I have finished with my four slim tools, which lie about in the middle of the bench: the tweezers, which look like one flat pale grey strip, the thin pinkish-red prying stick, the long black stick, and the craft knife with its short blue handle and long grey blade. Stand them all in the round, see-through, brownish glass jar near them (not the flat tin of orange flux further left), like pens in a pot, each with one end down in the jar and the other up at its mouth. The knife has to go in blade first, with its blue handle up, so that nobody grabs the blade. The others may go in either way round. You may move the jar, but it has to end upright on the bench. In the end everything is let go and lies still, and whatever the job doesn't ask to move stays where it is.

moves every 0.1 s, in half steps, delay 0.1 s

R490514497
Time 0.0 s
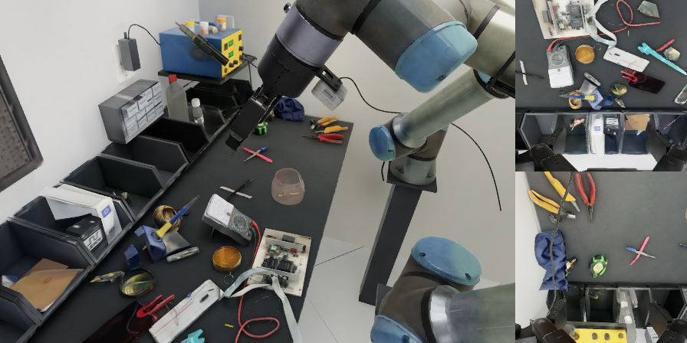C535 R556572545454587517466501406087 L495570374453586518466500406088

R477528494498502500500
R453566485490516499488
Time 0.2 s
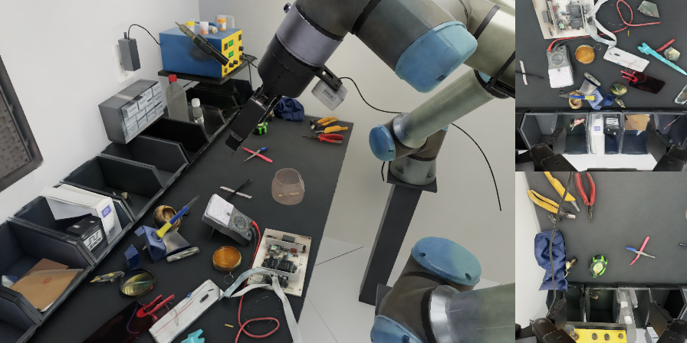C535 R556573544454587517466501406087 L495570374453586518466500406088

R436590480482530497488
R422614475467556492479
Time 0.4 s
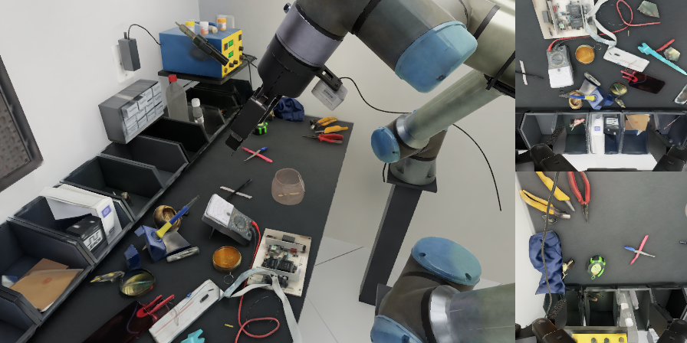C535 R549582543456588517458496410077 L495570374453586518466500406088

R422618475457572489490
R424622475453586487482
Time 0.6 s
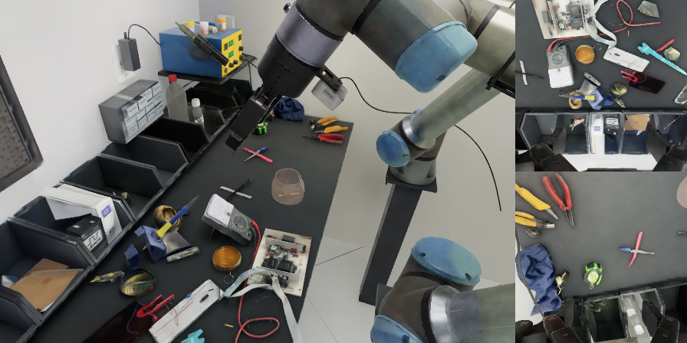C535 R542592540463592514438487422067 L495570374453586518466500406088

R428620477457588485490
R432620479463592483482
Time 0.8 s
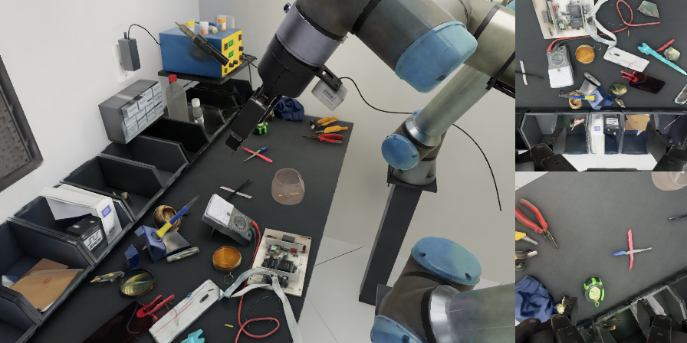C535 R536604538470595510419480445058 L495570374453586518466500406088

R432618481465594480490
R436620480471594480482
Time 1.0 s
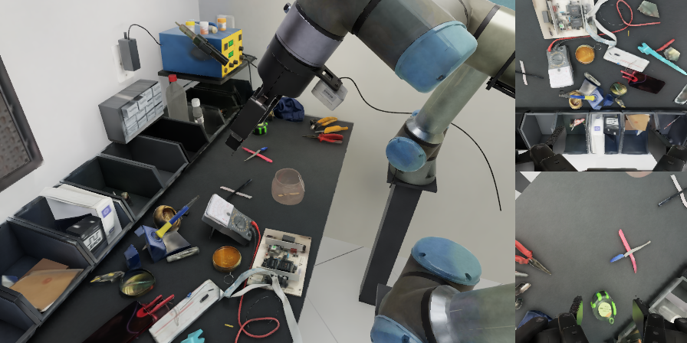C535 R530615536479598506405481474049 L495570374453586518466500406088

R436620480472594480490
R438630480478590477485
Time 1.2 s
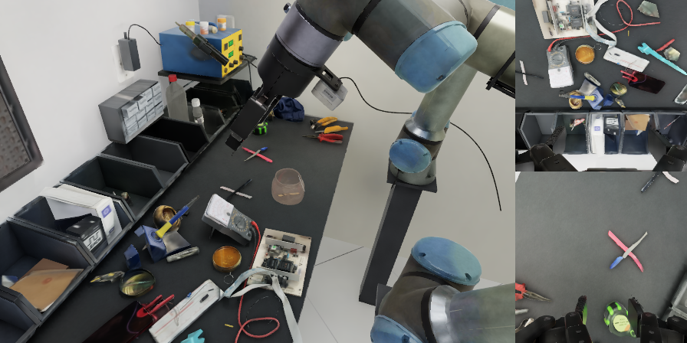C535 R525623535485599503401485497044 L495570374453586518466500406088

R438634480482586477493
R445644482489560483493
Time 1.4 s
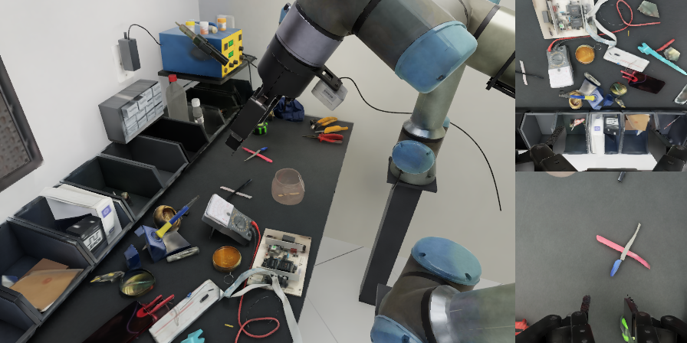C535 R520635533493600500404493527036 L495570374453586518466500406088

R449648484493536490500
R463634489498512496500
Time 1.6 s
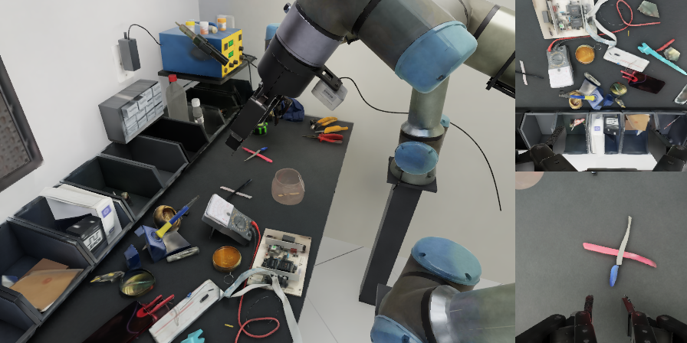C535 R514652531498600497411499546032 L495570374453586518466500406088

R473618492
R488580497
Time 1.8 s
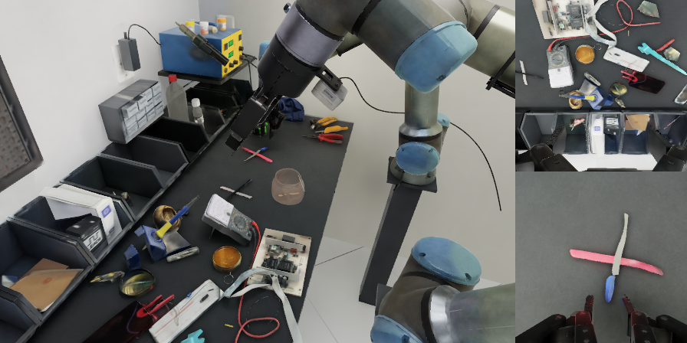C535 R511660531499600497412500548032 L495570374453586518466500406088

R494558498
R498526498
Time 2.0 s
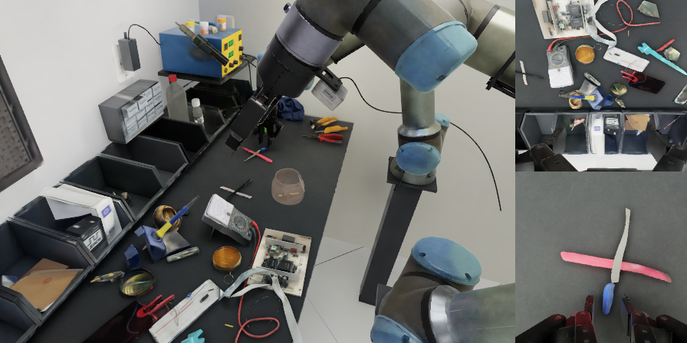C535 R510668531499600497412500548032 L495570374453586518466500406088

R500514498
hold
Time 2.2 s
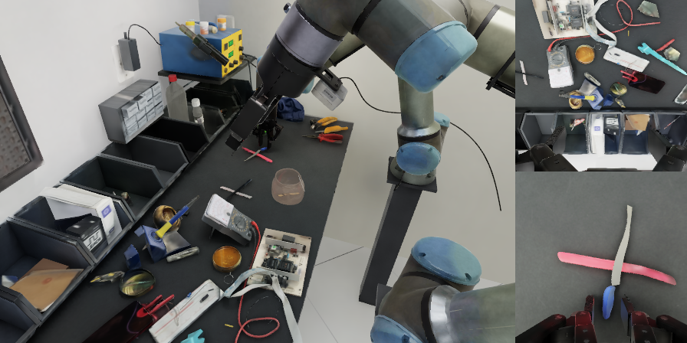C535 R510670530499600497412500548032 L495570374453586518466500406088

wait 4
R498504500500502500500
R498506502
R498506502500504500500
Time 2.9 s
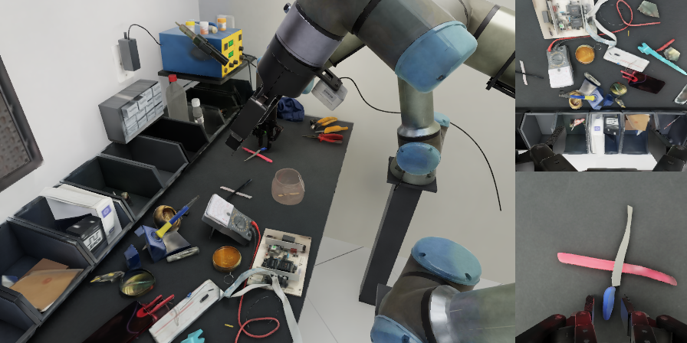C535 R510671530499600497412501548032 L495570374453586518466500406088

R498504502
hold
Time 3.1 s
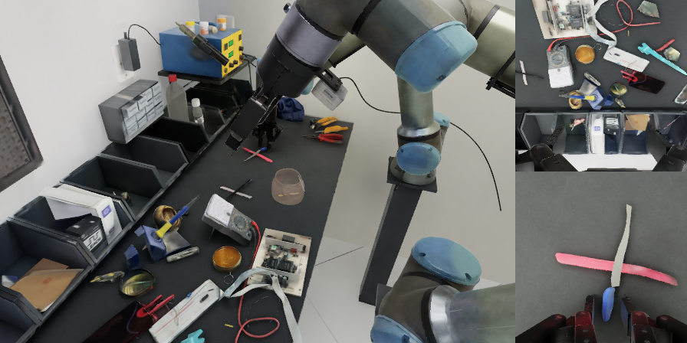C535 R510671530499600497413501549032 L495570374453586518466500406088

R500504502
R500504502500502500500
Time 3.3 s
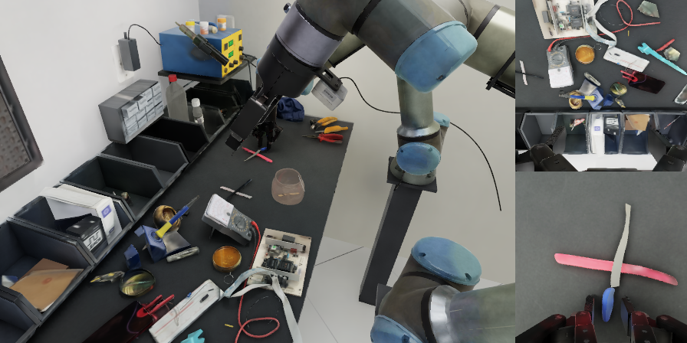C535 R510671530499600497413501549032 L495570374453586518466500406088

R500506502
R498506502500504500500
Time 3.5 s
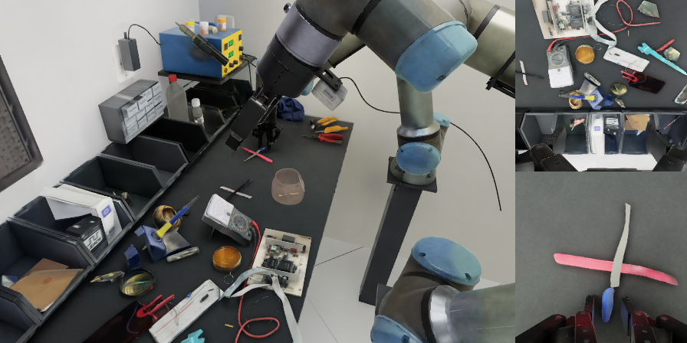C535 R510672530499600497413500550032 L495570374453586518466500406088

R498506504
R500504504
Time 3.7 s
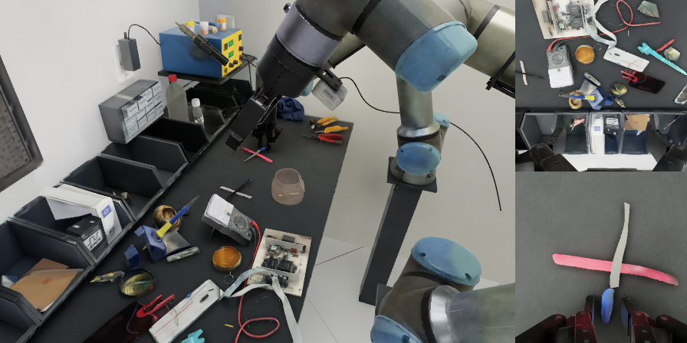C535 R510672531499600497414501550032 L495570374453586518466500406088

R500502504500502500494
R500504502500504500494
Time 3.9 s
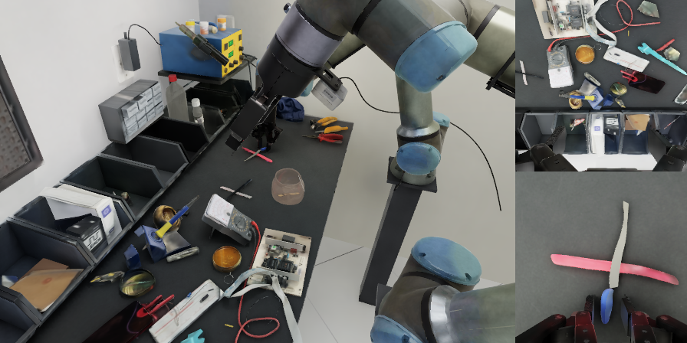C535 R510673531499600497414501551032 L495570374453586518466500406088

R498506502500506500494
R498504502
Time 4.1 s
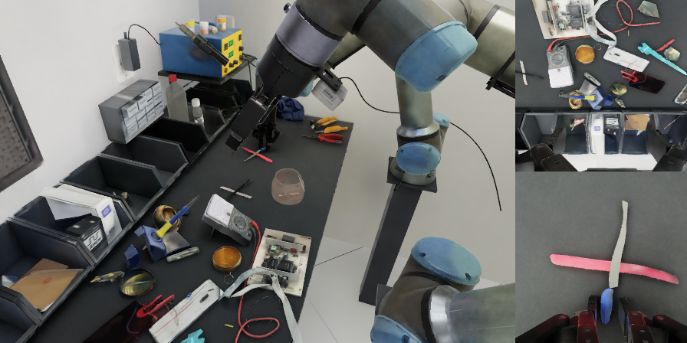C535 R510673531499600497415501552026 L495570374453586518466500406088

R500504502
hold
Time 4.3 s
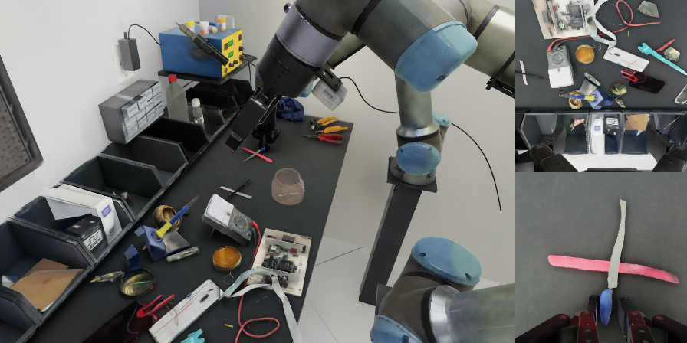C535 R509673531499600497415501553026 L495570374453586518466500406088

R500504502
R500506502
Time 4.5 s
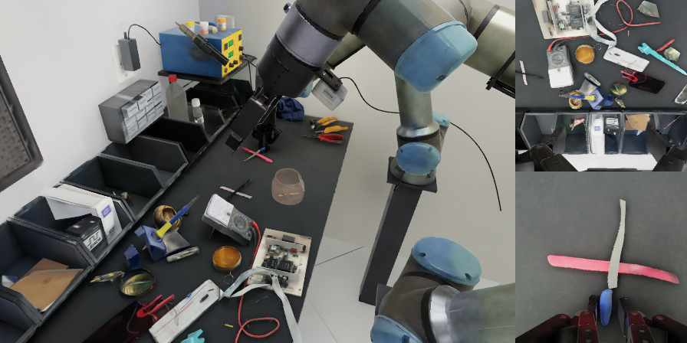C535 R509674531499600497415500553026 L495570374453586518466500406088

R500506502
R500506502
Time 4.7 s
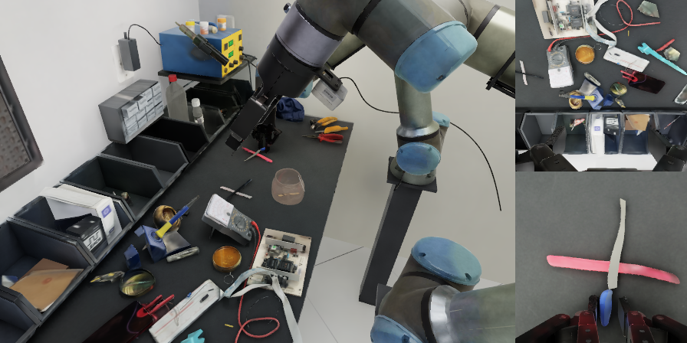C535 R509674531499600497415500553026 L495570374453586518466500406088

R502504502
R502506502
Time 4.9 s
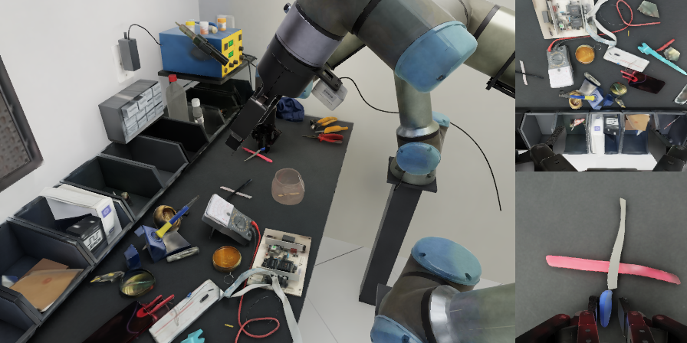C535 R509674531499600497415500553026 L495570374453586518466500406088

R502504502
R500500500
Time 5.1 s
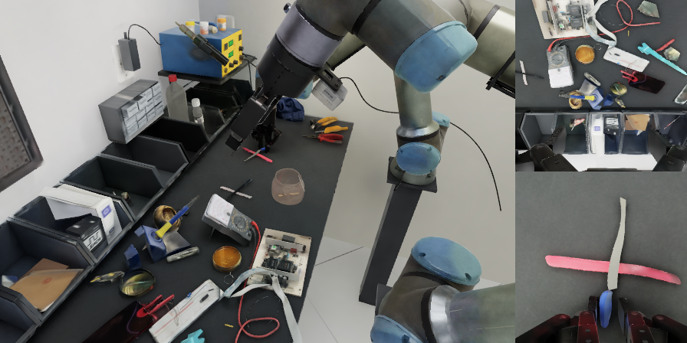C535 R509675531498600497415500553026 L495570374453586518466500406088

hold
R500498500
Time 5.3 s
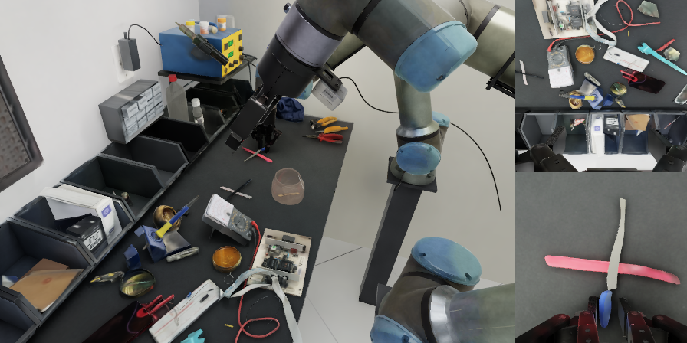C535 R509675531498600497415500553026 L495570374453586518466500406088

hold
hold
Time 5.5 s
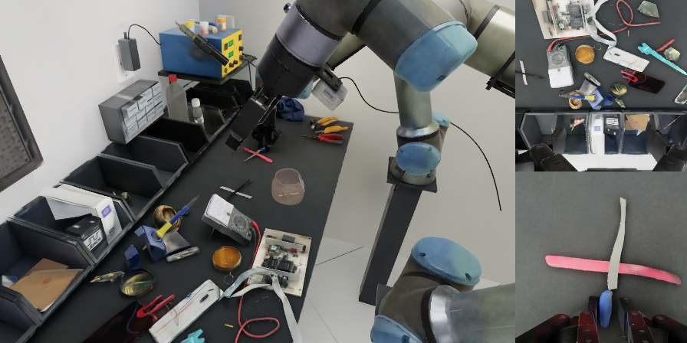C535 R509675531499600497415500553026 L495570374453586518466500406088

R500498500500500500474
R502496500500500500474
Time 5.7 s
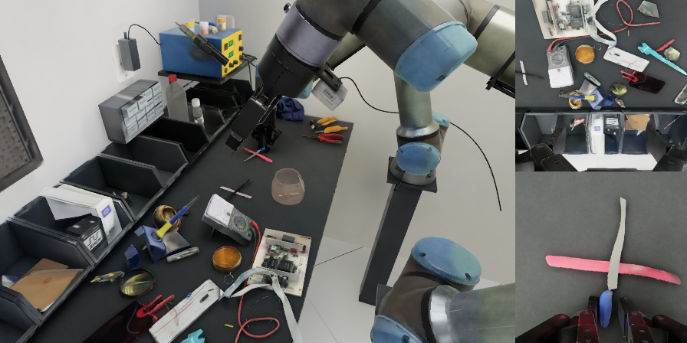C535 R509675531499600497415501553026 L495570374453586518466500406088

R500496500500500502475
R500498500500500502488
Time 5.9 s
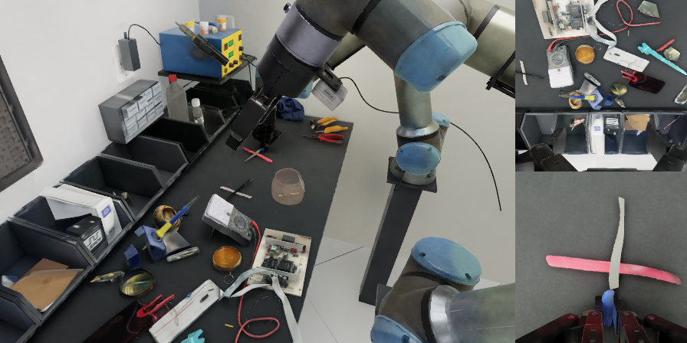C535 R510674531499600497415501553013 L495570374453586518466500406088

R500498500500500500488
R500498502500500500488
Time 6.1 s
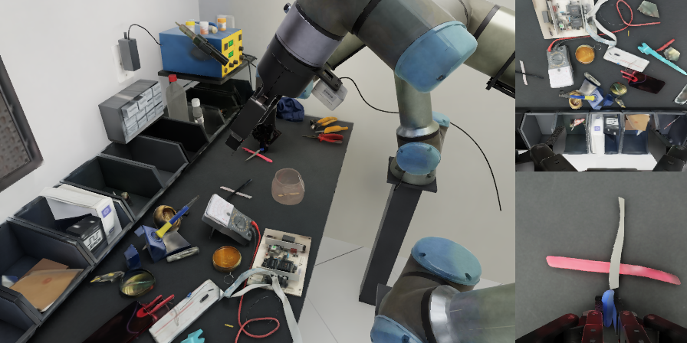C535 R509674531498600497415500553013 L495570374453586518466500406088

hold
hold
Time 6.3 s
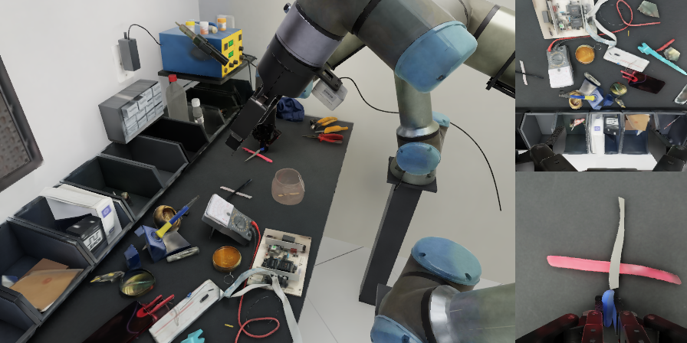C535 R509674531498600497415500553013 L495570374453586518466500406088

hold
hold
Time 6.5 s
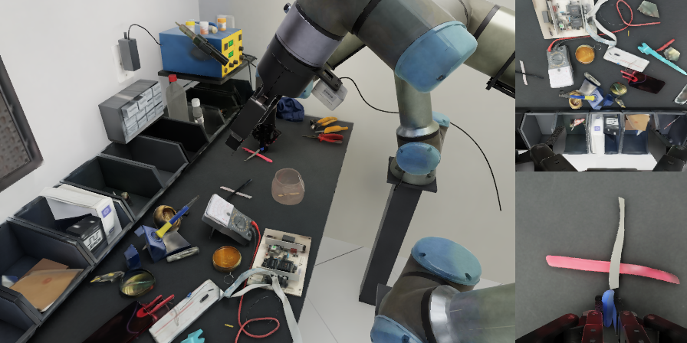C535 R509674531498600497415500553013 L495570374453586518466500406088

R504486498
R504470494
R514438473502502498490
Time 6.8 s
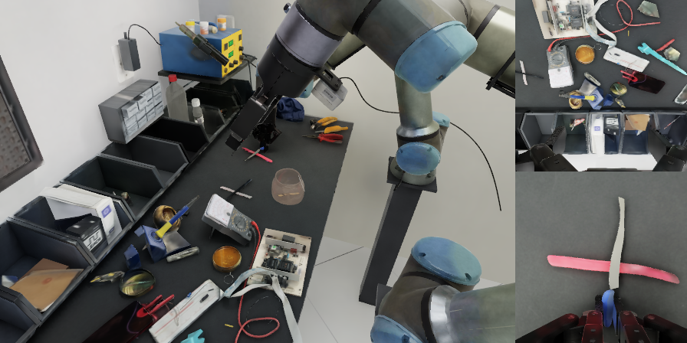C535 R510673531498600497415500553013 L495570374453586518466500406088

R521418454502504496490
R537402425507514479490
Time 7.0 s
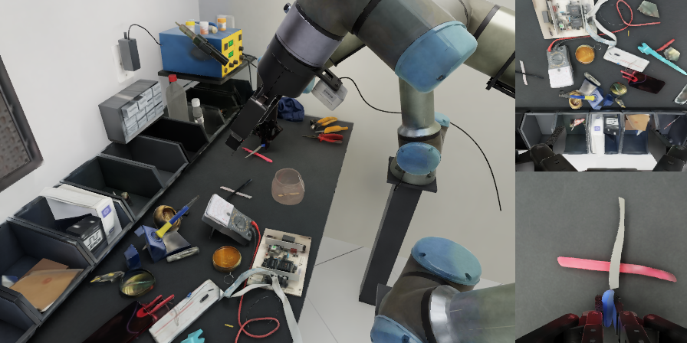C535 R511667528499600497416501554013 L495570374453586518466500406088

R544404413510522467490
R551406398519534451490
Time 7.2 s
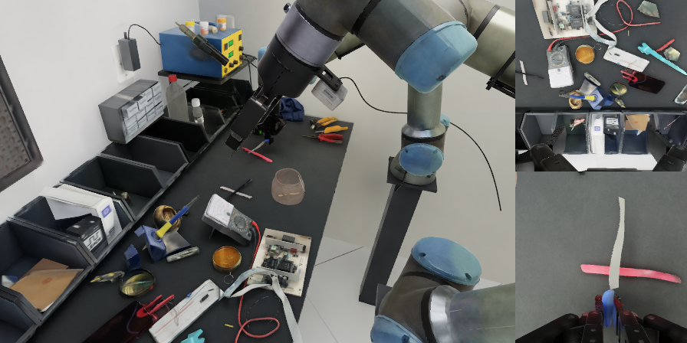C535 R515658521506600499418506558013 L495570374453586518466500406088

R555412396524540442490
R556418392532544438490
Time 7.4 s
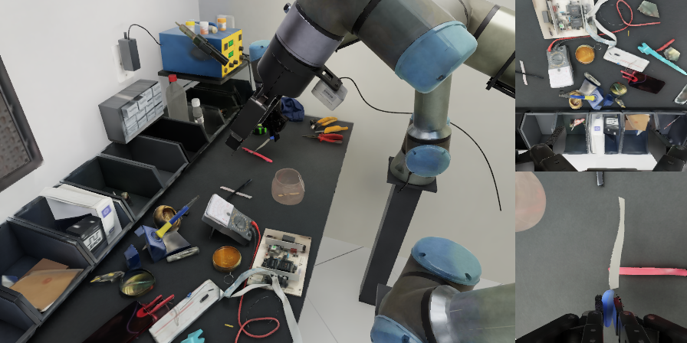C535 R520650512522597503427515567013 L495570374453586518466500406088

R558424390536542437490
R560428387542540439490
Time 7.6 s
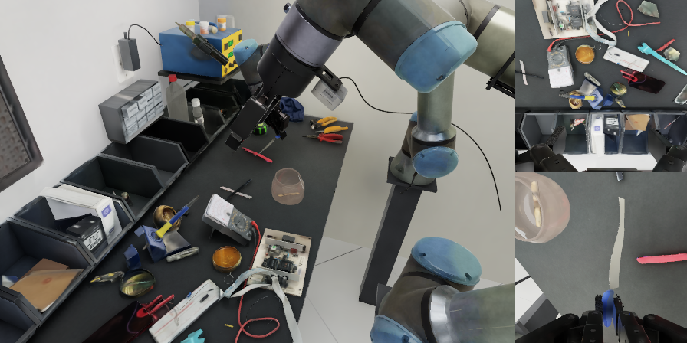C535 R527640500547588509445521581013 L495570374453586518466500406088

R560430385544538441490
R560438385544530447490
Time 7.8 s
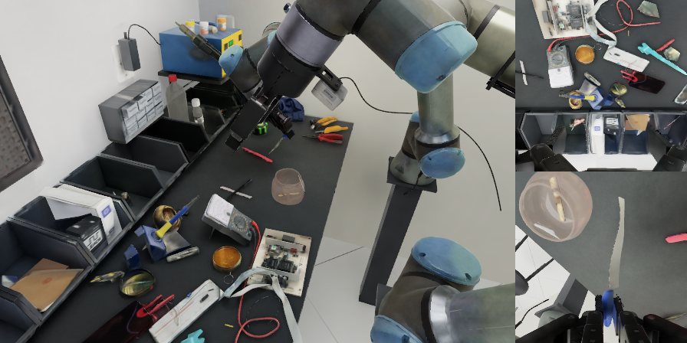C535 R533633489565575514459519589013 L495570374453586518466500406088

R558442386543526453490
R551458400530516468490
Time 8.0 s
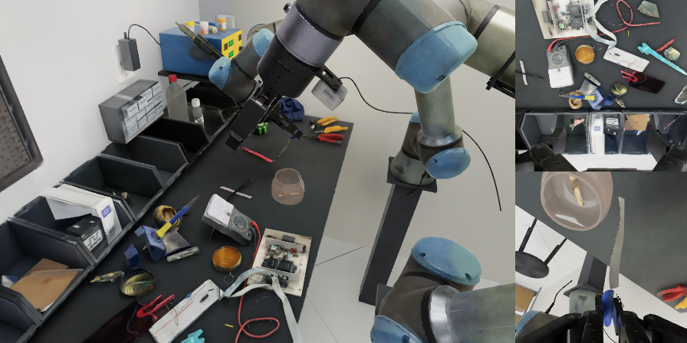C535 R537629481574565516468514594013 L495570374453586518466500406088

R542470415519510481490
R528492442507502491490
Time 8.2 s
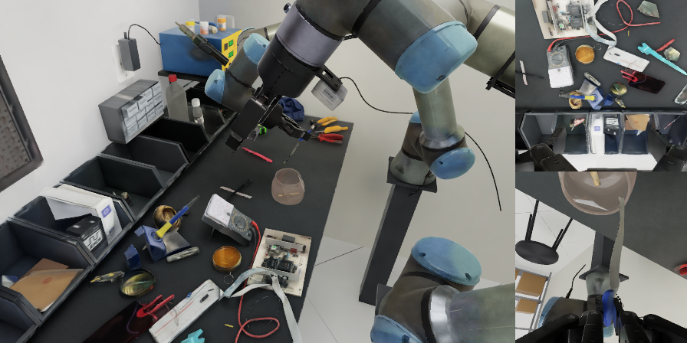C535 R541625472581556518474508596013 L495570374453586518466500406088

R517504459504500496490
R507510481
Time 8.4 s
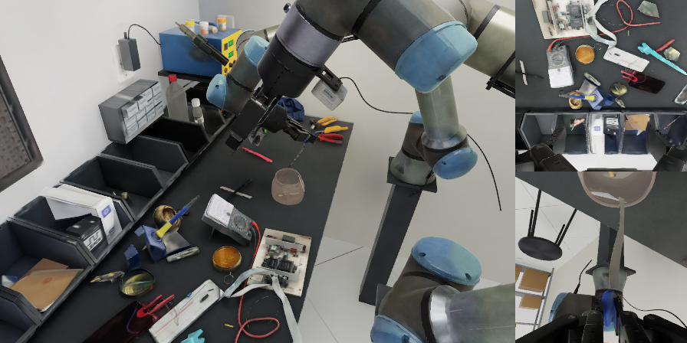C535 R544624467582553518474506596013 L495570374453586518466500406088

R503506492
hold
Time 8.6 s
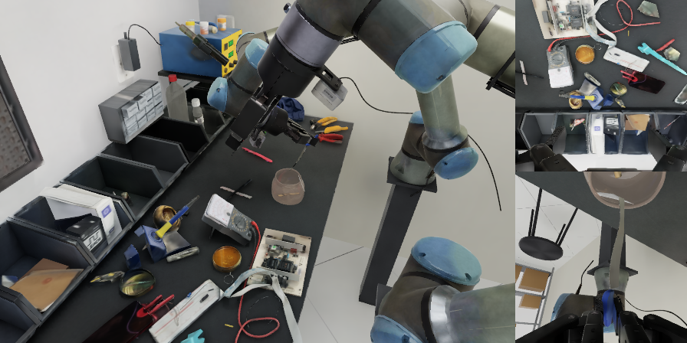C535 R545625466583553519474506596013 L495570374453586518466500406088

hold
R494512500
R486522503
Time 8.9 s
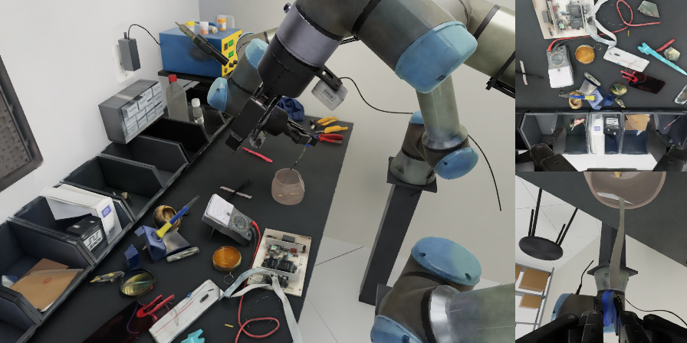C535 R545625466583553519474506596013 L495570374453586518466500406088

R476550502
R470570500
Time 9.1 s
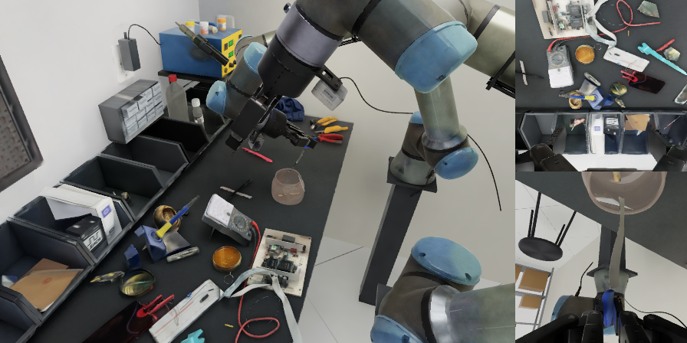C535 R543627466583553519474506596013 L495570374453586518466500406088

R470580498
R474576498
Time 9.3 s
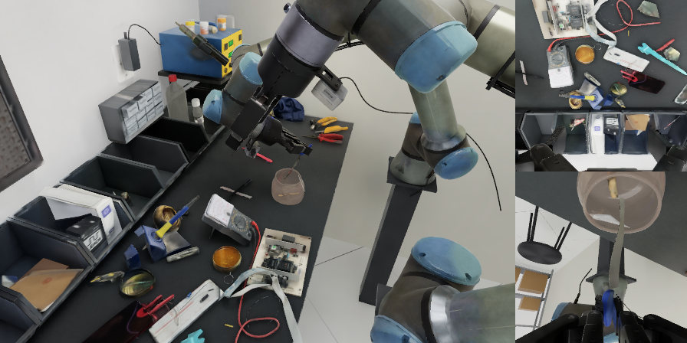C535 R540634466583553519474506596013 L495570374453586518466500406088

R480562499
R484552499
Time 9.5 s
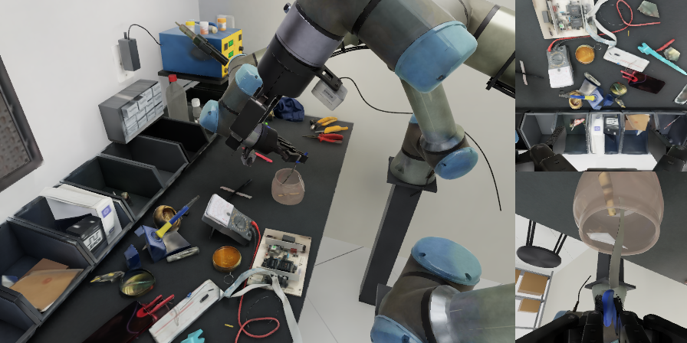C535 R538641465583553519474506596013 L495570374453586518466500406088

R490534499
R492526499
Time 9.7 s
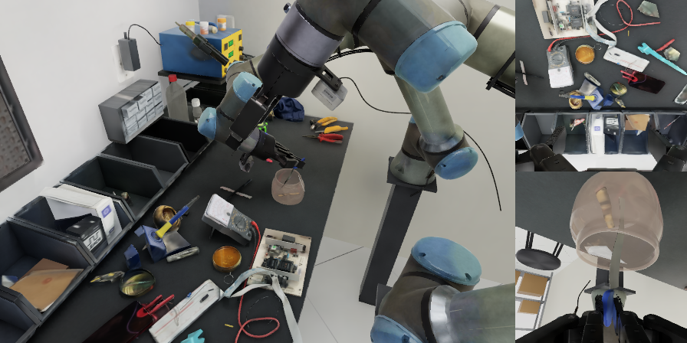C535 R537646465583553519474506596013 L495570374453586518466500406088

R494514498500502500520
R496508498500502500520
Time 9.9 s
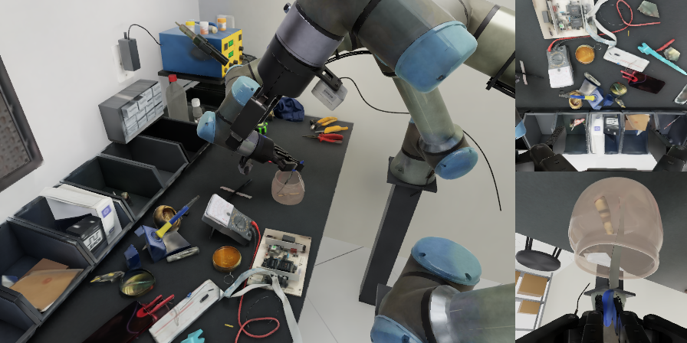C535 R536647465583553519474506596013 L495570374453586518466500406088

R498502500500500500520
R498502502500500500511
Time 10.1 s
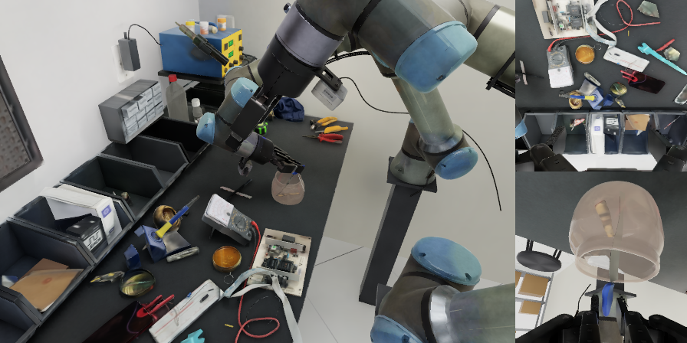C535 R536648465583553518475506597027 L495570374453586518466500406088

hold
hold
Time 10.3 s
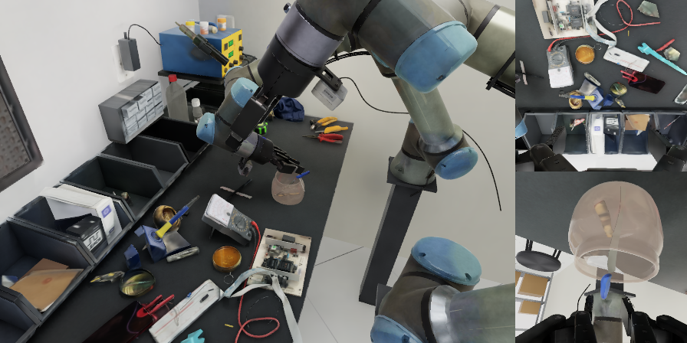C535 R536648465583553518475506597032 L495570374453586518466500406088

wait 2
R486488501
R474478500498500502500
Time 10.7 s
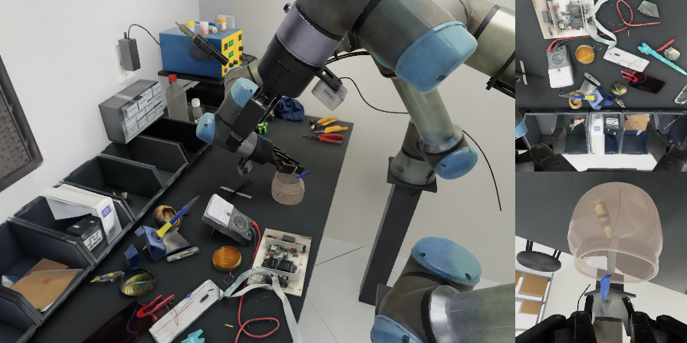C535 R536648465583553518475506597032 L495570374453586518466500406088

R442484506481496521500
R421500512465492539500
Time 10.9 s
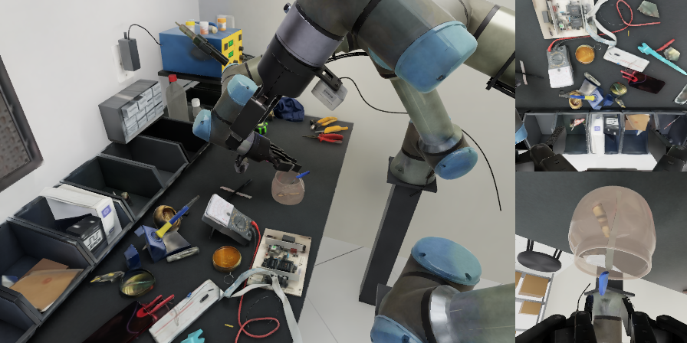C535 R531646465581556517474508596032 L495570374453586518466500406088

R411514516448484560500
R419520516443480568500
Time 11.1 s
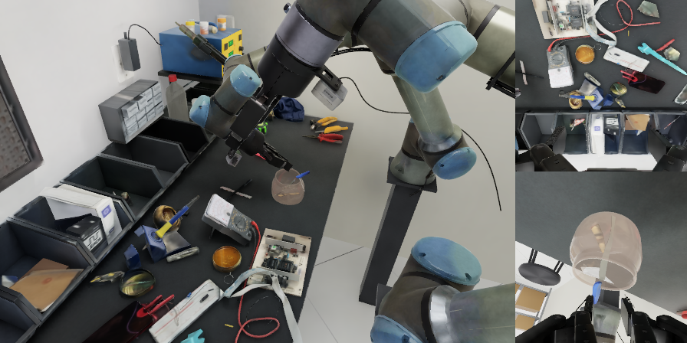C535 R524647466572568512470515594032 L495570374453586518466500406088

R427528515441476576500
R427532515443476576500
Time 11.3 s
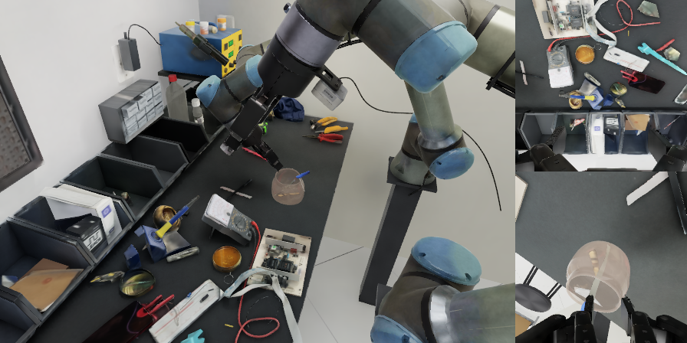C535 R517649468555584502459524588032 L495570374453586518466500406088

R431536515450474580500
R431536517454472582500
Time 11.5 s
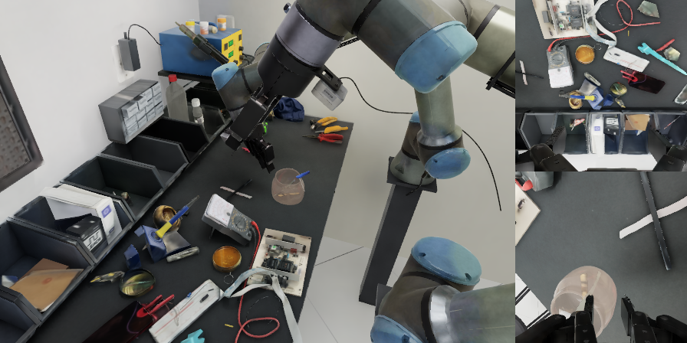C535 R508654469527595486443527577032 L495570374453586518466500406088

R435540517460472585500
R435546517464472585500
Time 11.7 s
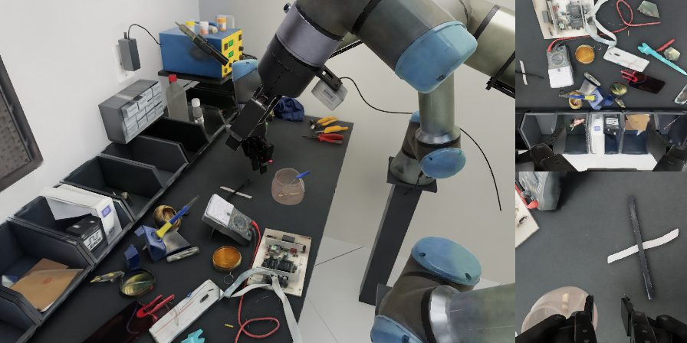C535 R502657471502597474430520568032 L495570374453586518466500406088

R441556514473478570500
R445562514482484553500
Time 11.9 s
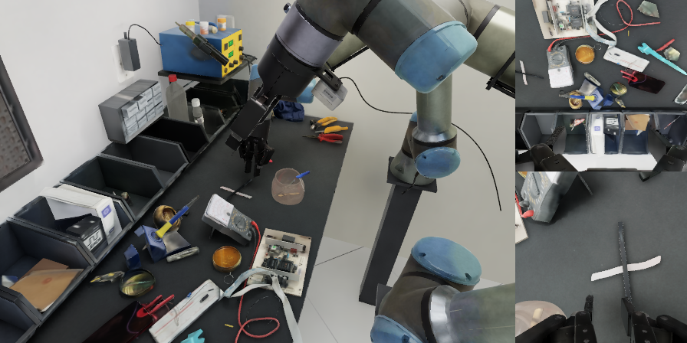C535 R498661472485593466423510563032 L495570374453586518466500406088

R465558509492492527500
R482548505497496510500
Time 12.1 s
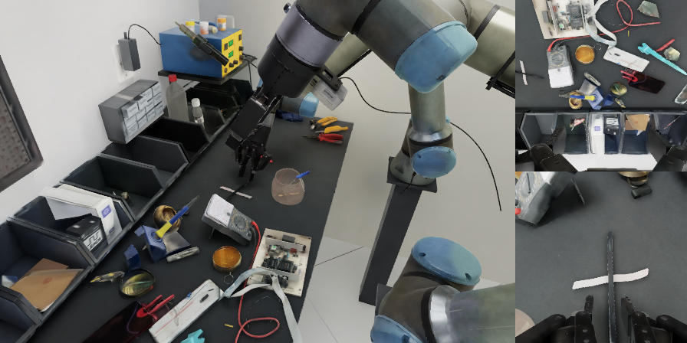C535 R493667473473588461419501559032 L495570374453586518466500406088

R496526500
R498510500
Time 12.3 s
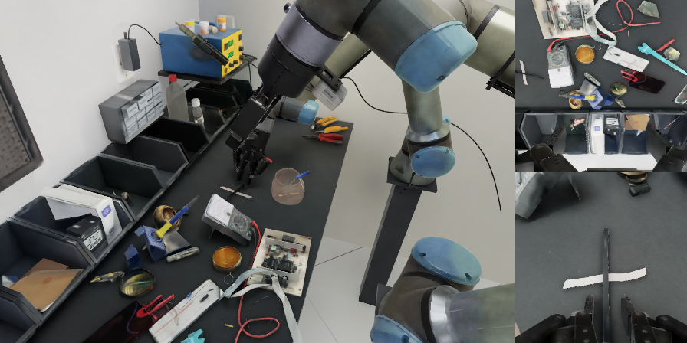C535 R491671474472587460418500558032 L495570374453586518466500406088

hold
hold
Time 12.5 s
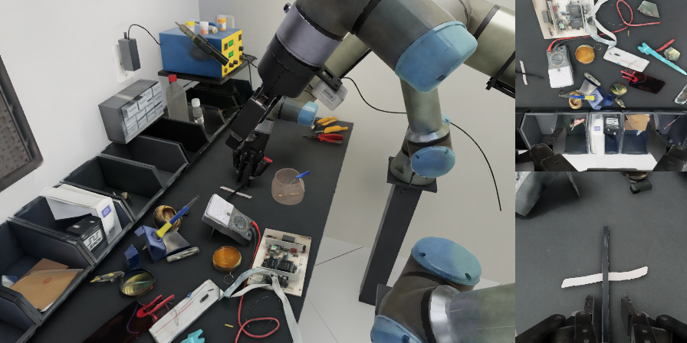C535 R491671474471587460418500558032 L495570374453586518466500406088

R500504500
R500508500
R500512498500500500488
R500514498500500500488
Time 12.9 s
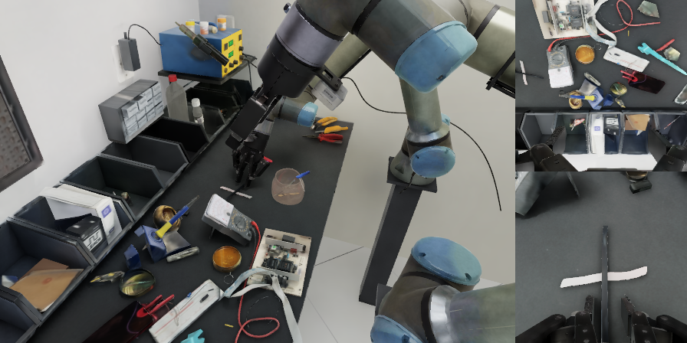C535 R491672474471587460418500558032 L495570374453586518466500406088

R502510498500500500488
R502508498
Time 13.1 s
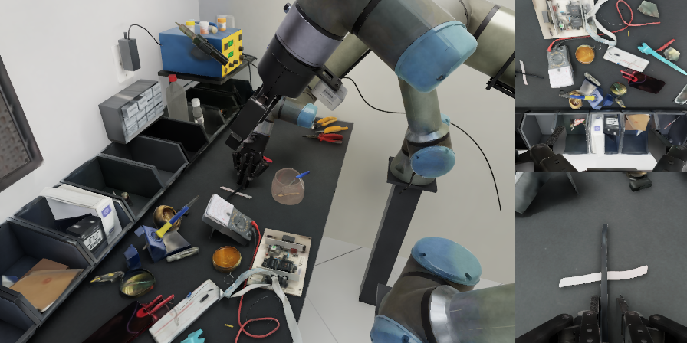C535 R491673474471587460418500558020 L495570374453586518466500406088

R502504500500500500480
R502502500500500500480
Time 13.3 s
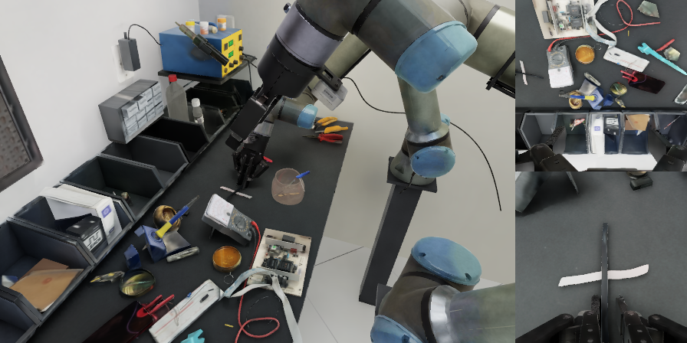C535 R491674474471587460418500558020 L495570374453586518466500406088

R504502500500500500481
R504502500500500500493
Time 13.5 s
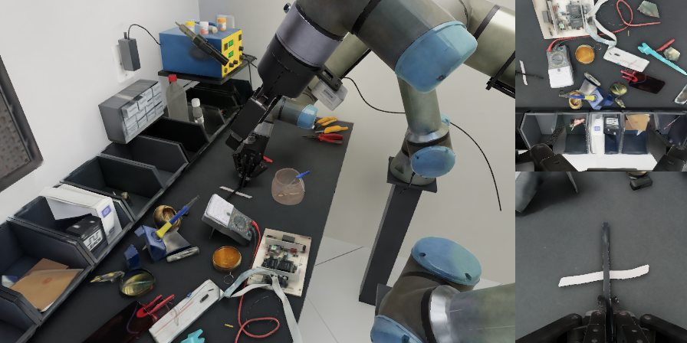C535 R491674474471587460418500558007 L495570374453586518466500406088

R502502500500500500493
R502502500500500498493
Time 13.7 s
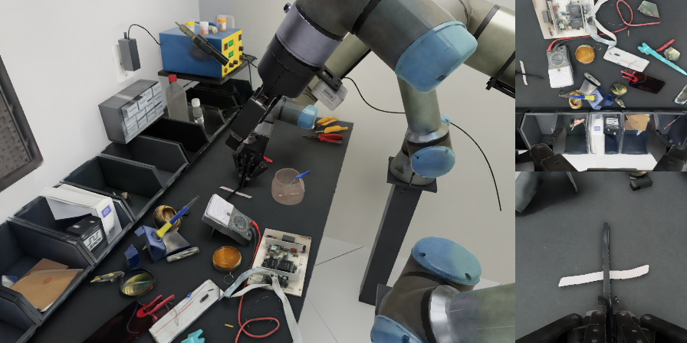C535 R491674474471587460419499558007 L495570374453586518466500406088

hold
hold
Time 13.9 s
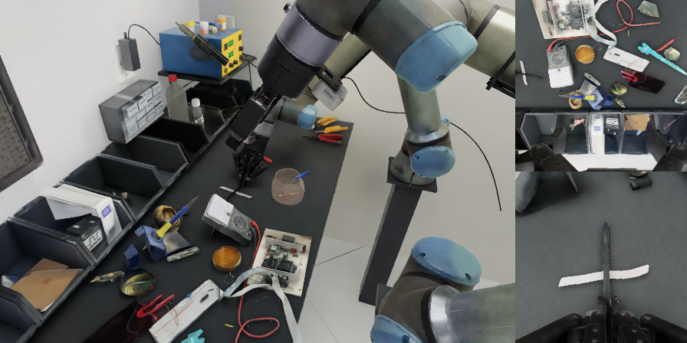C535 R491674474471587460419500558007 L495570374453586518466500406088

hold
hold
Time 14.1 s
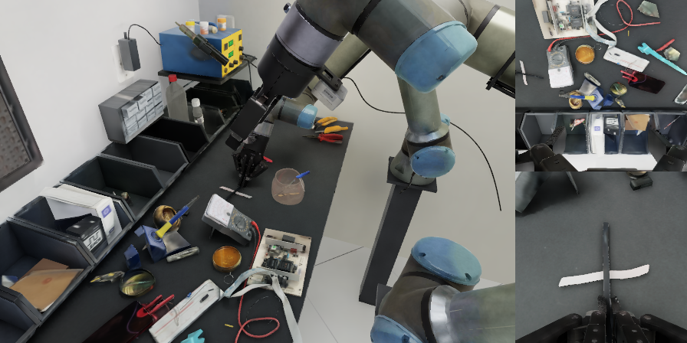C535 R491674474471587459419500558007 L495570374453586518466500406088

R504486500
R504470500
R516428499502502496493
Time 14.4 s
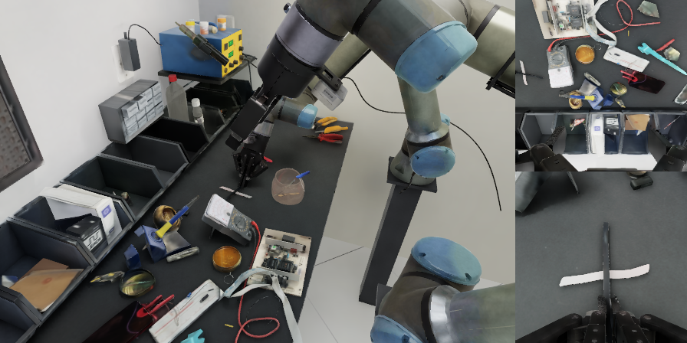C535 R491673474471587460419500558007 L495570374453586518466500406088

R524402498503506490493
R548378495512520467493
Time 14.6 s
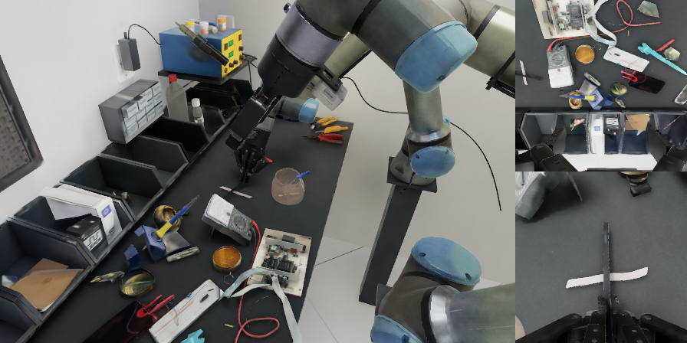C535 R493666474473588460419501559007 L495570374453586518466500406088

R566378491520532448493
R585382490529544434493
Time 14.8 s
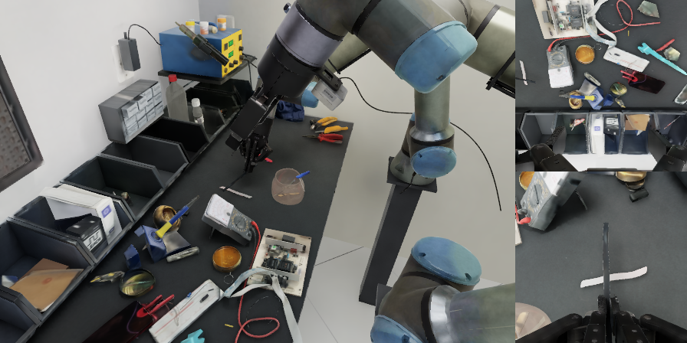C535 R499653473484593468426511567007 L495570374453586518466500406088

R594394491535546431493
R601404489541550433493
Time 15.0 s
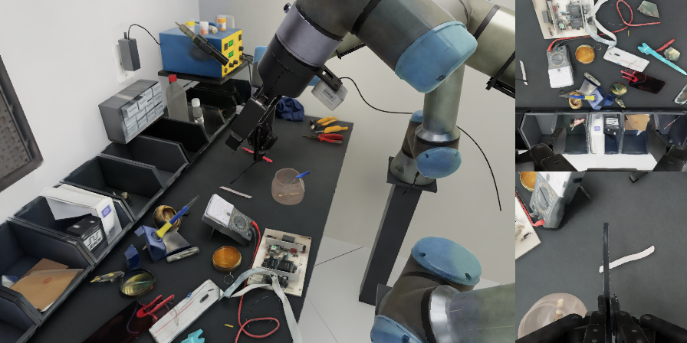C535 R505645473497597476437517576007 L495570374453586518466500406088

R607408488546548437493
R613420486548546442493
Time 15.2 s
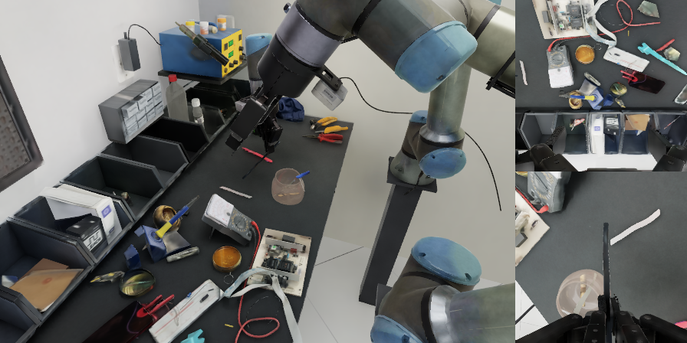C535 R518634472520598492458516589007 L495570374453586518466500406088

R615426486550542446493
R605448486539530463493
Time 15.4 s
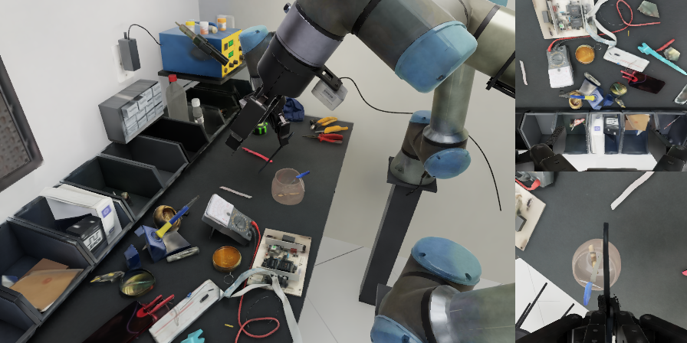C535 R526629471533594500469511595007 L495570374453586518466500406088

R593462489527520478493
R566488491511508491493
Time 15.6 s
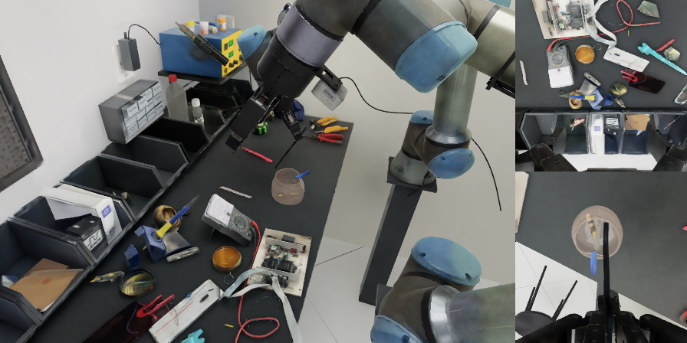C535 R537624469545589509480500598007 L495570374453586518466500406088

R546500493506504496493
R520506497
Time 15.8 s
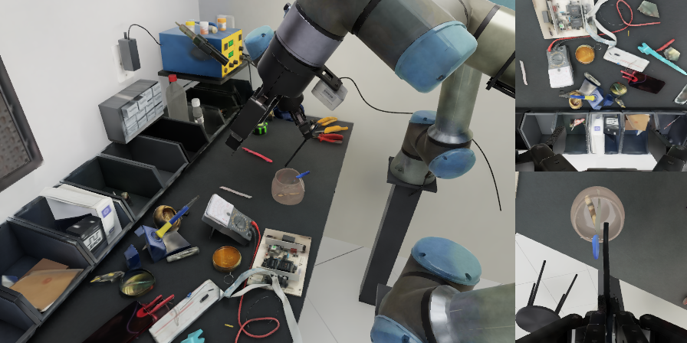C535 R541623469547588510482499598007 L495570374453586518466500406088

R508502499
hold
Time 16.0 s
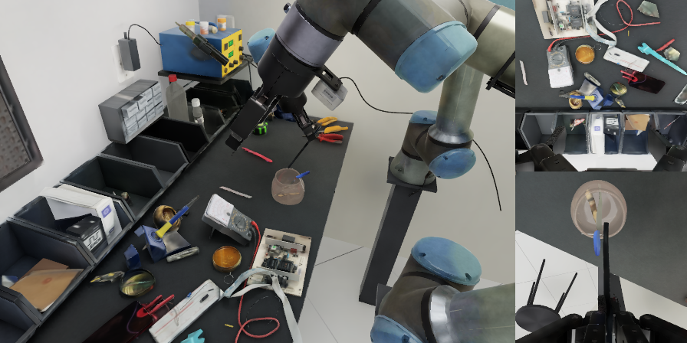C535 R543624469547588510482498598007 L495570374453586518466500406088

hold
R496510498
R492522499
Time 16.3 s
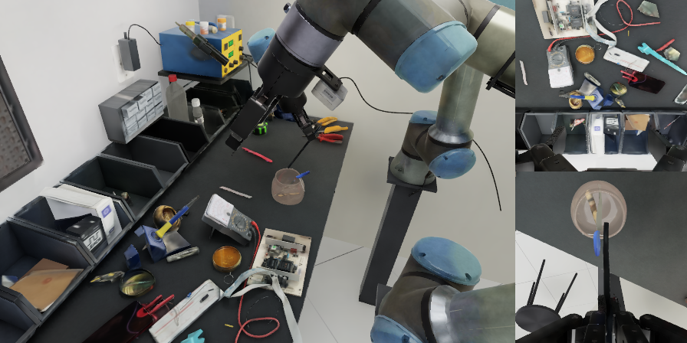C535 R542624469547588510482498598007 L495570374453586518466500406088

R484550497
R478570498
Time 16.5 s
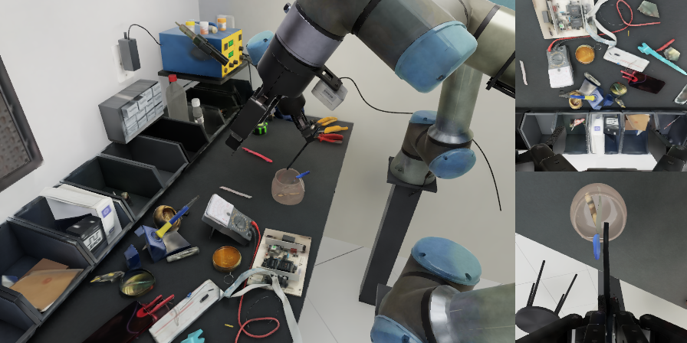C535 R541628469547588510482498598007 L495570374453586518466500406088

R476578498
R478574498
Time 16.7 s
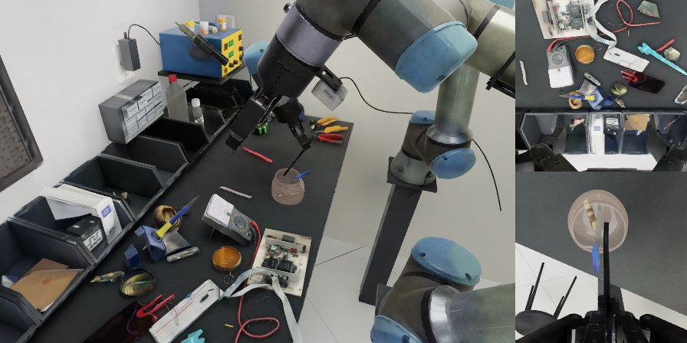C535 R538635469547588510482498598007 L495570374453586518466500406088

R484560499
R486552499
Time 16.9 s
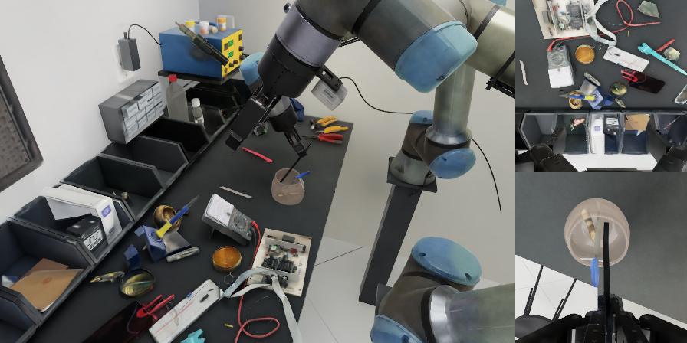C535 R537640468547588510482498598007 L495570374453586518466500406088

R490534499
R492526499
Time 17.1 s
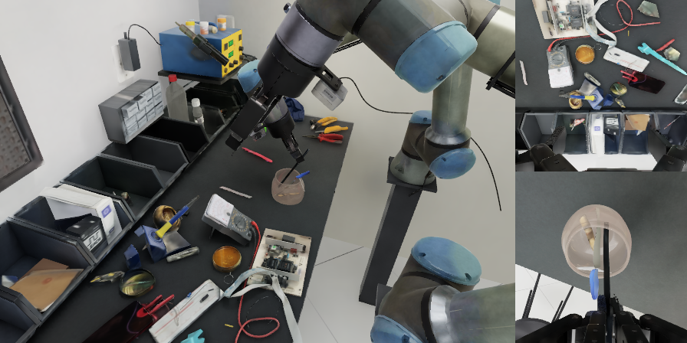C535 R536644468547588510482498598007 L495570374453586518466500406088

R498514498500500500525
R500510500500500500525
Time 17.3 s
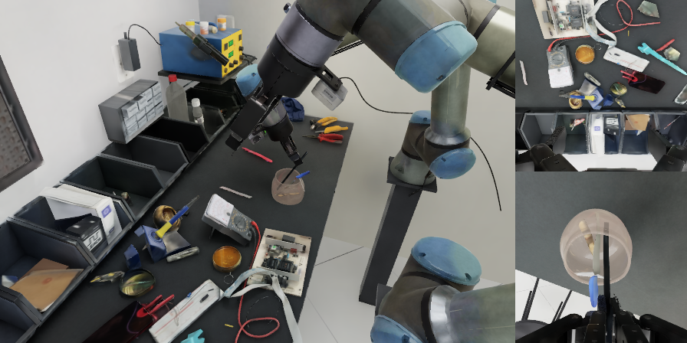C535 R535646468547588510482498598007 L495570374453586518466500406088

R502504500500500500525
R500500500500500498514
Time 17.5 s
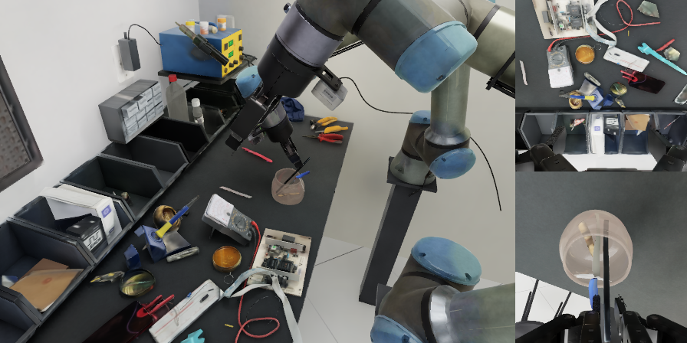C535 R535647468546588510482498598024 L495570374453586518466500406088

hold
hold
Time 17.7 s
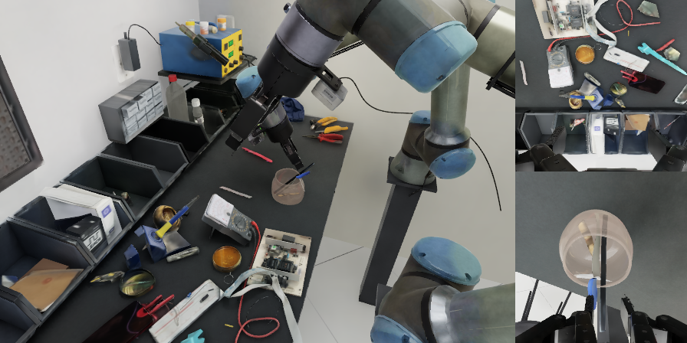C535 R535647468547588510482499598032 L495570374453586518466500406088

hold
hold
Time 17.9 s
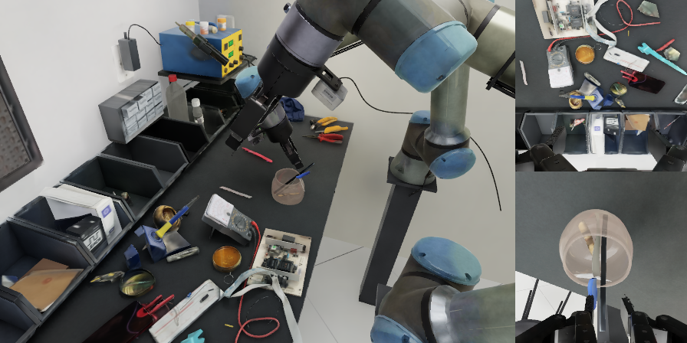C535 R535647468547588510482499598032 L495570374453586518466500406088

R492490497
R484478495500500502500
R447486490505508516500
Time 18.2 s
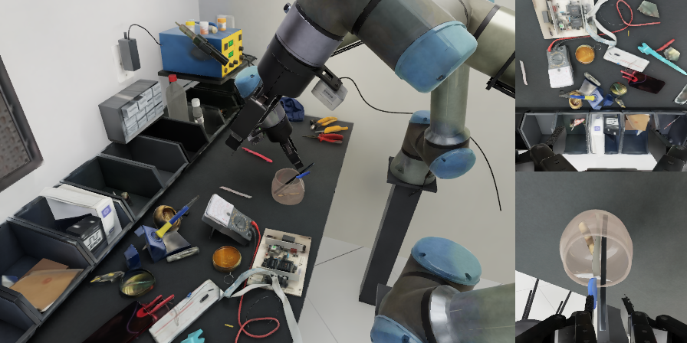C535 R534645468547588510482499598032 L495570374453586518466500406088

R421502486510516529500
R399526483516532553500
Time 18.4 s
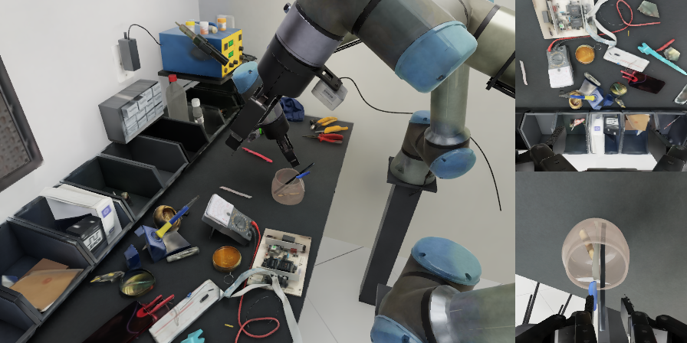C535 R527645467540591510487495599032 L495570374453586518466500406088

R401540485519542565500
R407554487515548575500
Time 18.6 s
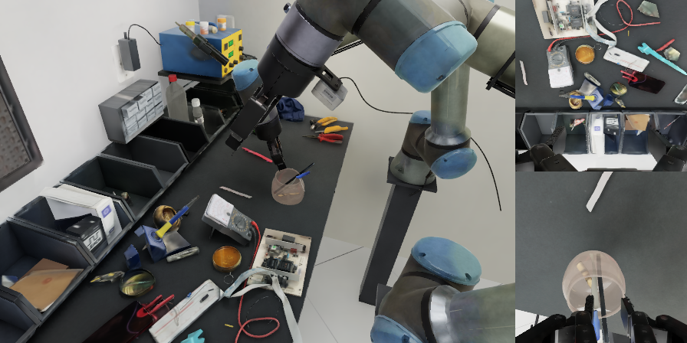C535 R520648466527596511497489599032 L495570374453586518466500406088

R409558486511548575500
R417566486503546574500
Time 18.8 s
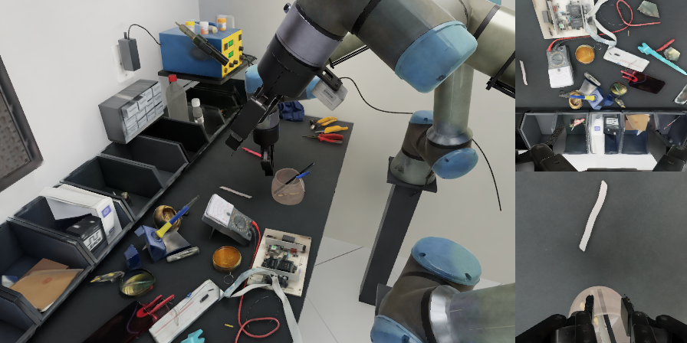C535 R509654465500599514520486597032 L495570374453586518466500406088

R419570486499546570500
R437574490498532550500
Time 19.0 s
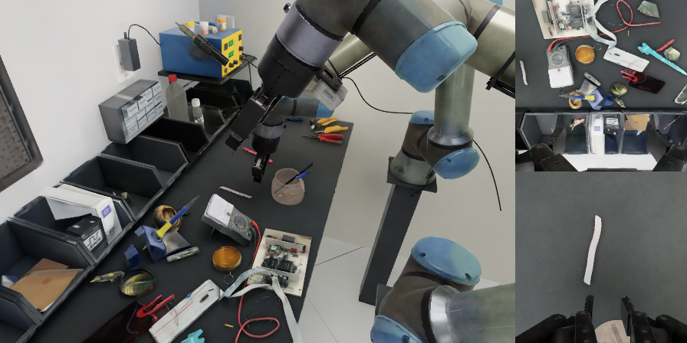C535 R501660463479597515536493593032 L495570374453586518466500406088

R449572492498520532500
R472558494499508512500
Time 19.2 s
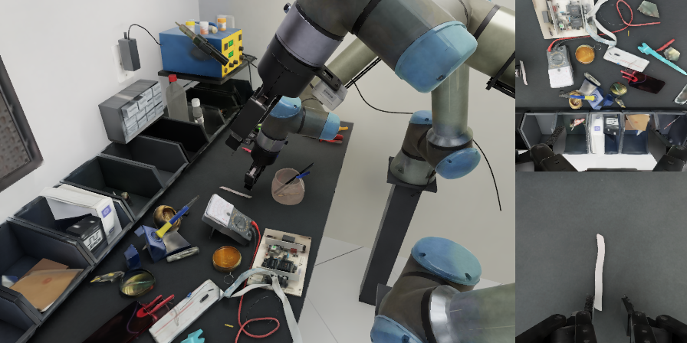C535 R496667463469593517544498590032 L495570374453586518466500406088

R486546495498504506500
R496522498
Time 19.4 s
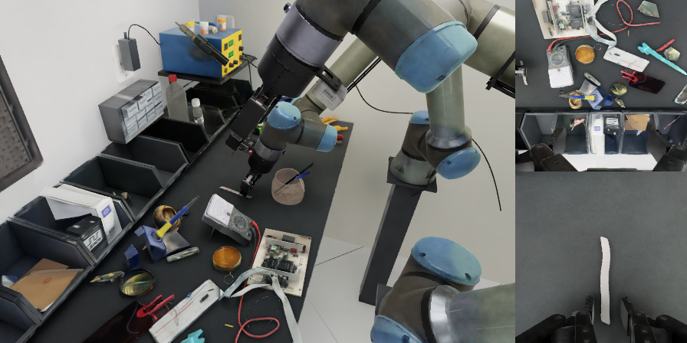C535 R494670462467593517545500589032 L495570374453586518466500406088

R498510498
hold
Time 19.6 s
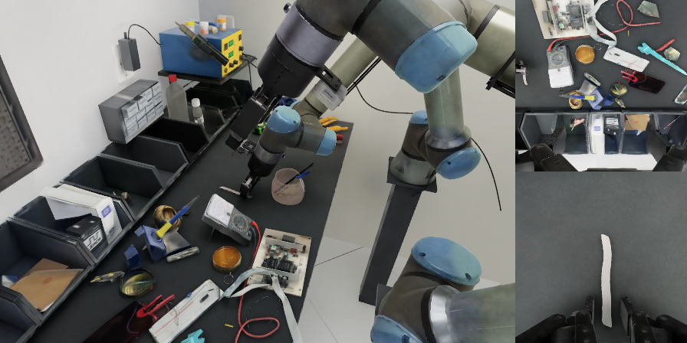C535 R494672462466593517545500589032 L495570374453586518466500406088

hold
R500506500500500500491
R502510502500500500491
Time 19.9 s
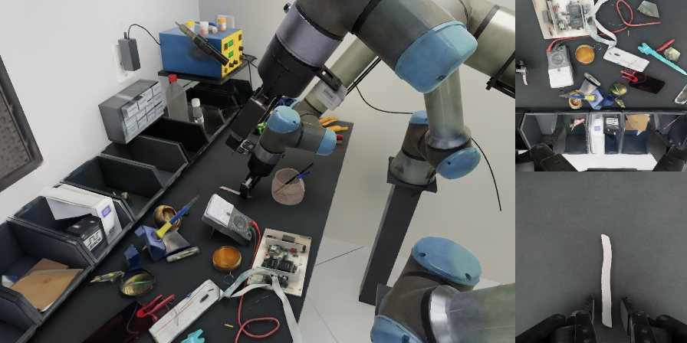C535 R494672462466593517545500589032 L495570374453586518466500406088

R502510502500500500492
R502508502
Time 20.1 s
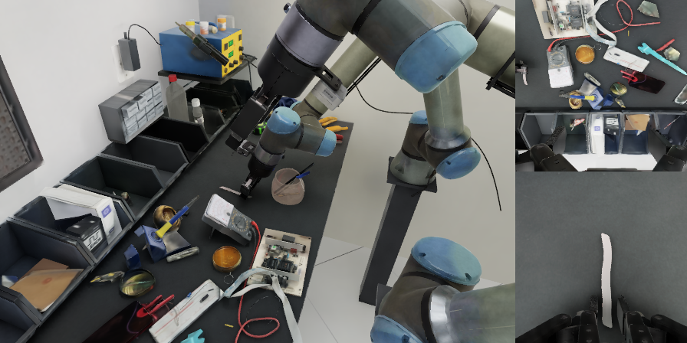C535 R494673462466593517545500589023 L495570374453586518466500406088

R500504502500500498477
R502502502500500500477
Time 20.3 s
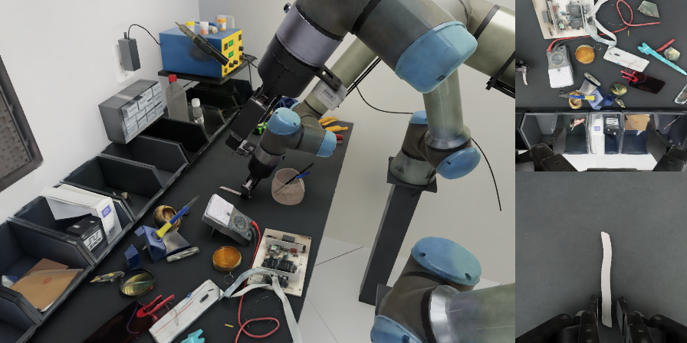C535 R494674462466593517545500589023 L495570374453586518466500406088

R502502502500500500478
R502502502502500500490
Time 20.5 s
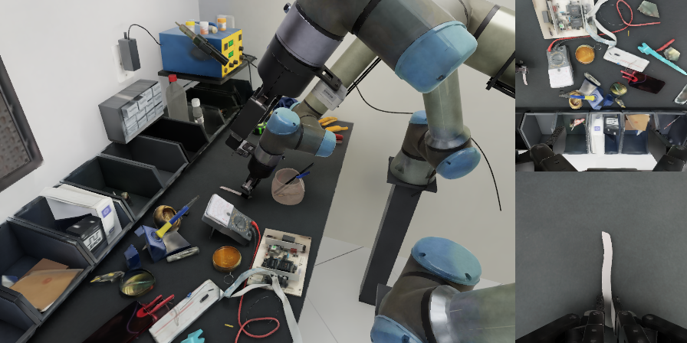C535 R494674462466593517545500589010 L495570374453586518466500406088

R502502502502500498490
R502502502500500498490
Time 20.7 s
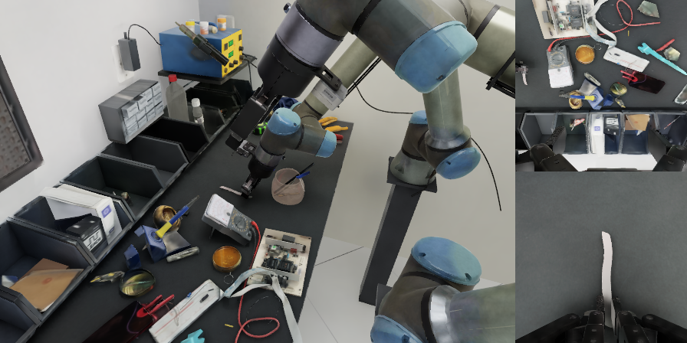C535 R494674462466593517545500589010 L495570374453586518466500406088

hold
hold
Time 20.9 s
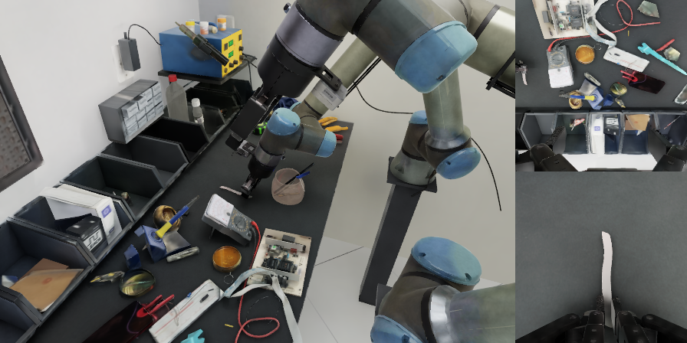C535 R494674462467593517545500589010 L495570374453586518466500406088

hold
hold
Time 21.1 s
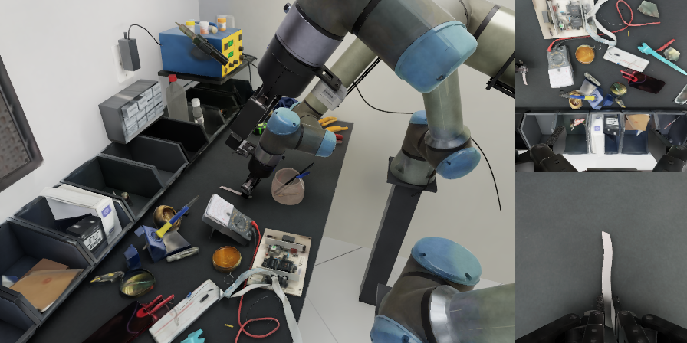C535 R494674462467593517545500589010 L495570374453586518466500406088

R504484500
R506466502
R526424504503494488490
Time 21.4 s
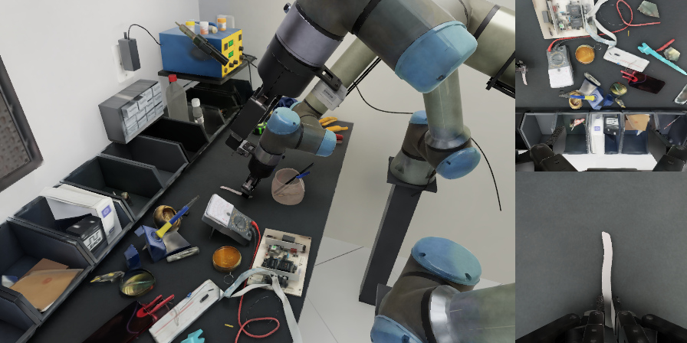C535 R495673462467593517545500589010 L495570374453586518466500406088

R542396505504488476490
R565382509506474447490
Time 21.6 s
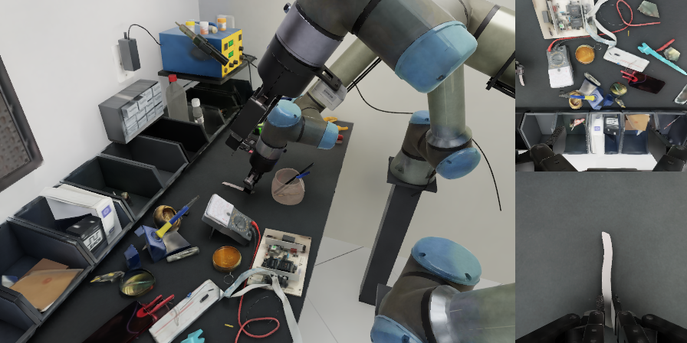C535 R499663463473595517542495591010 L495570374453586518466500406088

R573390511505466425490
R585398512500458412490
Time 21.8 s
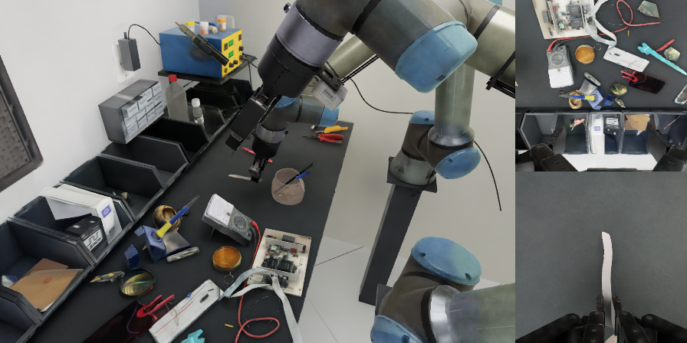C535 R505653464493598517530485594010 L495570374453586518466500406088

R589402512496458410490
R597410513488458411490
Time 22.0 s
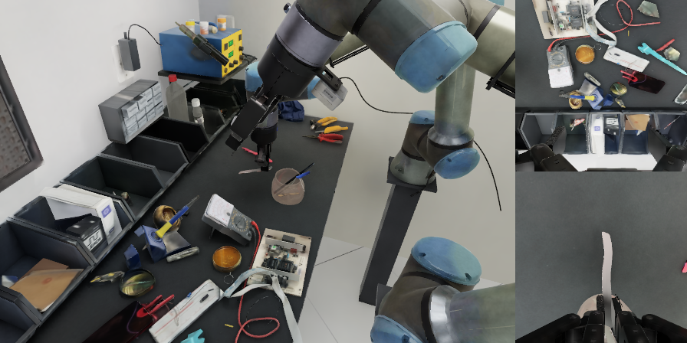C535 R512646464513598517517481597010 L495570374453586518466500406088

R597414513484460411490
R593428513483470429490
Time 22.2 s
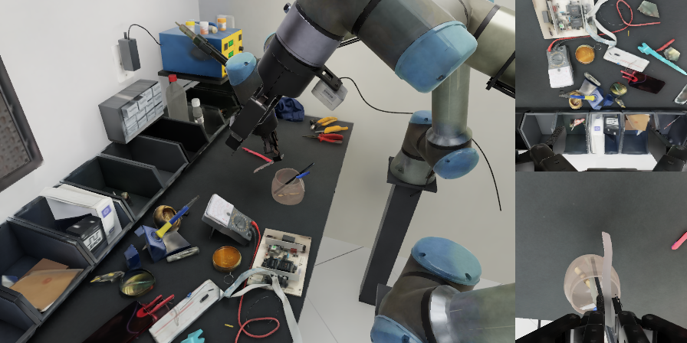C535 R521638465538591517498483598010 L495570374453586518466500406088

R587440512486480447490
R565470509492492474490
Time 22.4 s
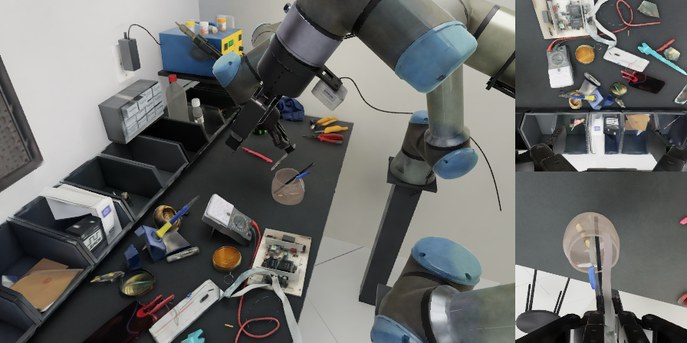C535 R529631466556581517486490598010 L495570374453586518466500406088

R545490507495496488490
R520502505
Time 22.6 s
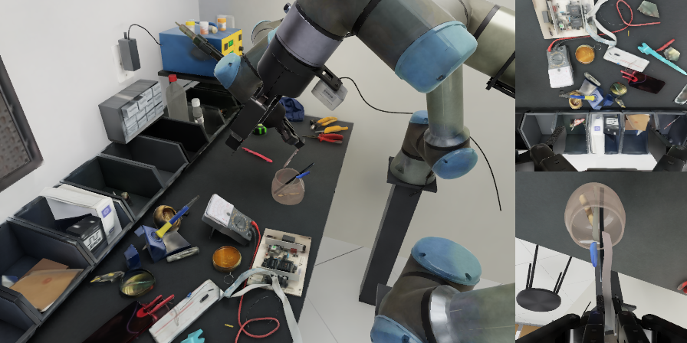C535 R536629467562576516482494598010 L495570374453586518466500406088

R508500503
hold
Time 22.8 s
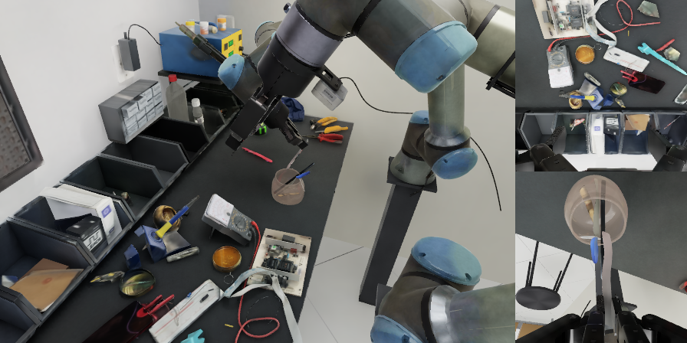C535 R537629467563576516482494598010 L495570374453586518466500406088

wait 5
R498512502
R496524502502500500490
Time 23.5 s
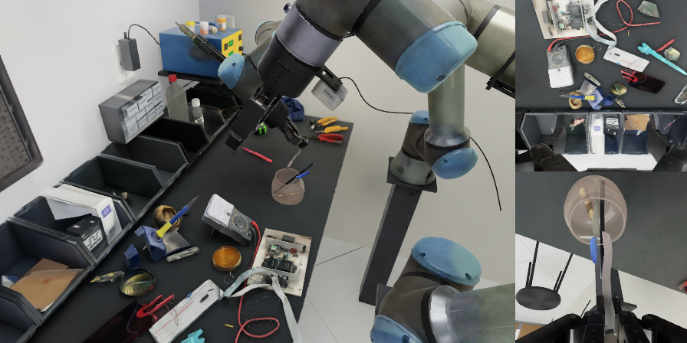C535 R537629468562576516482494598010 L495570374453586518466500406088

R490552505504500500490
R484572507506502500490
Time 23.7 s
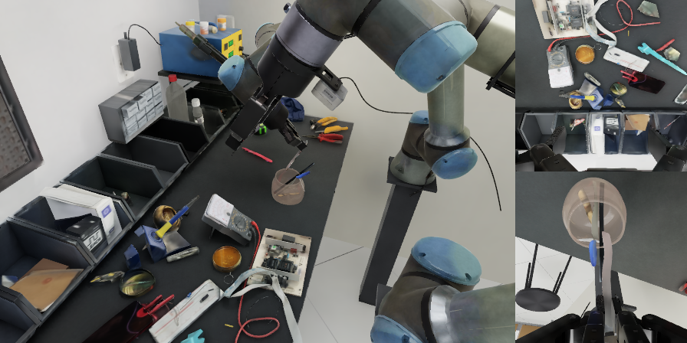C535 R536631468562576516482494598010 L495570374453586518466500406088

R482580507
R484576505
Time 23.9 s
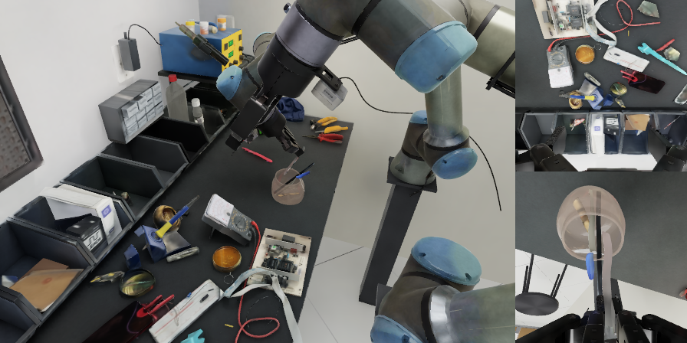C535 R535638469562576517483492598010 L495570374453586518466500406088

R488564505
R490554503
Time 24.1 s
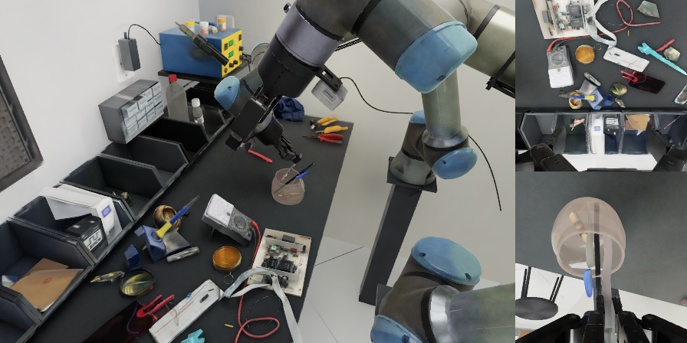C535 R533645469562576518483491598010 L495570374453586518466500406088

R494536502
R496528502
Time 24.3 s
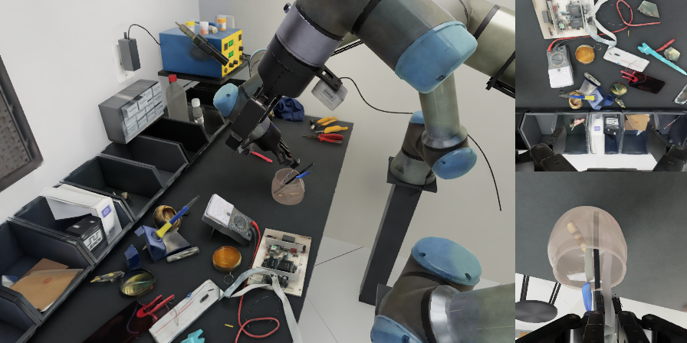C535 R532649469562576518483491598010 L495570374453586518466500406088

R498516502500500500522
R498512500500500500522
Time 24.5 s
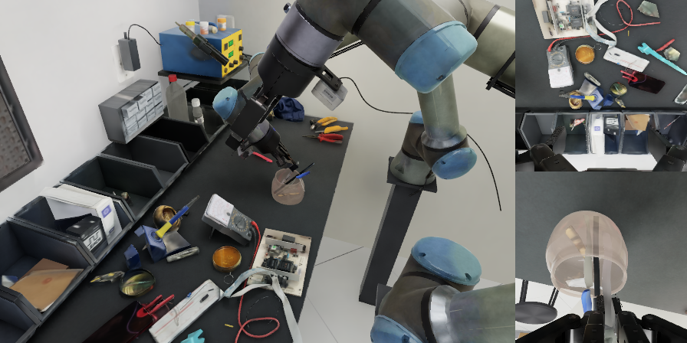C535 R532651470562576518483491598010 L495570374453586518466500406088

R500506500500500500522
R500504500500500498512
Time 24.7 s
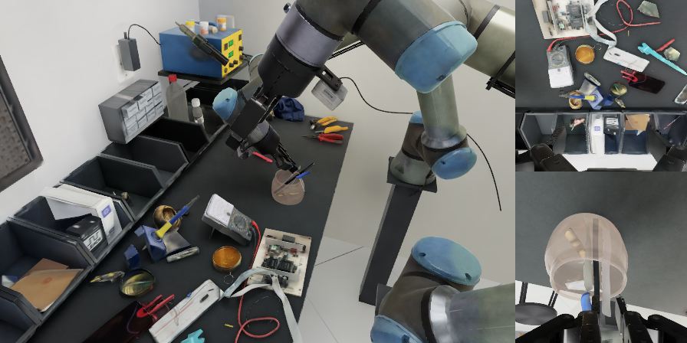C535 R532651470562576518483491598026 L495570374453586518466500406088

hold
hold
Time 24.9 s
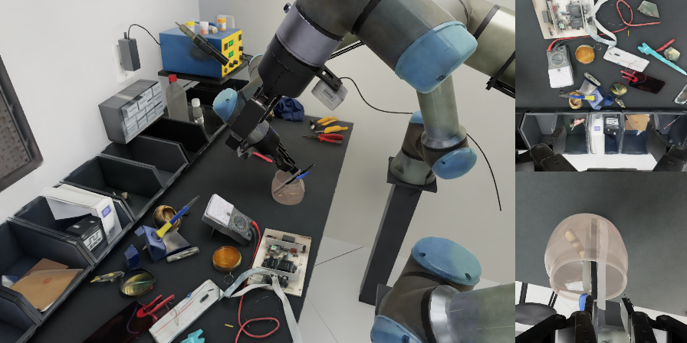C535 R532652470562576518483491598032 L495570374453586518466500406088

hold
hold
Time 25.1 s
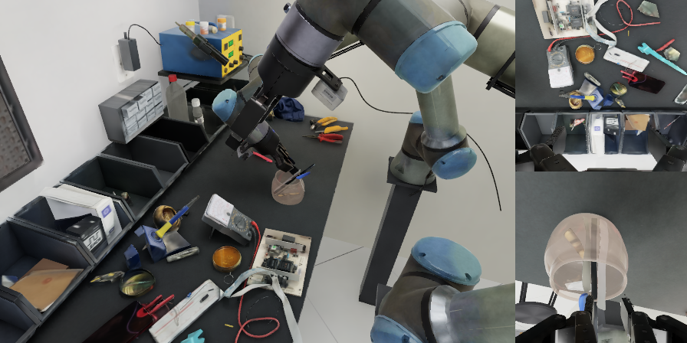C535 R532652470563576518483492598032 L495570374453586518466500406088

R494488504
R487476511
R469472544507506518500
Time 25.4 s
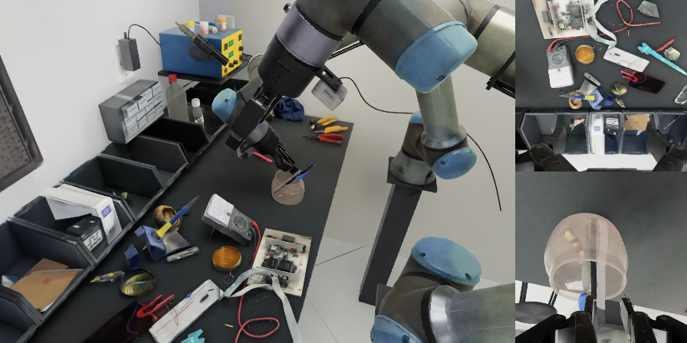C535 R531651470563576517483492598032 L495570374453586518466500406088

R459478573515512535500
R455492593524526558500
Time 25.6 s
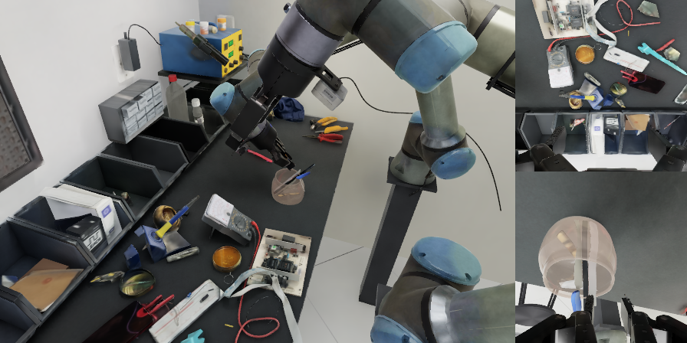C535 R527648477556581519487486598032 L495570374453586518466500406088

R458502591527532572500
R462516591526540580500
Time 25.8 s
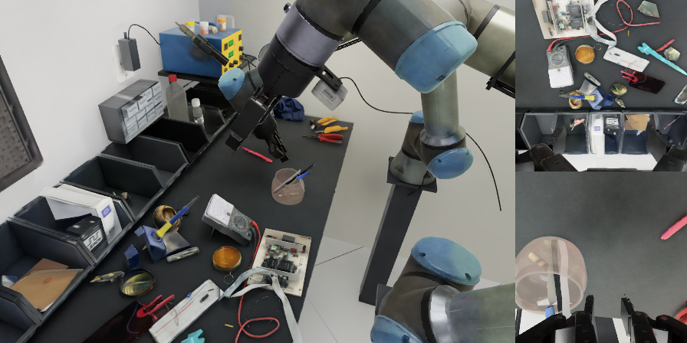C535 R524648483544587520497479598032 L495570374453586518466500406088

R464520589522540583500
R466530587514542581500
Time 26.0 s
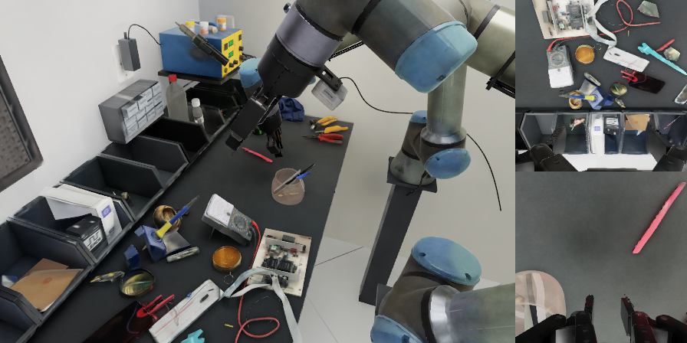C535 R520651493517595524520472594032 L495570374453586518466500406088

R466532585510540584500
R468544583504538582500
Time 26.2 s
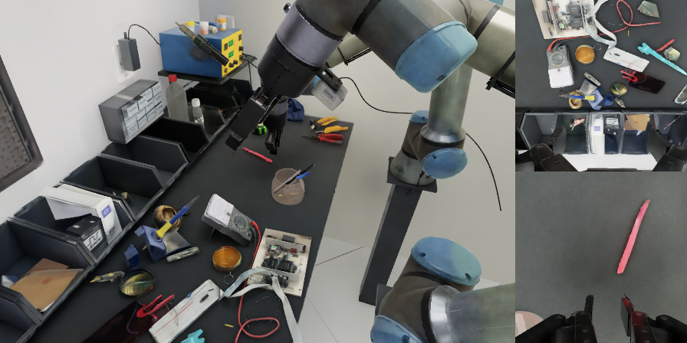C535 R517653499500596526535475590032 L495570374453586518466500406088

R470552580500538580500
R479564566496528558500
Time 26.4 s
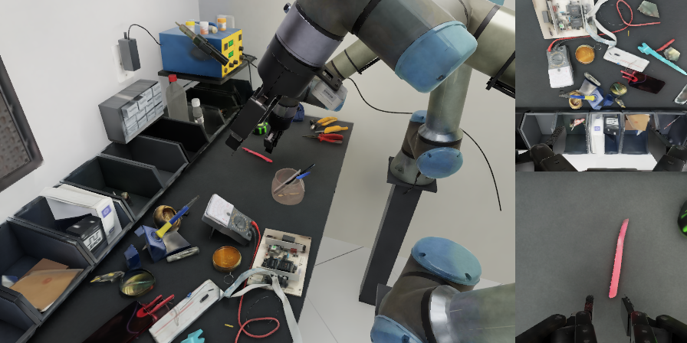C535 R514657507478593529551486585032 L495570374453586518466500406088

R484572551497518538500
R492562527499506514500
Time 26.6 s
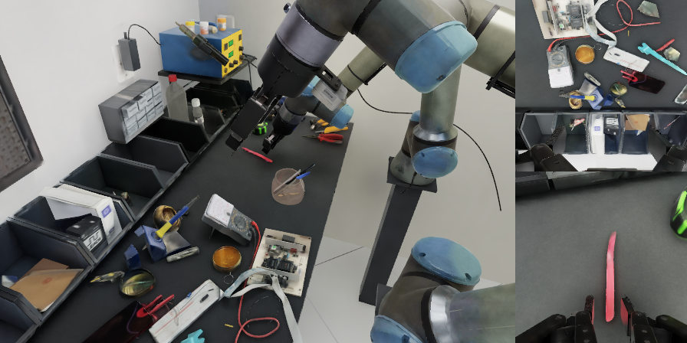C535 R512663513464588530560497580032 L495570374453586518466500406088

R497548514
R500522502
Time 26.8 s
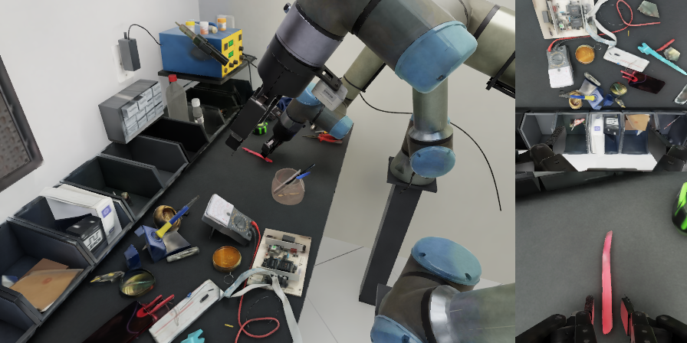C535 R511669515461587531561500579032 L495570374453586518466500406088

R500510502
hold
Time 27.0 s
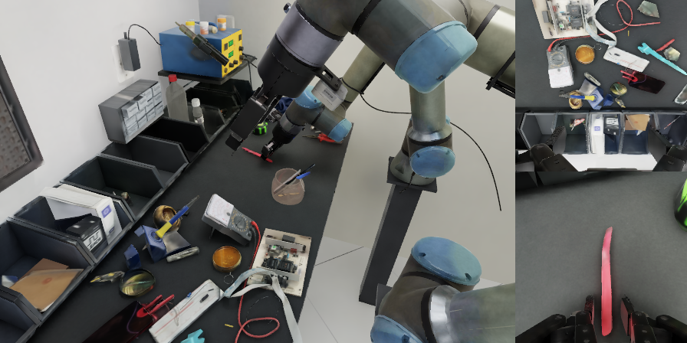C535 R511671516461587531561500579032 L495570374453586518466500406088

hold
R500504500
R502510502
R502514502500500500492
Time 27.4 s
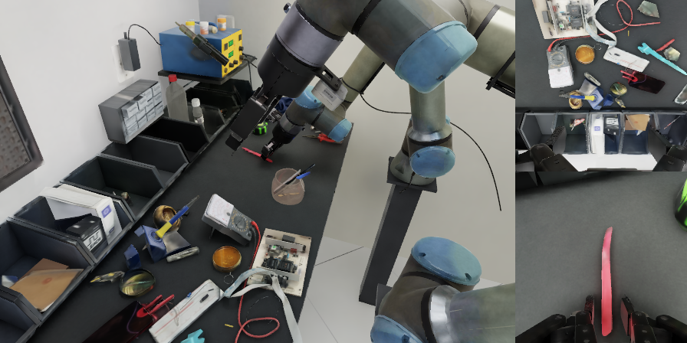C535 R511671516461587531561500579032 L495570374453586518466500406088

R502514502500500500492
R500510500500500500492
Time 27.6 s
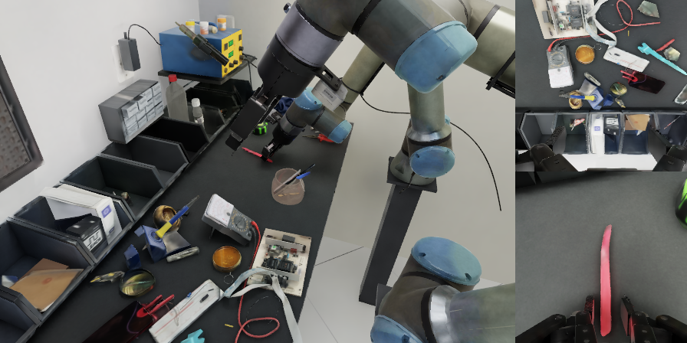C535 R511673516461587531561500579025 L495570374453586518466500406088

R500506500
R500504500500500500476
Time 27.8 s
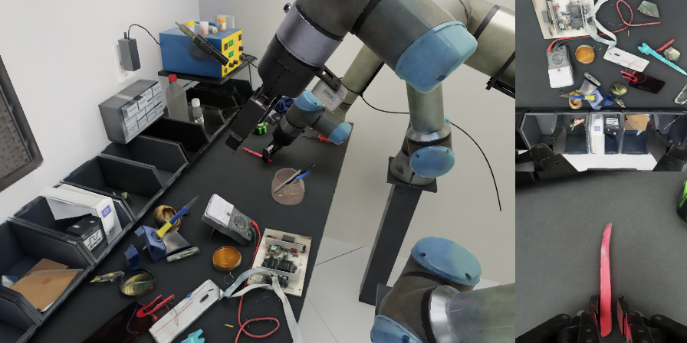C535 R511673516461587531561500579024 L495570374453586518466500406088

R502502500500500500476
R502500500500500500477
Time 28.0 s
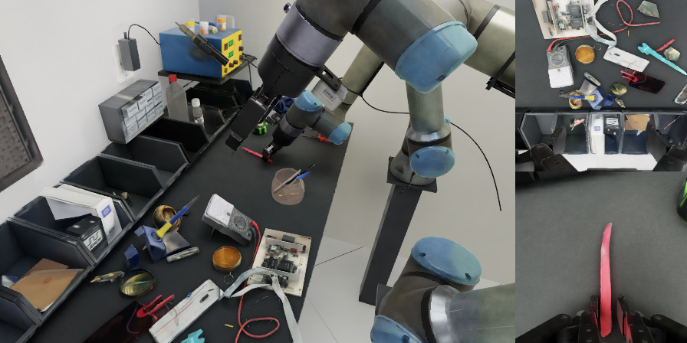C535 R512674516461587531561500579012 L495570374453586518466500406088

R502500500500500500489
R500500500500500500489
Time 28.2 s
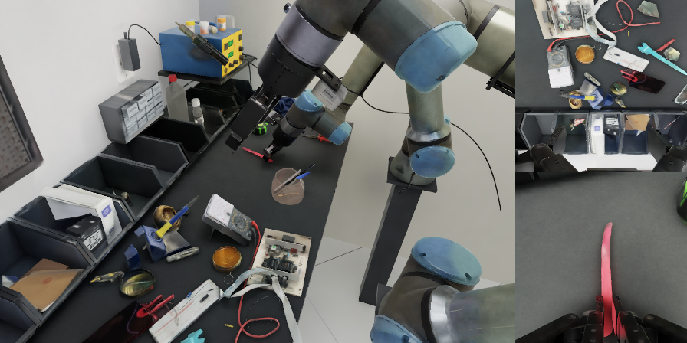C535 R512674516461587531561500579012 L495570374453586518466500406088

R500500500500500500489
R502482496
R504466494
R514430473500496496490
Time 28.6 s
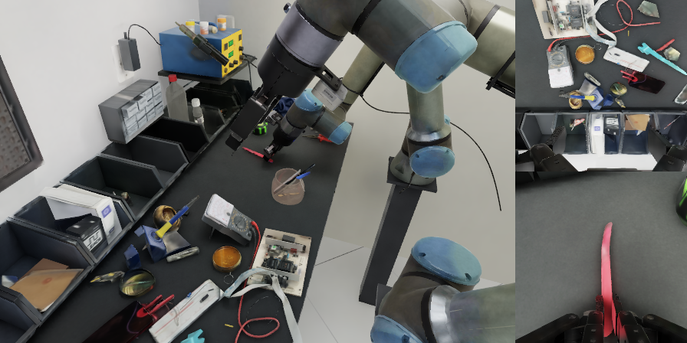C535 R512671515461587531561499579012 L495570374453586518466500406088

R523408456501494492490
R539388429502478468490
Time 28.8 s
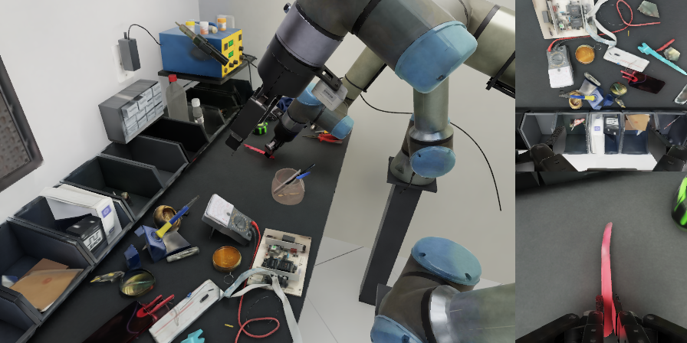C535 R514666513462588530560498580012 L495570374453586518466500406088

R548390416502466448490
R557392402497452430490
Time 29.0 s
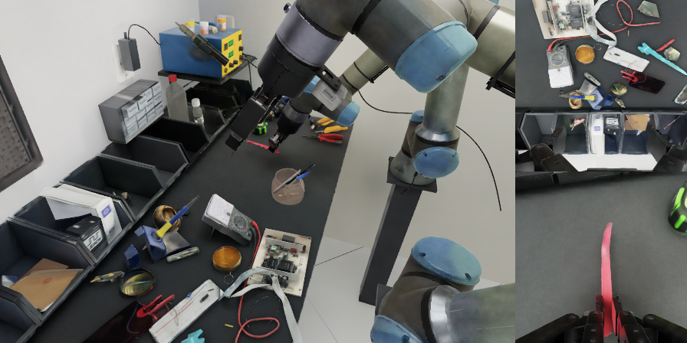C535 R519654505474593527551489586012 L495570374453586518466500406088

R559398400495448426490
R561406395487444425490
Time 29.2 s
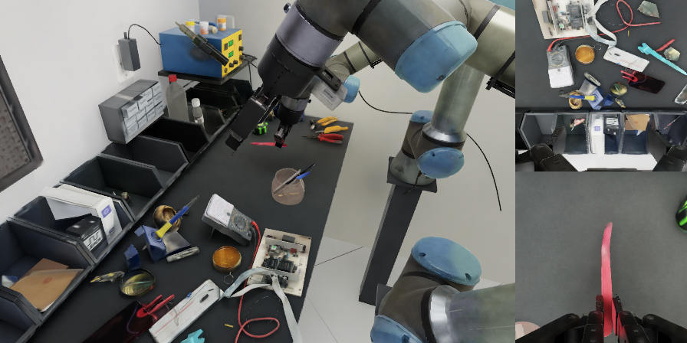C535 R524644495493597523532480593012 L495570374453586518466500406088

R563410393483442425490
R566420389475446430490
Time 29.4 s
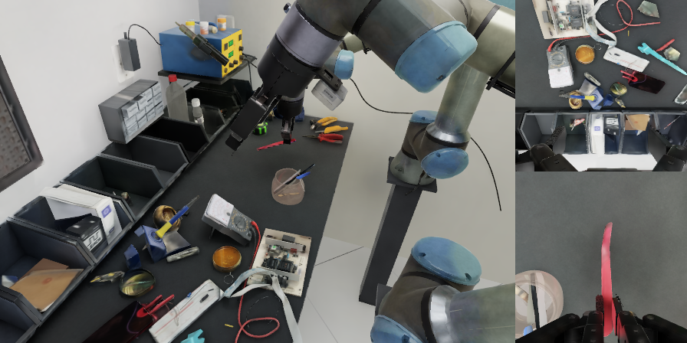C535 R529638488508598520516479597012 L495570374453586518466500406088

R566424389473450434490
R557442402477466454490
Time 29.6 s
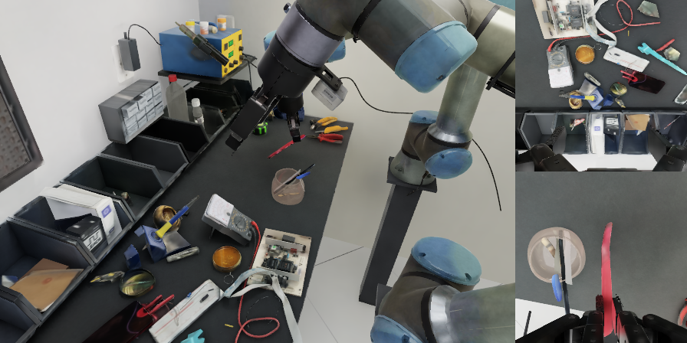C535 R537629476532594514490489599012 L495570374453586518466500406088

R548454414484478471490
R534482441493492488490
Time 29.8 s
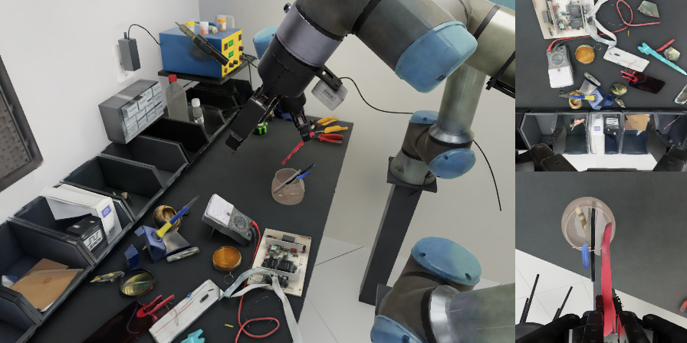C535 R541624468541591511482496598012 L495570374453586518466500406088

R521496458498496494490
R509506481
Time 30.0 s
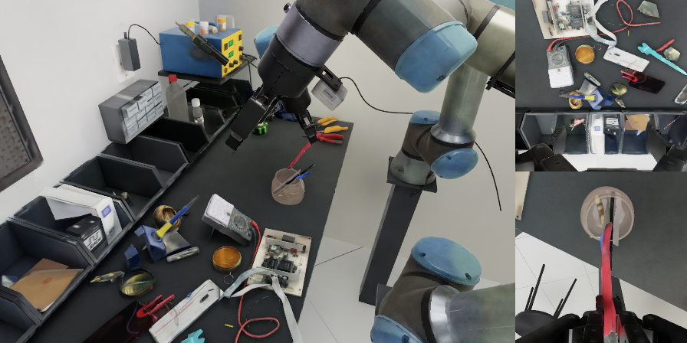C535 R543623464542590511480498598012 L495570374453586518466500406088

R503504492
hold
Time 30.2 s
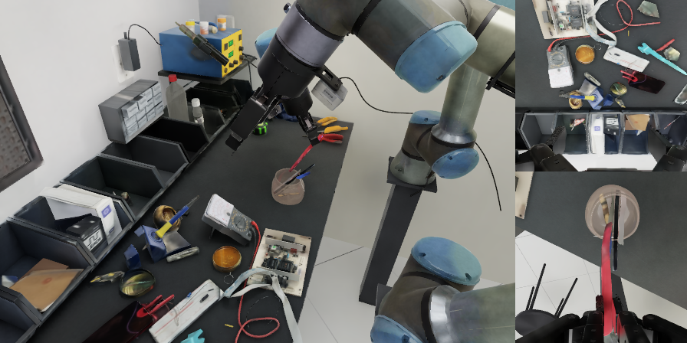C535 R544624463543590511480498598012 L495570374453586518466500406088

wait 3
R496512496
R494522494502500500490
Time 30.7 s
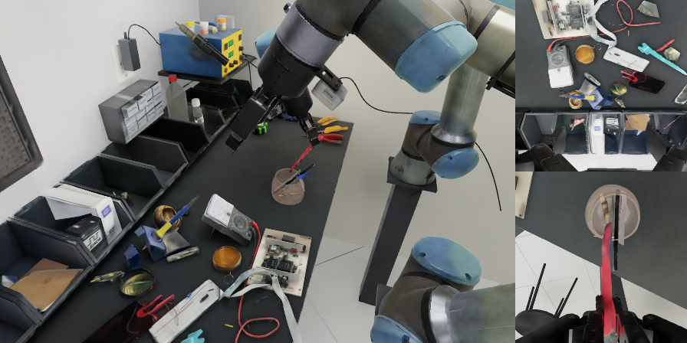C535 R544624462543590511480498598012 L495570374453586518466500406088

R483550493
R477568494504500502490
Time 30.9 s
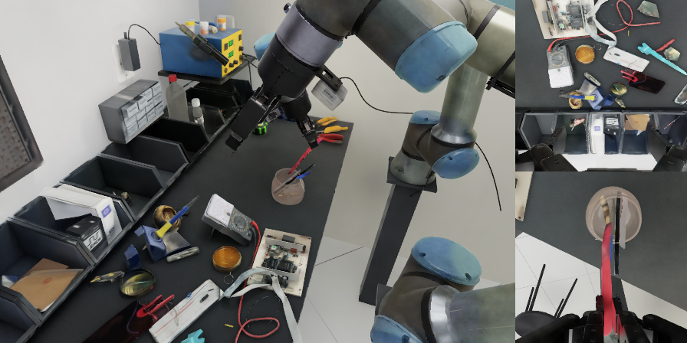C535 R543627462543590511480497598012 L495570374453586518466500406088

R473578494
R476572496
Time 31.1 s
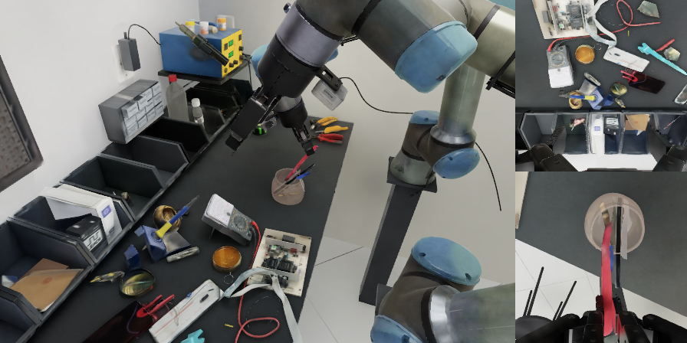C535 R540635461542590512480496598012 L495570374453586518466500406088

R480560497
R482550499
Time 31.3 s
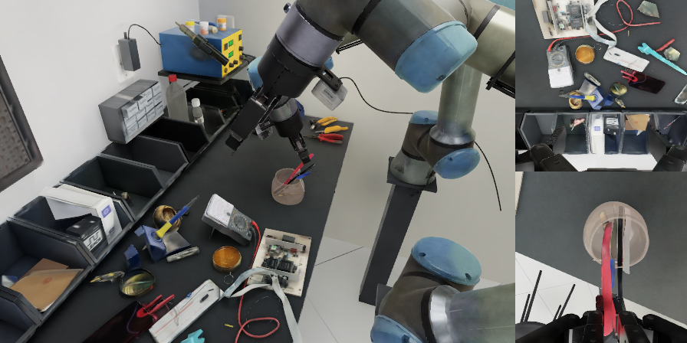C535 R538641461542590512480496598012 L495570374453586518466500406088

R488534499
R492524499
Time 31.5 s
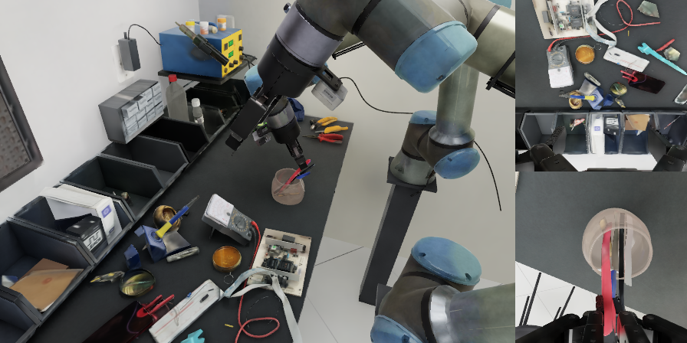C535 R537644461542590512480496598012 L495570374453586518466500406088

R496512500500500500521
R498508500500500500521
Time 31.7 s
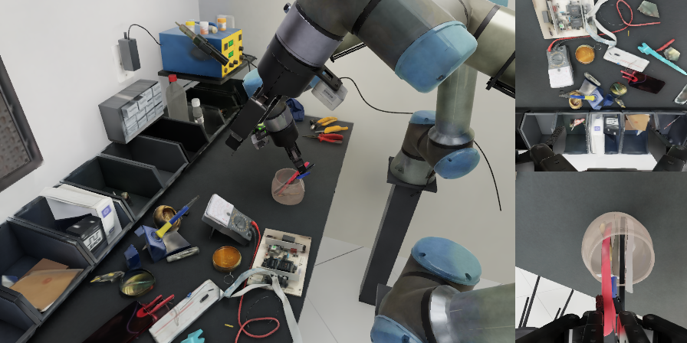C535 R536646461542590512480496598012 L495570374453586518466500406088

R500504500500500500521
R500502500500500500512
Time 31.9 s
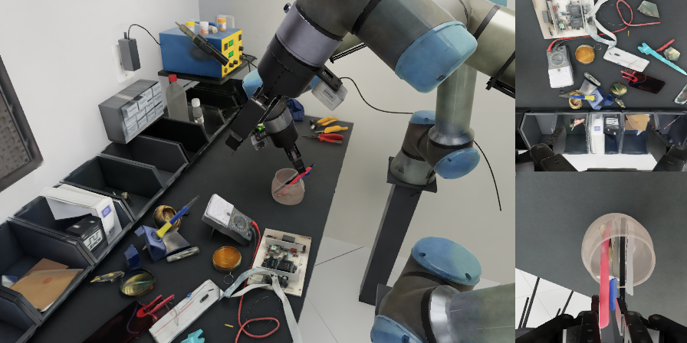C535 R536647461542590512480496598026 L495570374453586518466500406088

hold
hold
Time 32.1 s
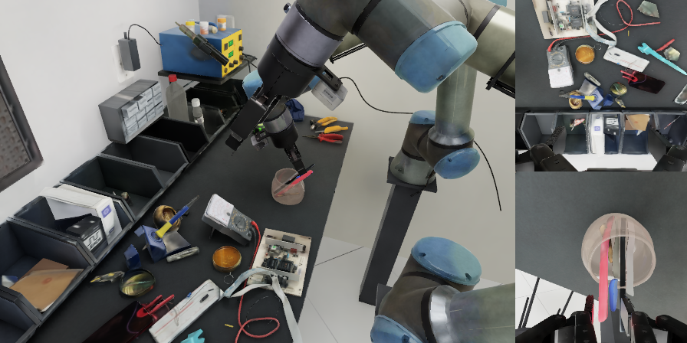C535 R536647461542590512480496598032 L495570374453586518466500406088

R498488500
R494476498
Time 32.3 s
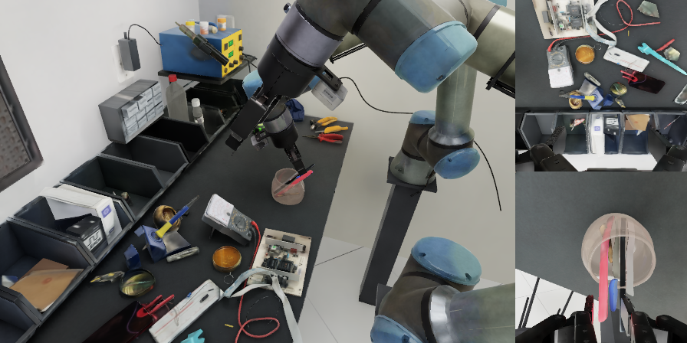C535 R536647461542590512480496598032 L495570374453586518466500406088

R486440497
R479414493
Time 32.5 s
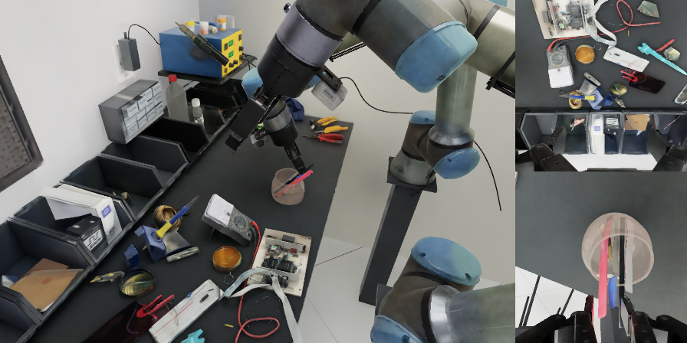C535 R535643460543590513480496598032 L495570374453586518466500406088

R477396494
R477400492
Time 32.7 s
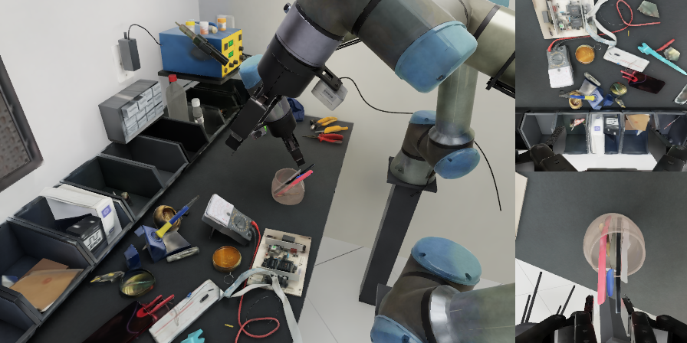C535 R534636460542590513480496598032 L495570374453586518466500406088

R484424495
R488448495
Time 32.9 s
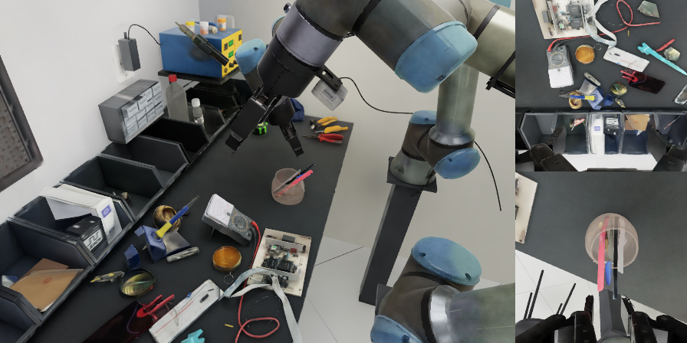C535 R532627459542590513480496598032 L495570374453586518466500406088

R496478498
R498488498
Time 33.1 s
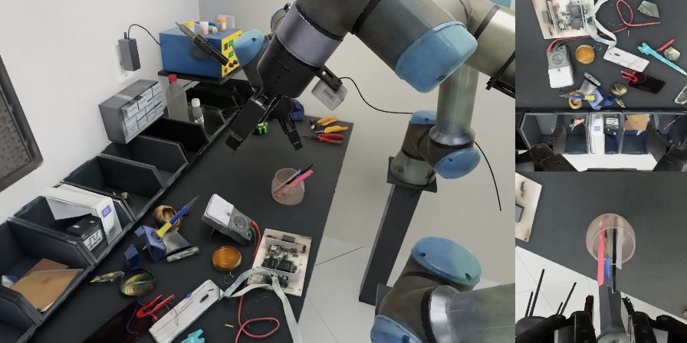C535 R531623459542590513480496598032 L495570374453586518466500406088

hold
hold
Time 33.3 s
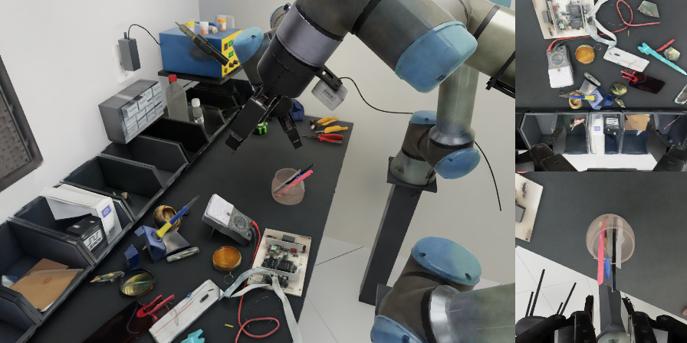C535 R531623459542590513480496598032 L495570374453586518466500406088

hold
hold
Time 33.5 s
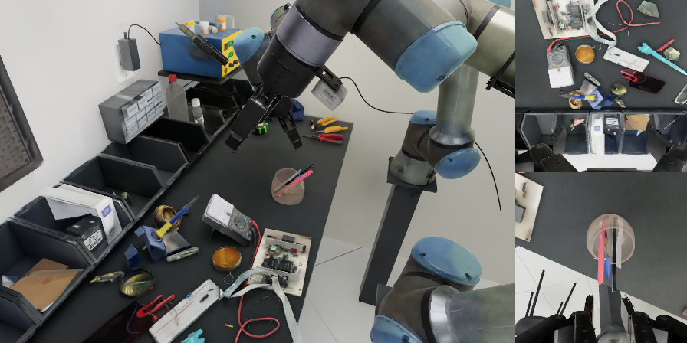C535 R531622459542590512480496598032 L495570374453586518466500406088

hold
hold
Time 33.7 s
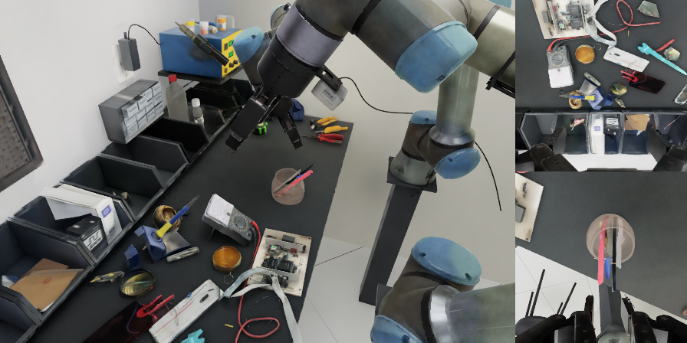C535 R531622459542590512480496598032 L495570374453586518466500406088

hold
hold
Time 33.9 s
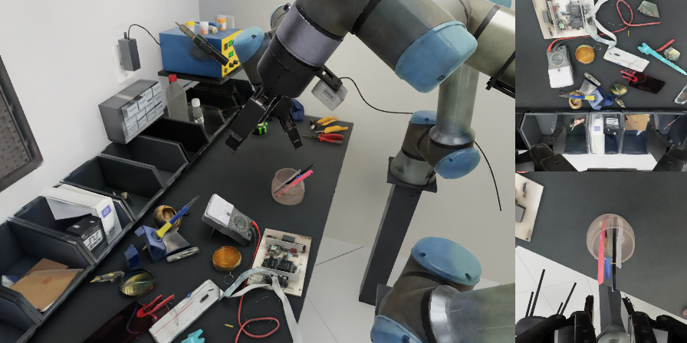C535 R531622459542590512480496598032 L495570374453586518466500406088

hold
hold
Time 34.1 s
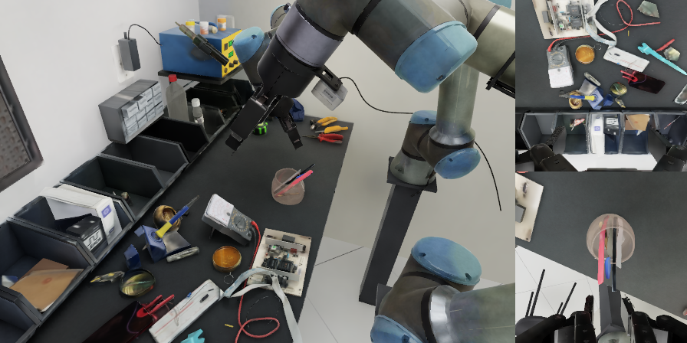C535 R531622459542590512480496598032 L495570374453586518466500406088

hold
hold
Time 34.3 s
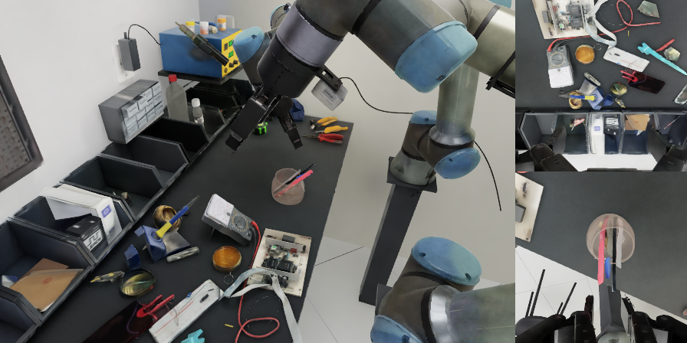C535 R531622459542590512480496598032 L495570374453586518466500406088

done
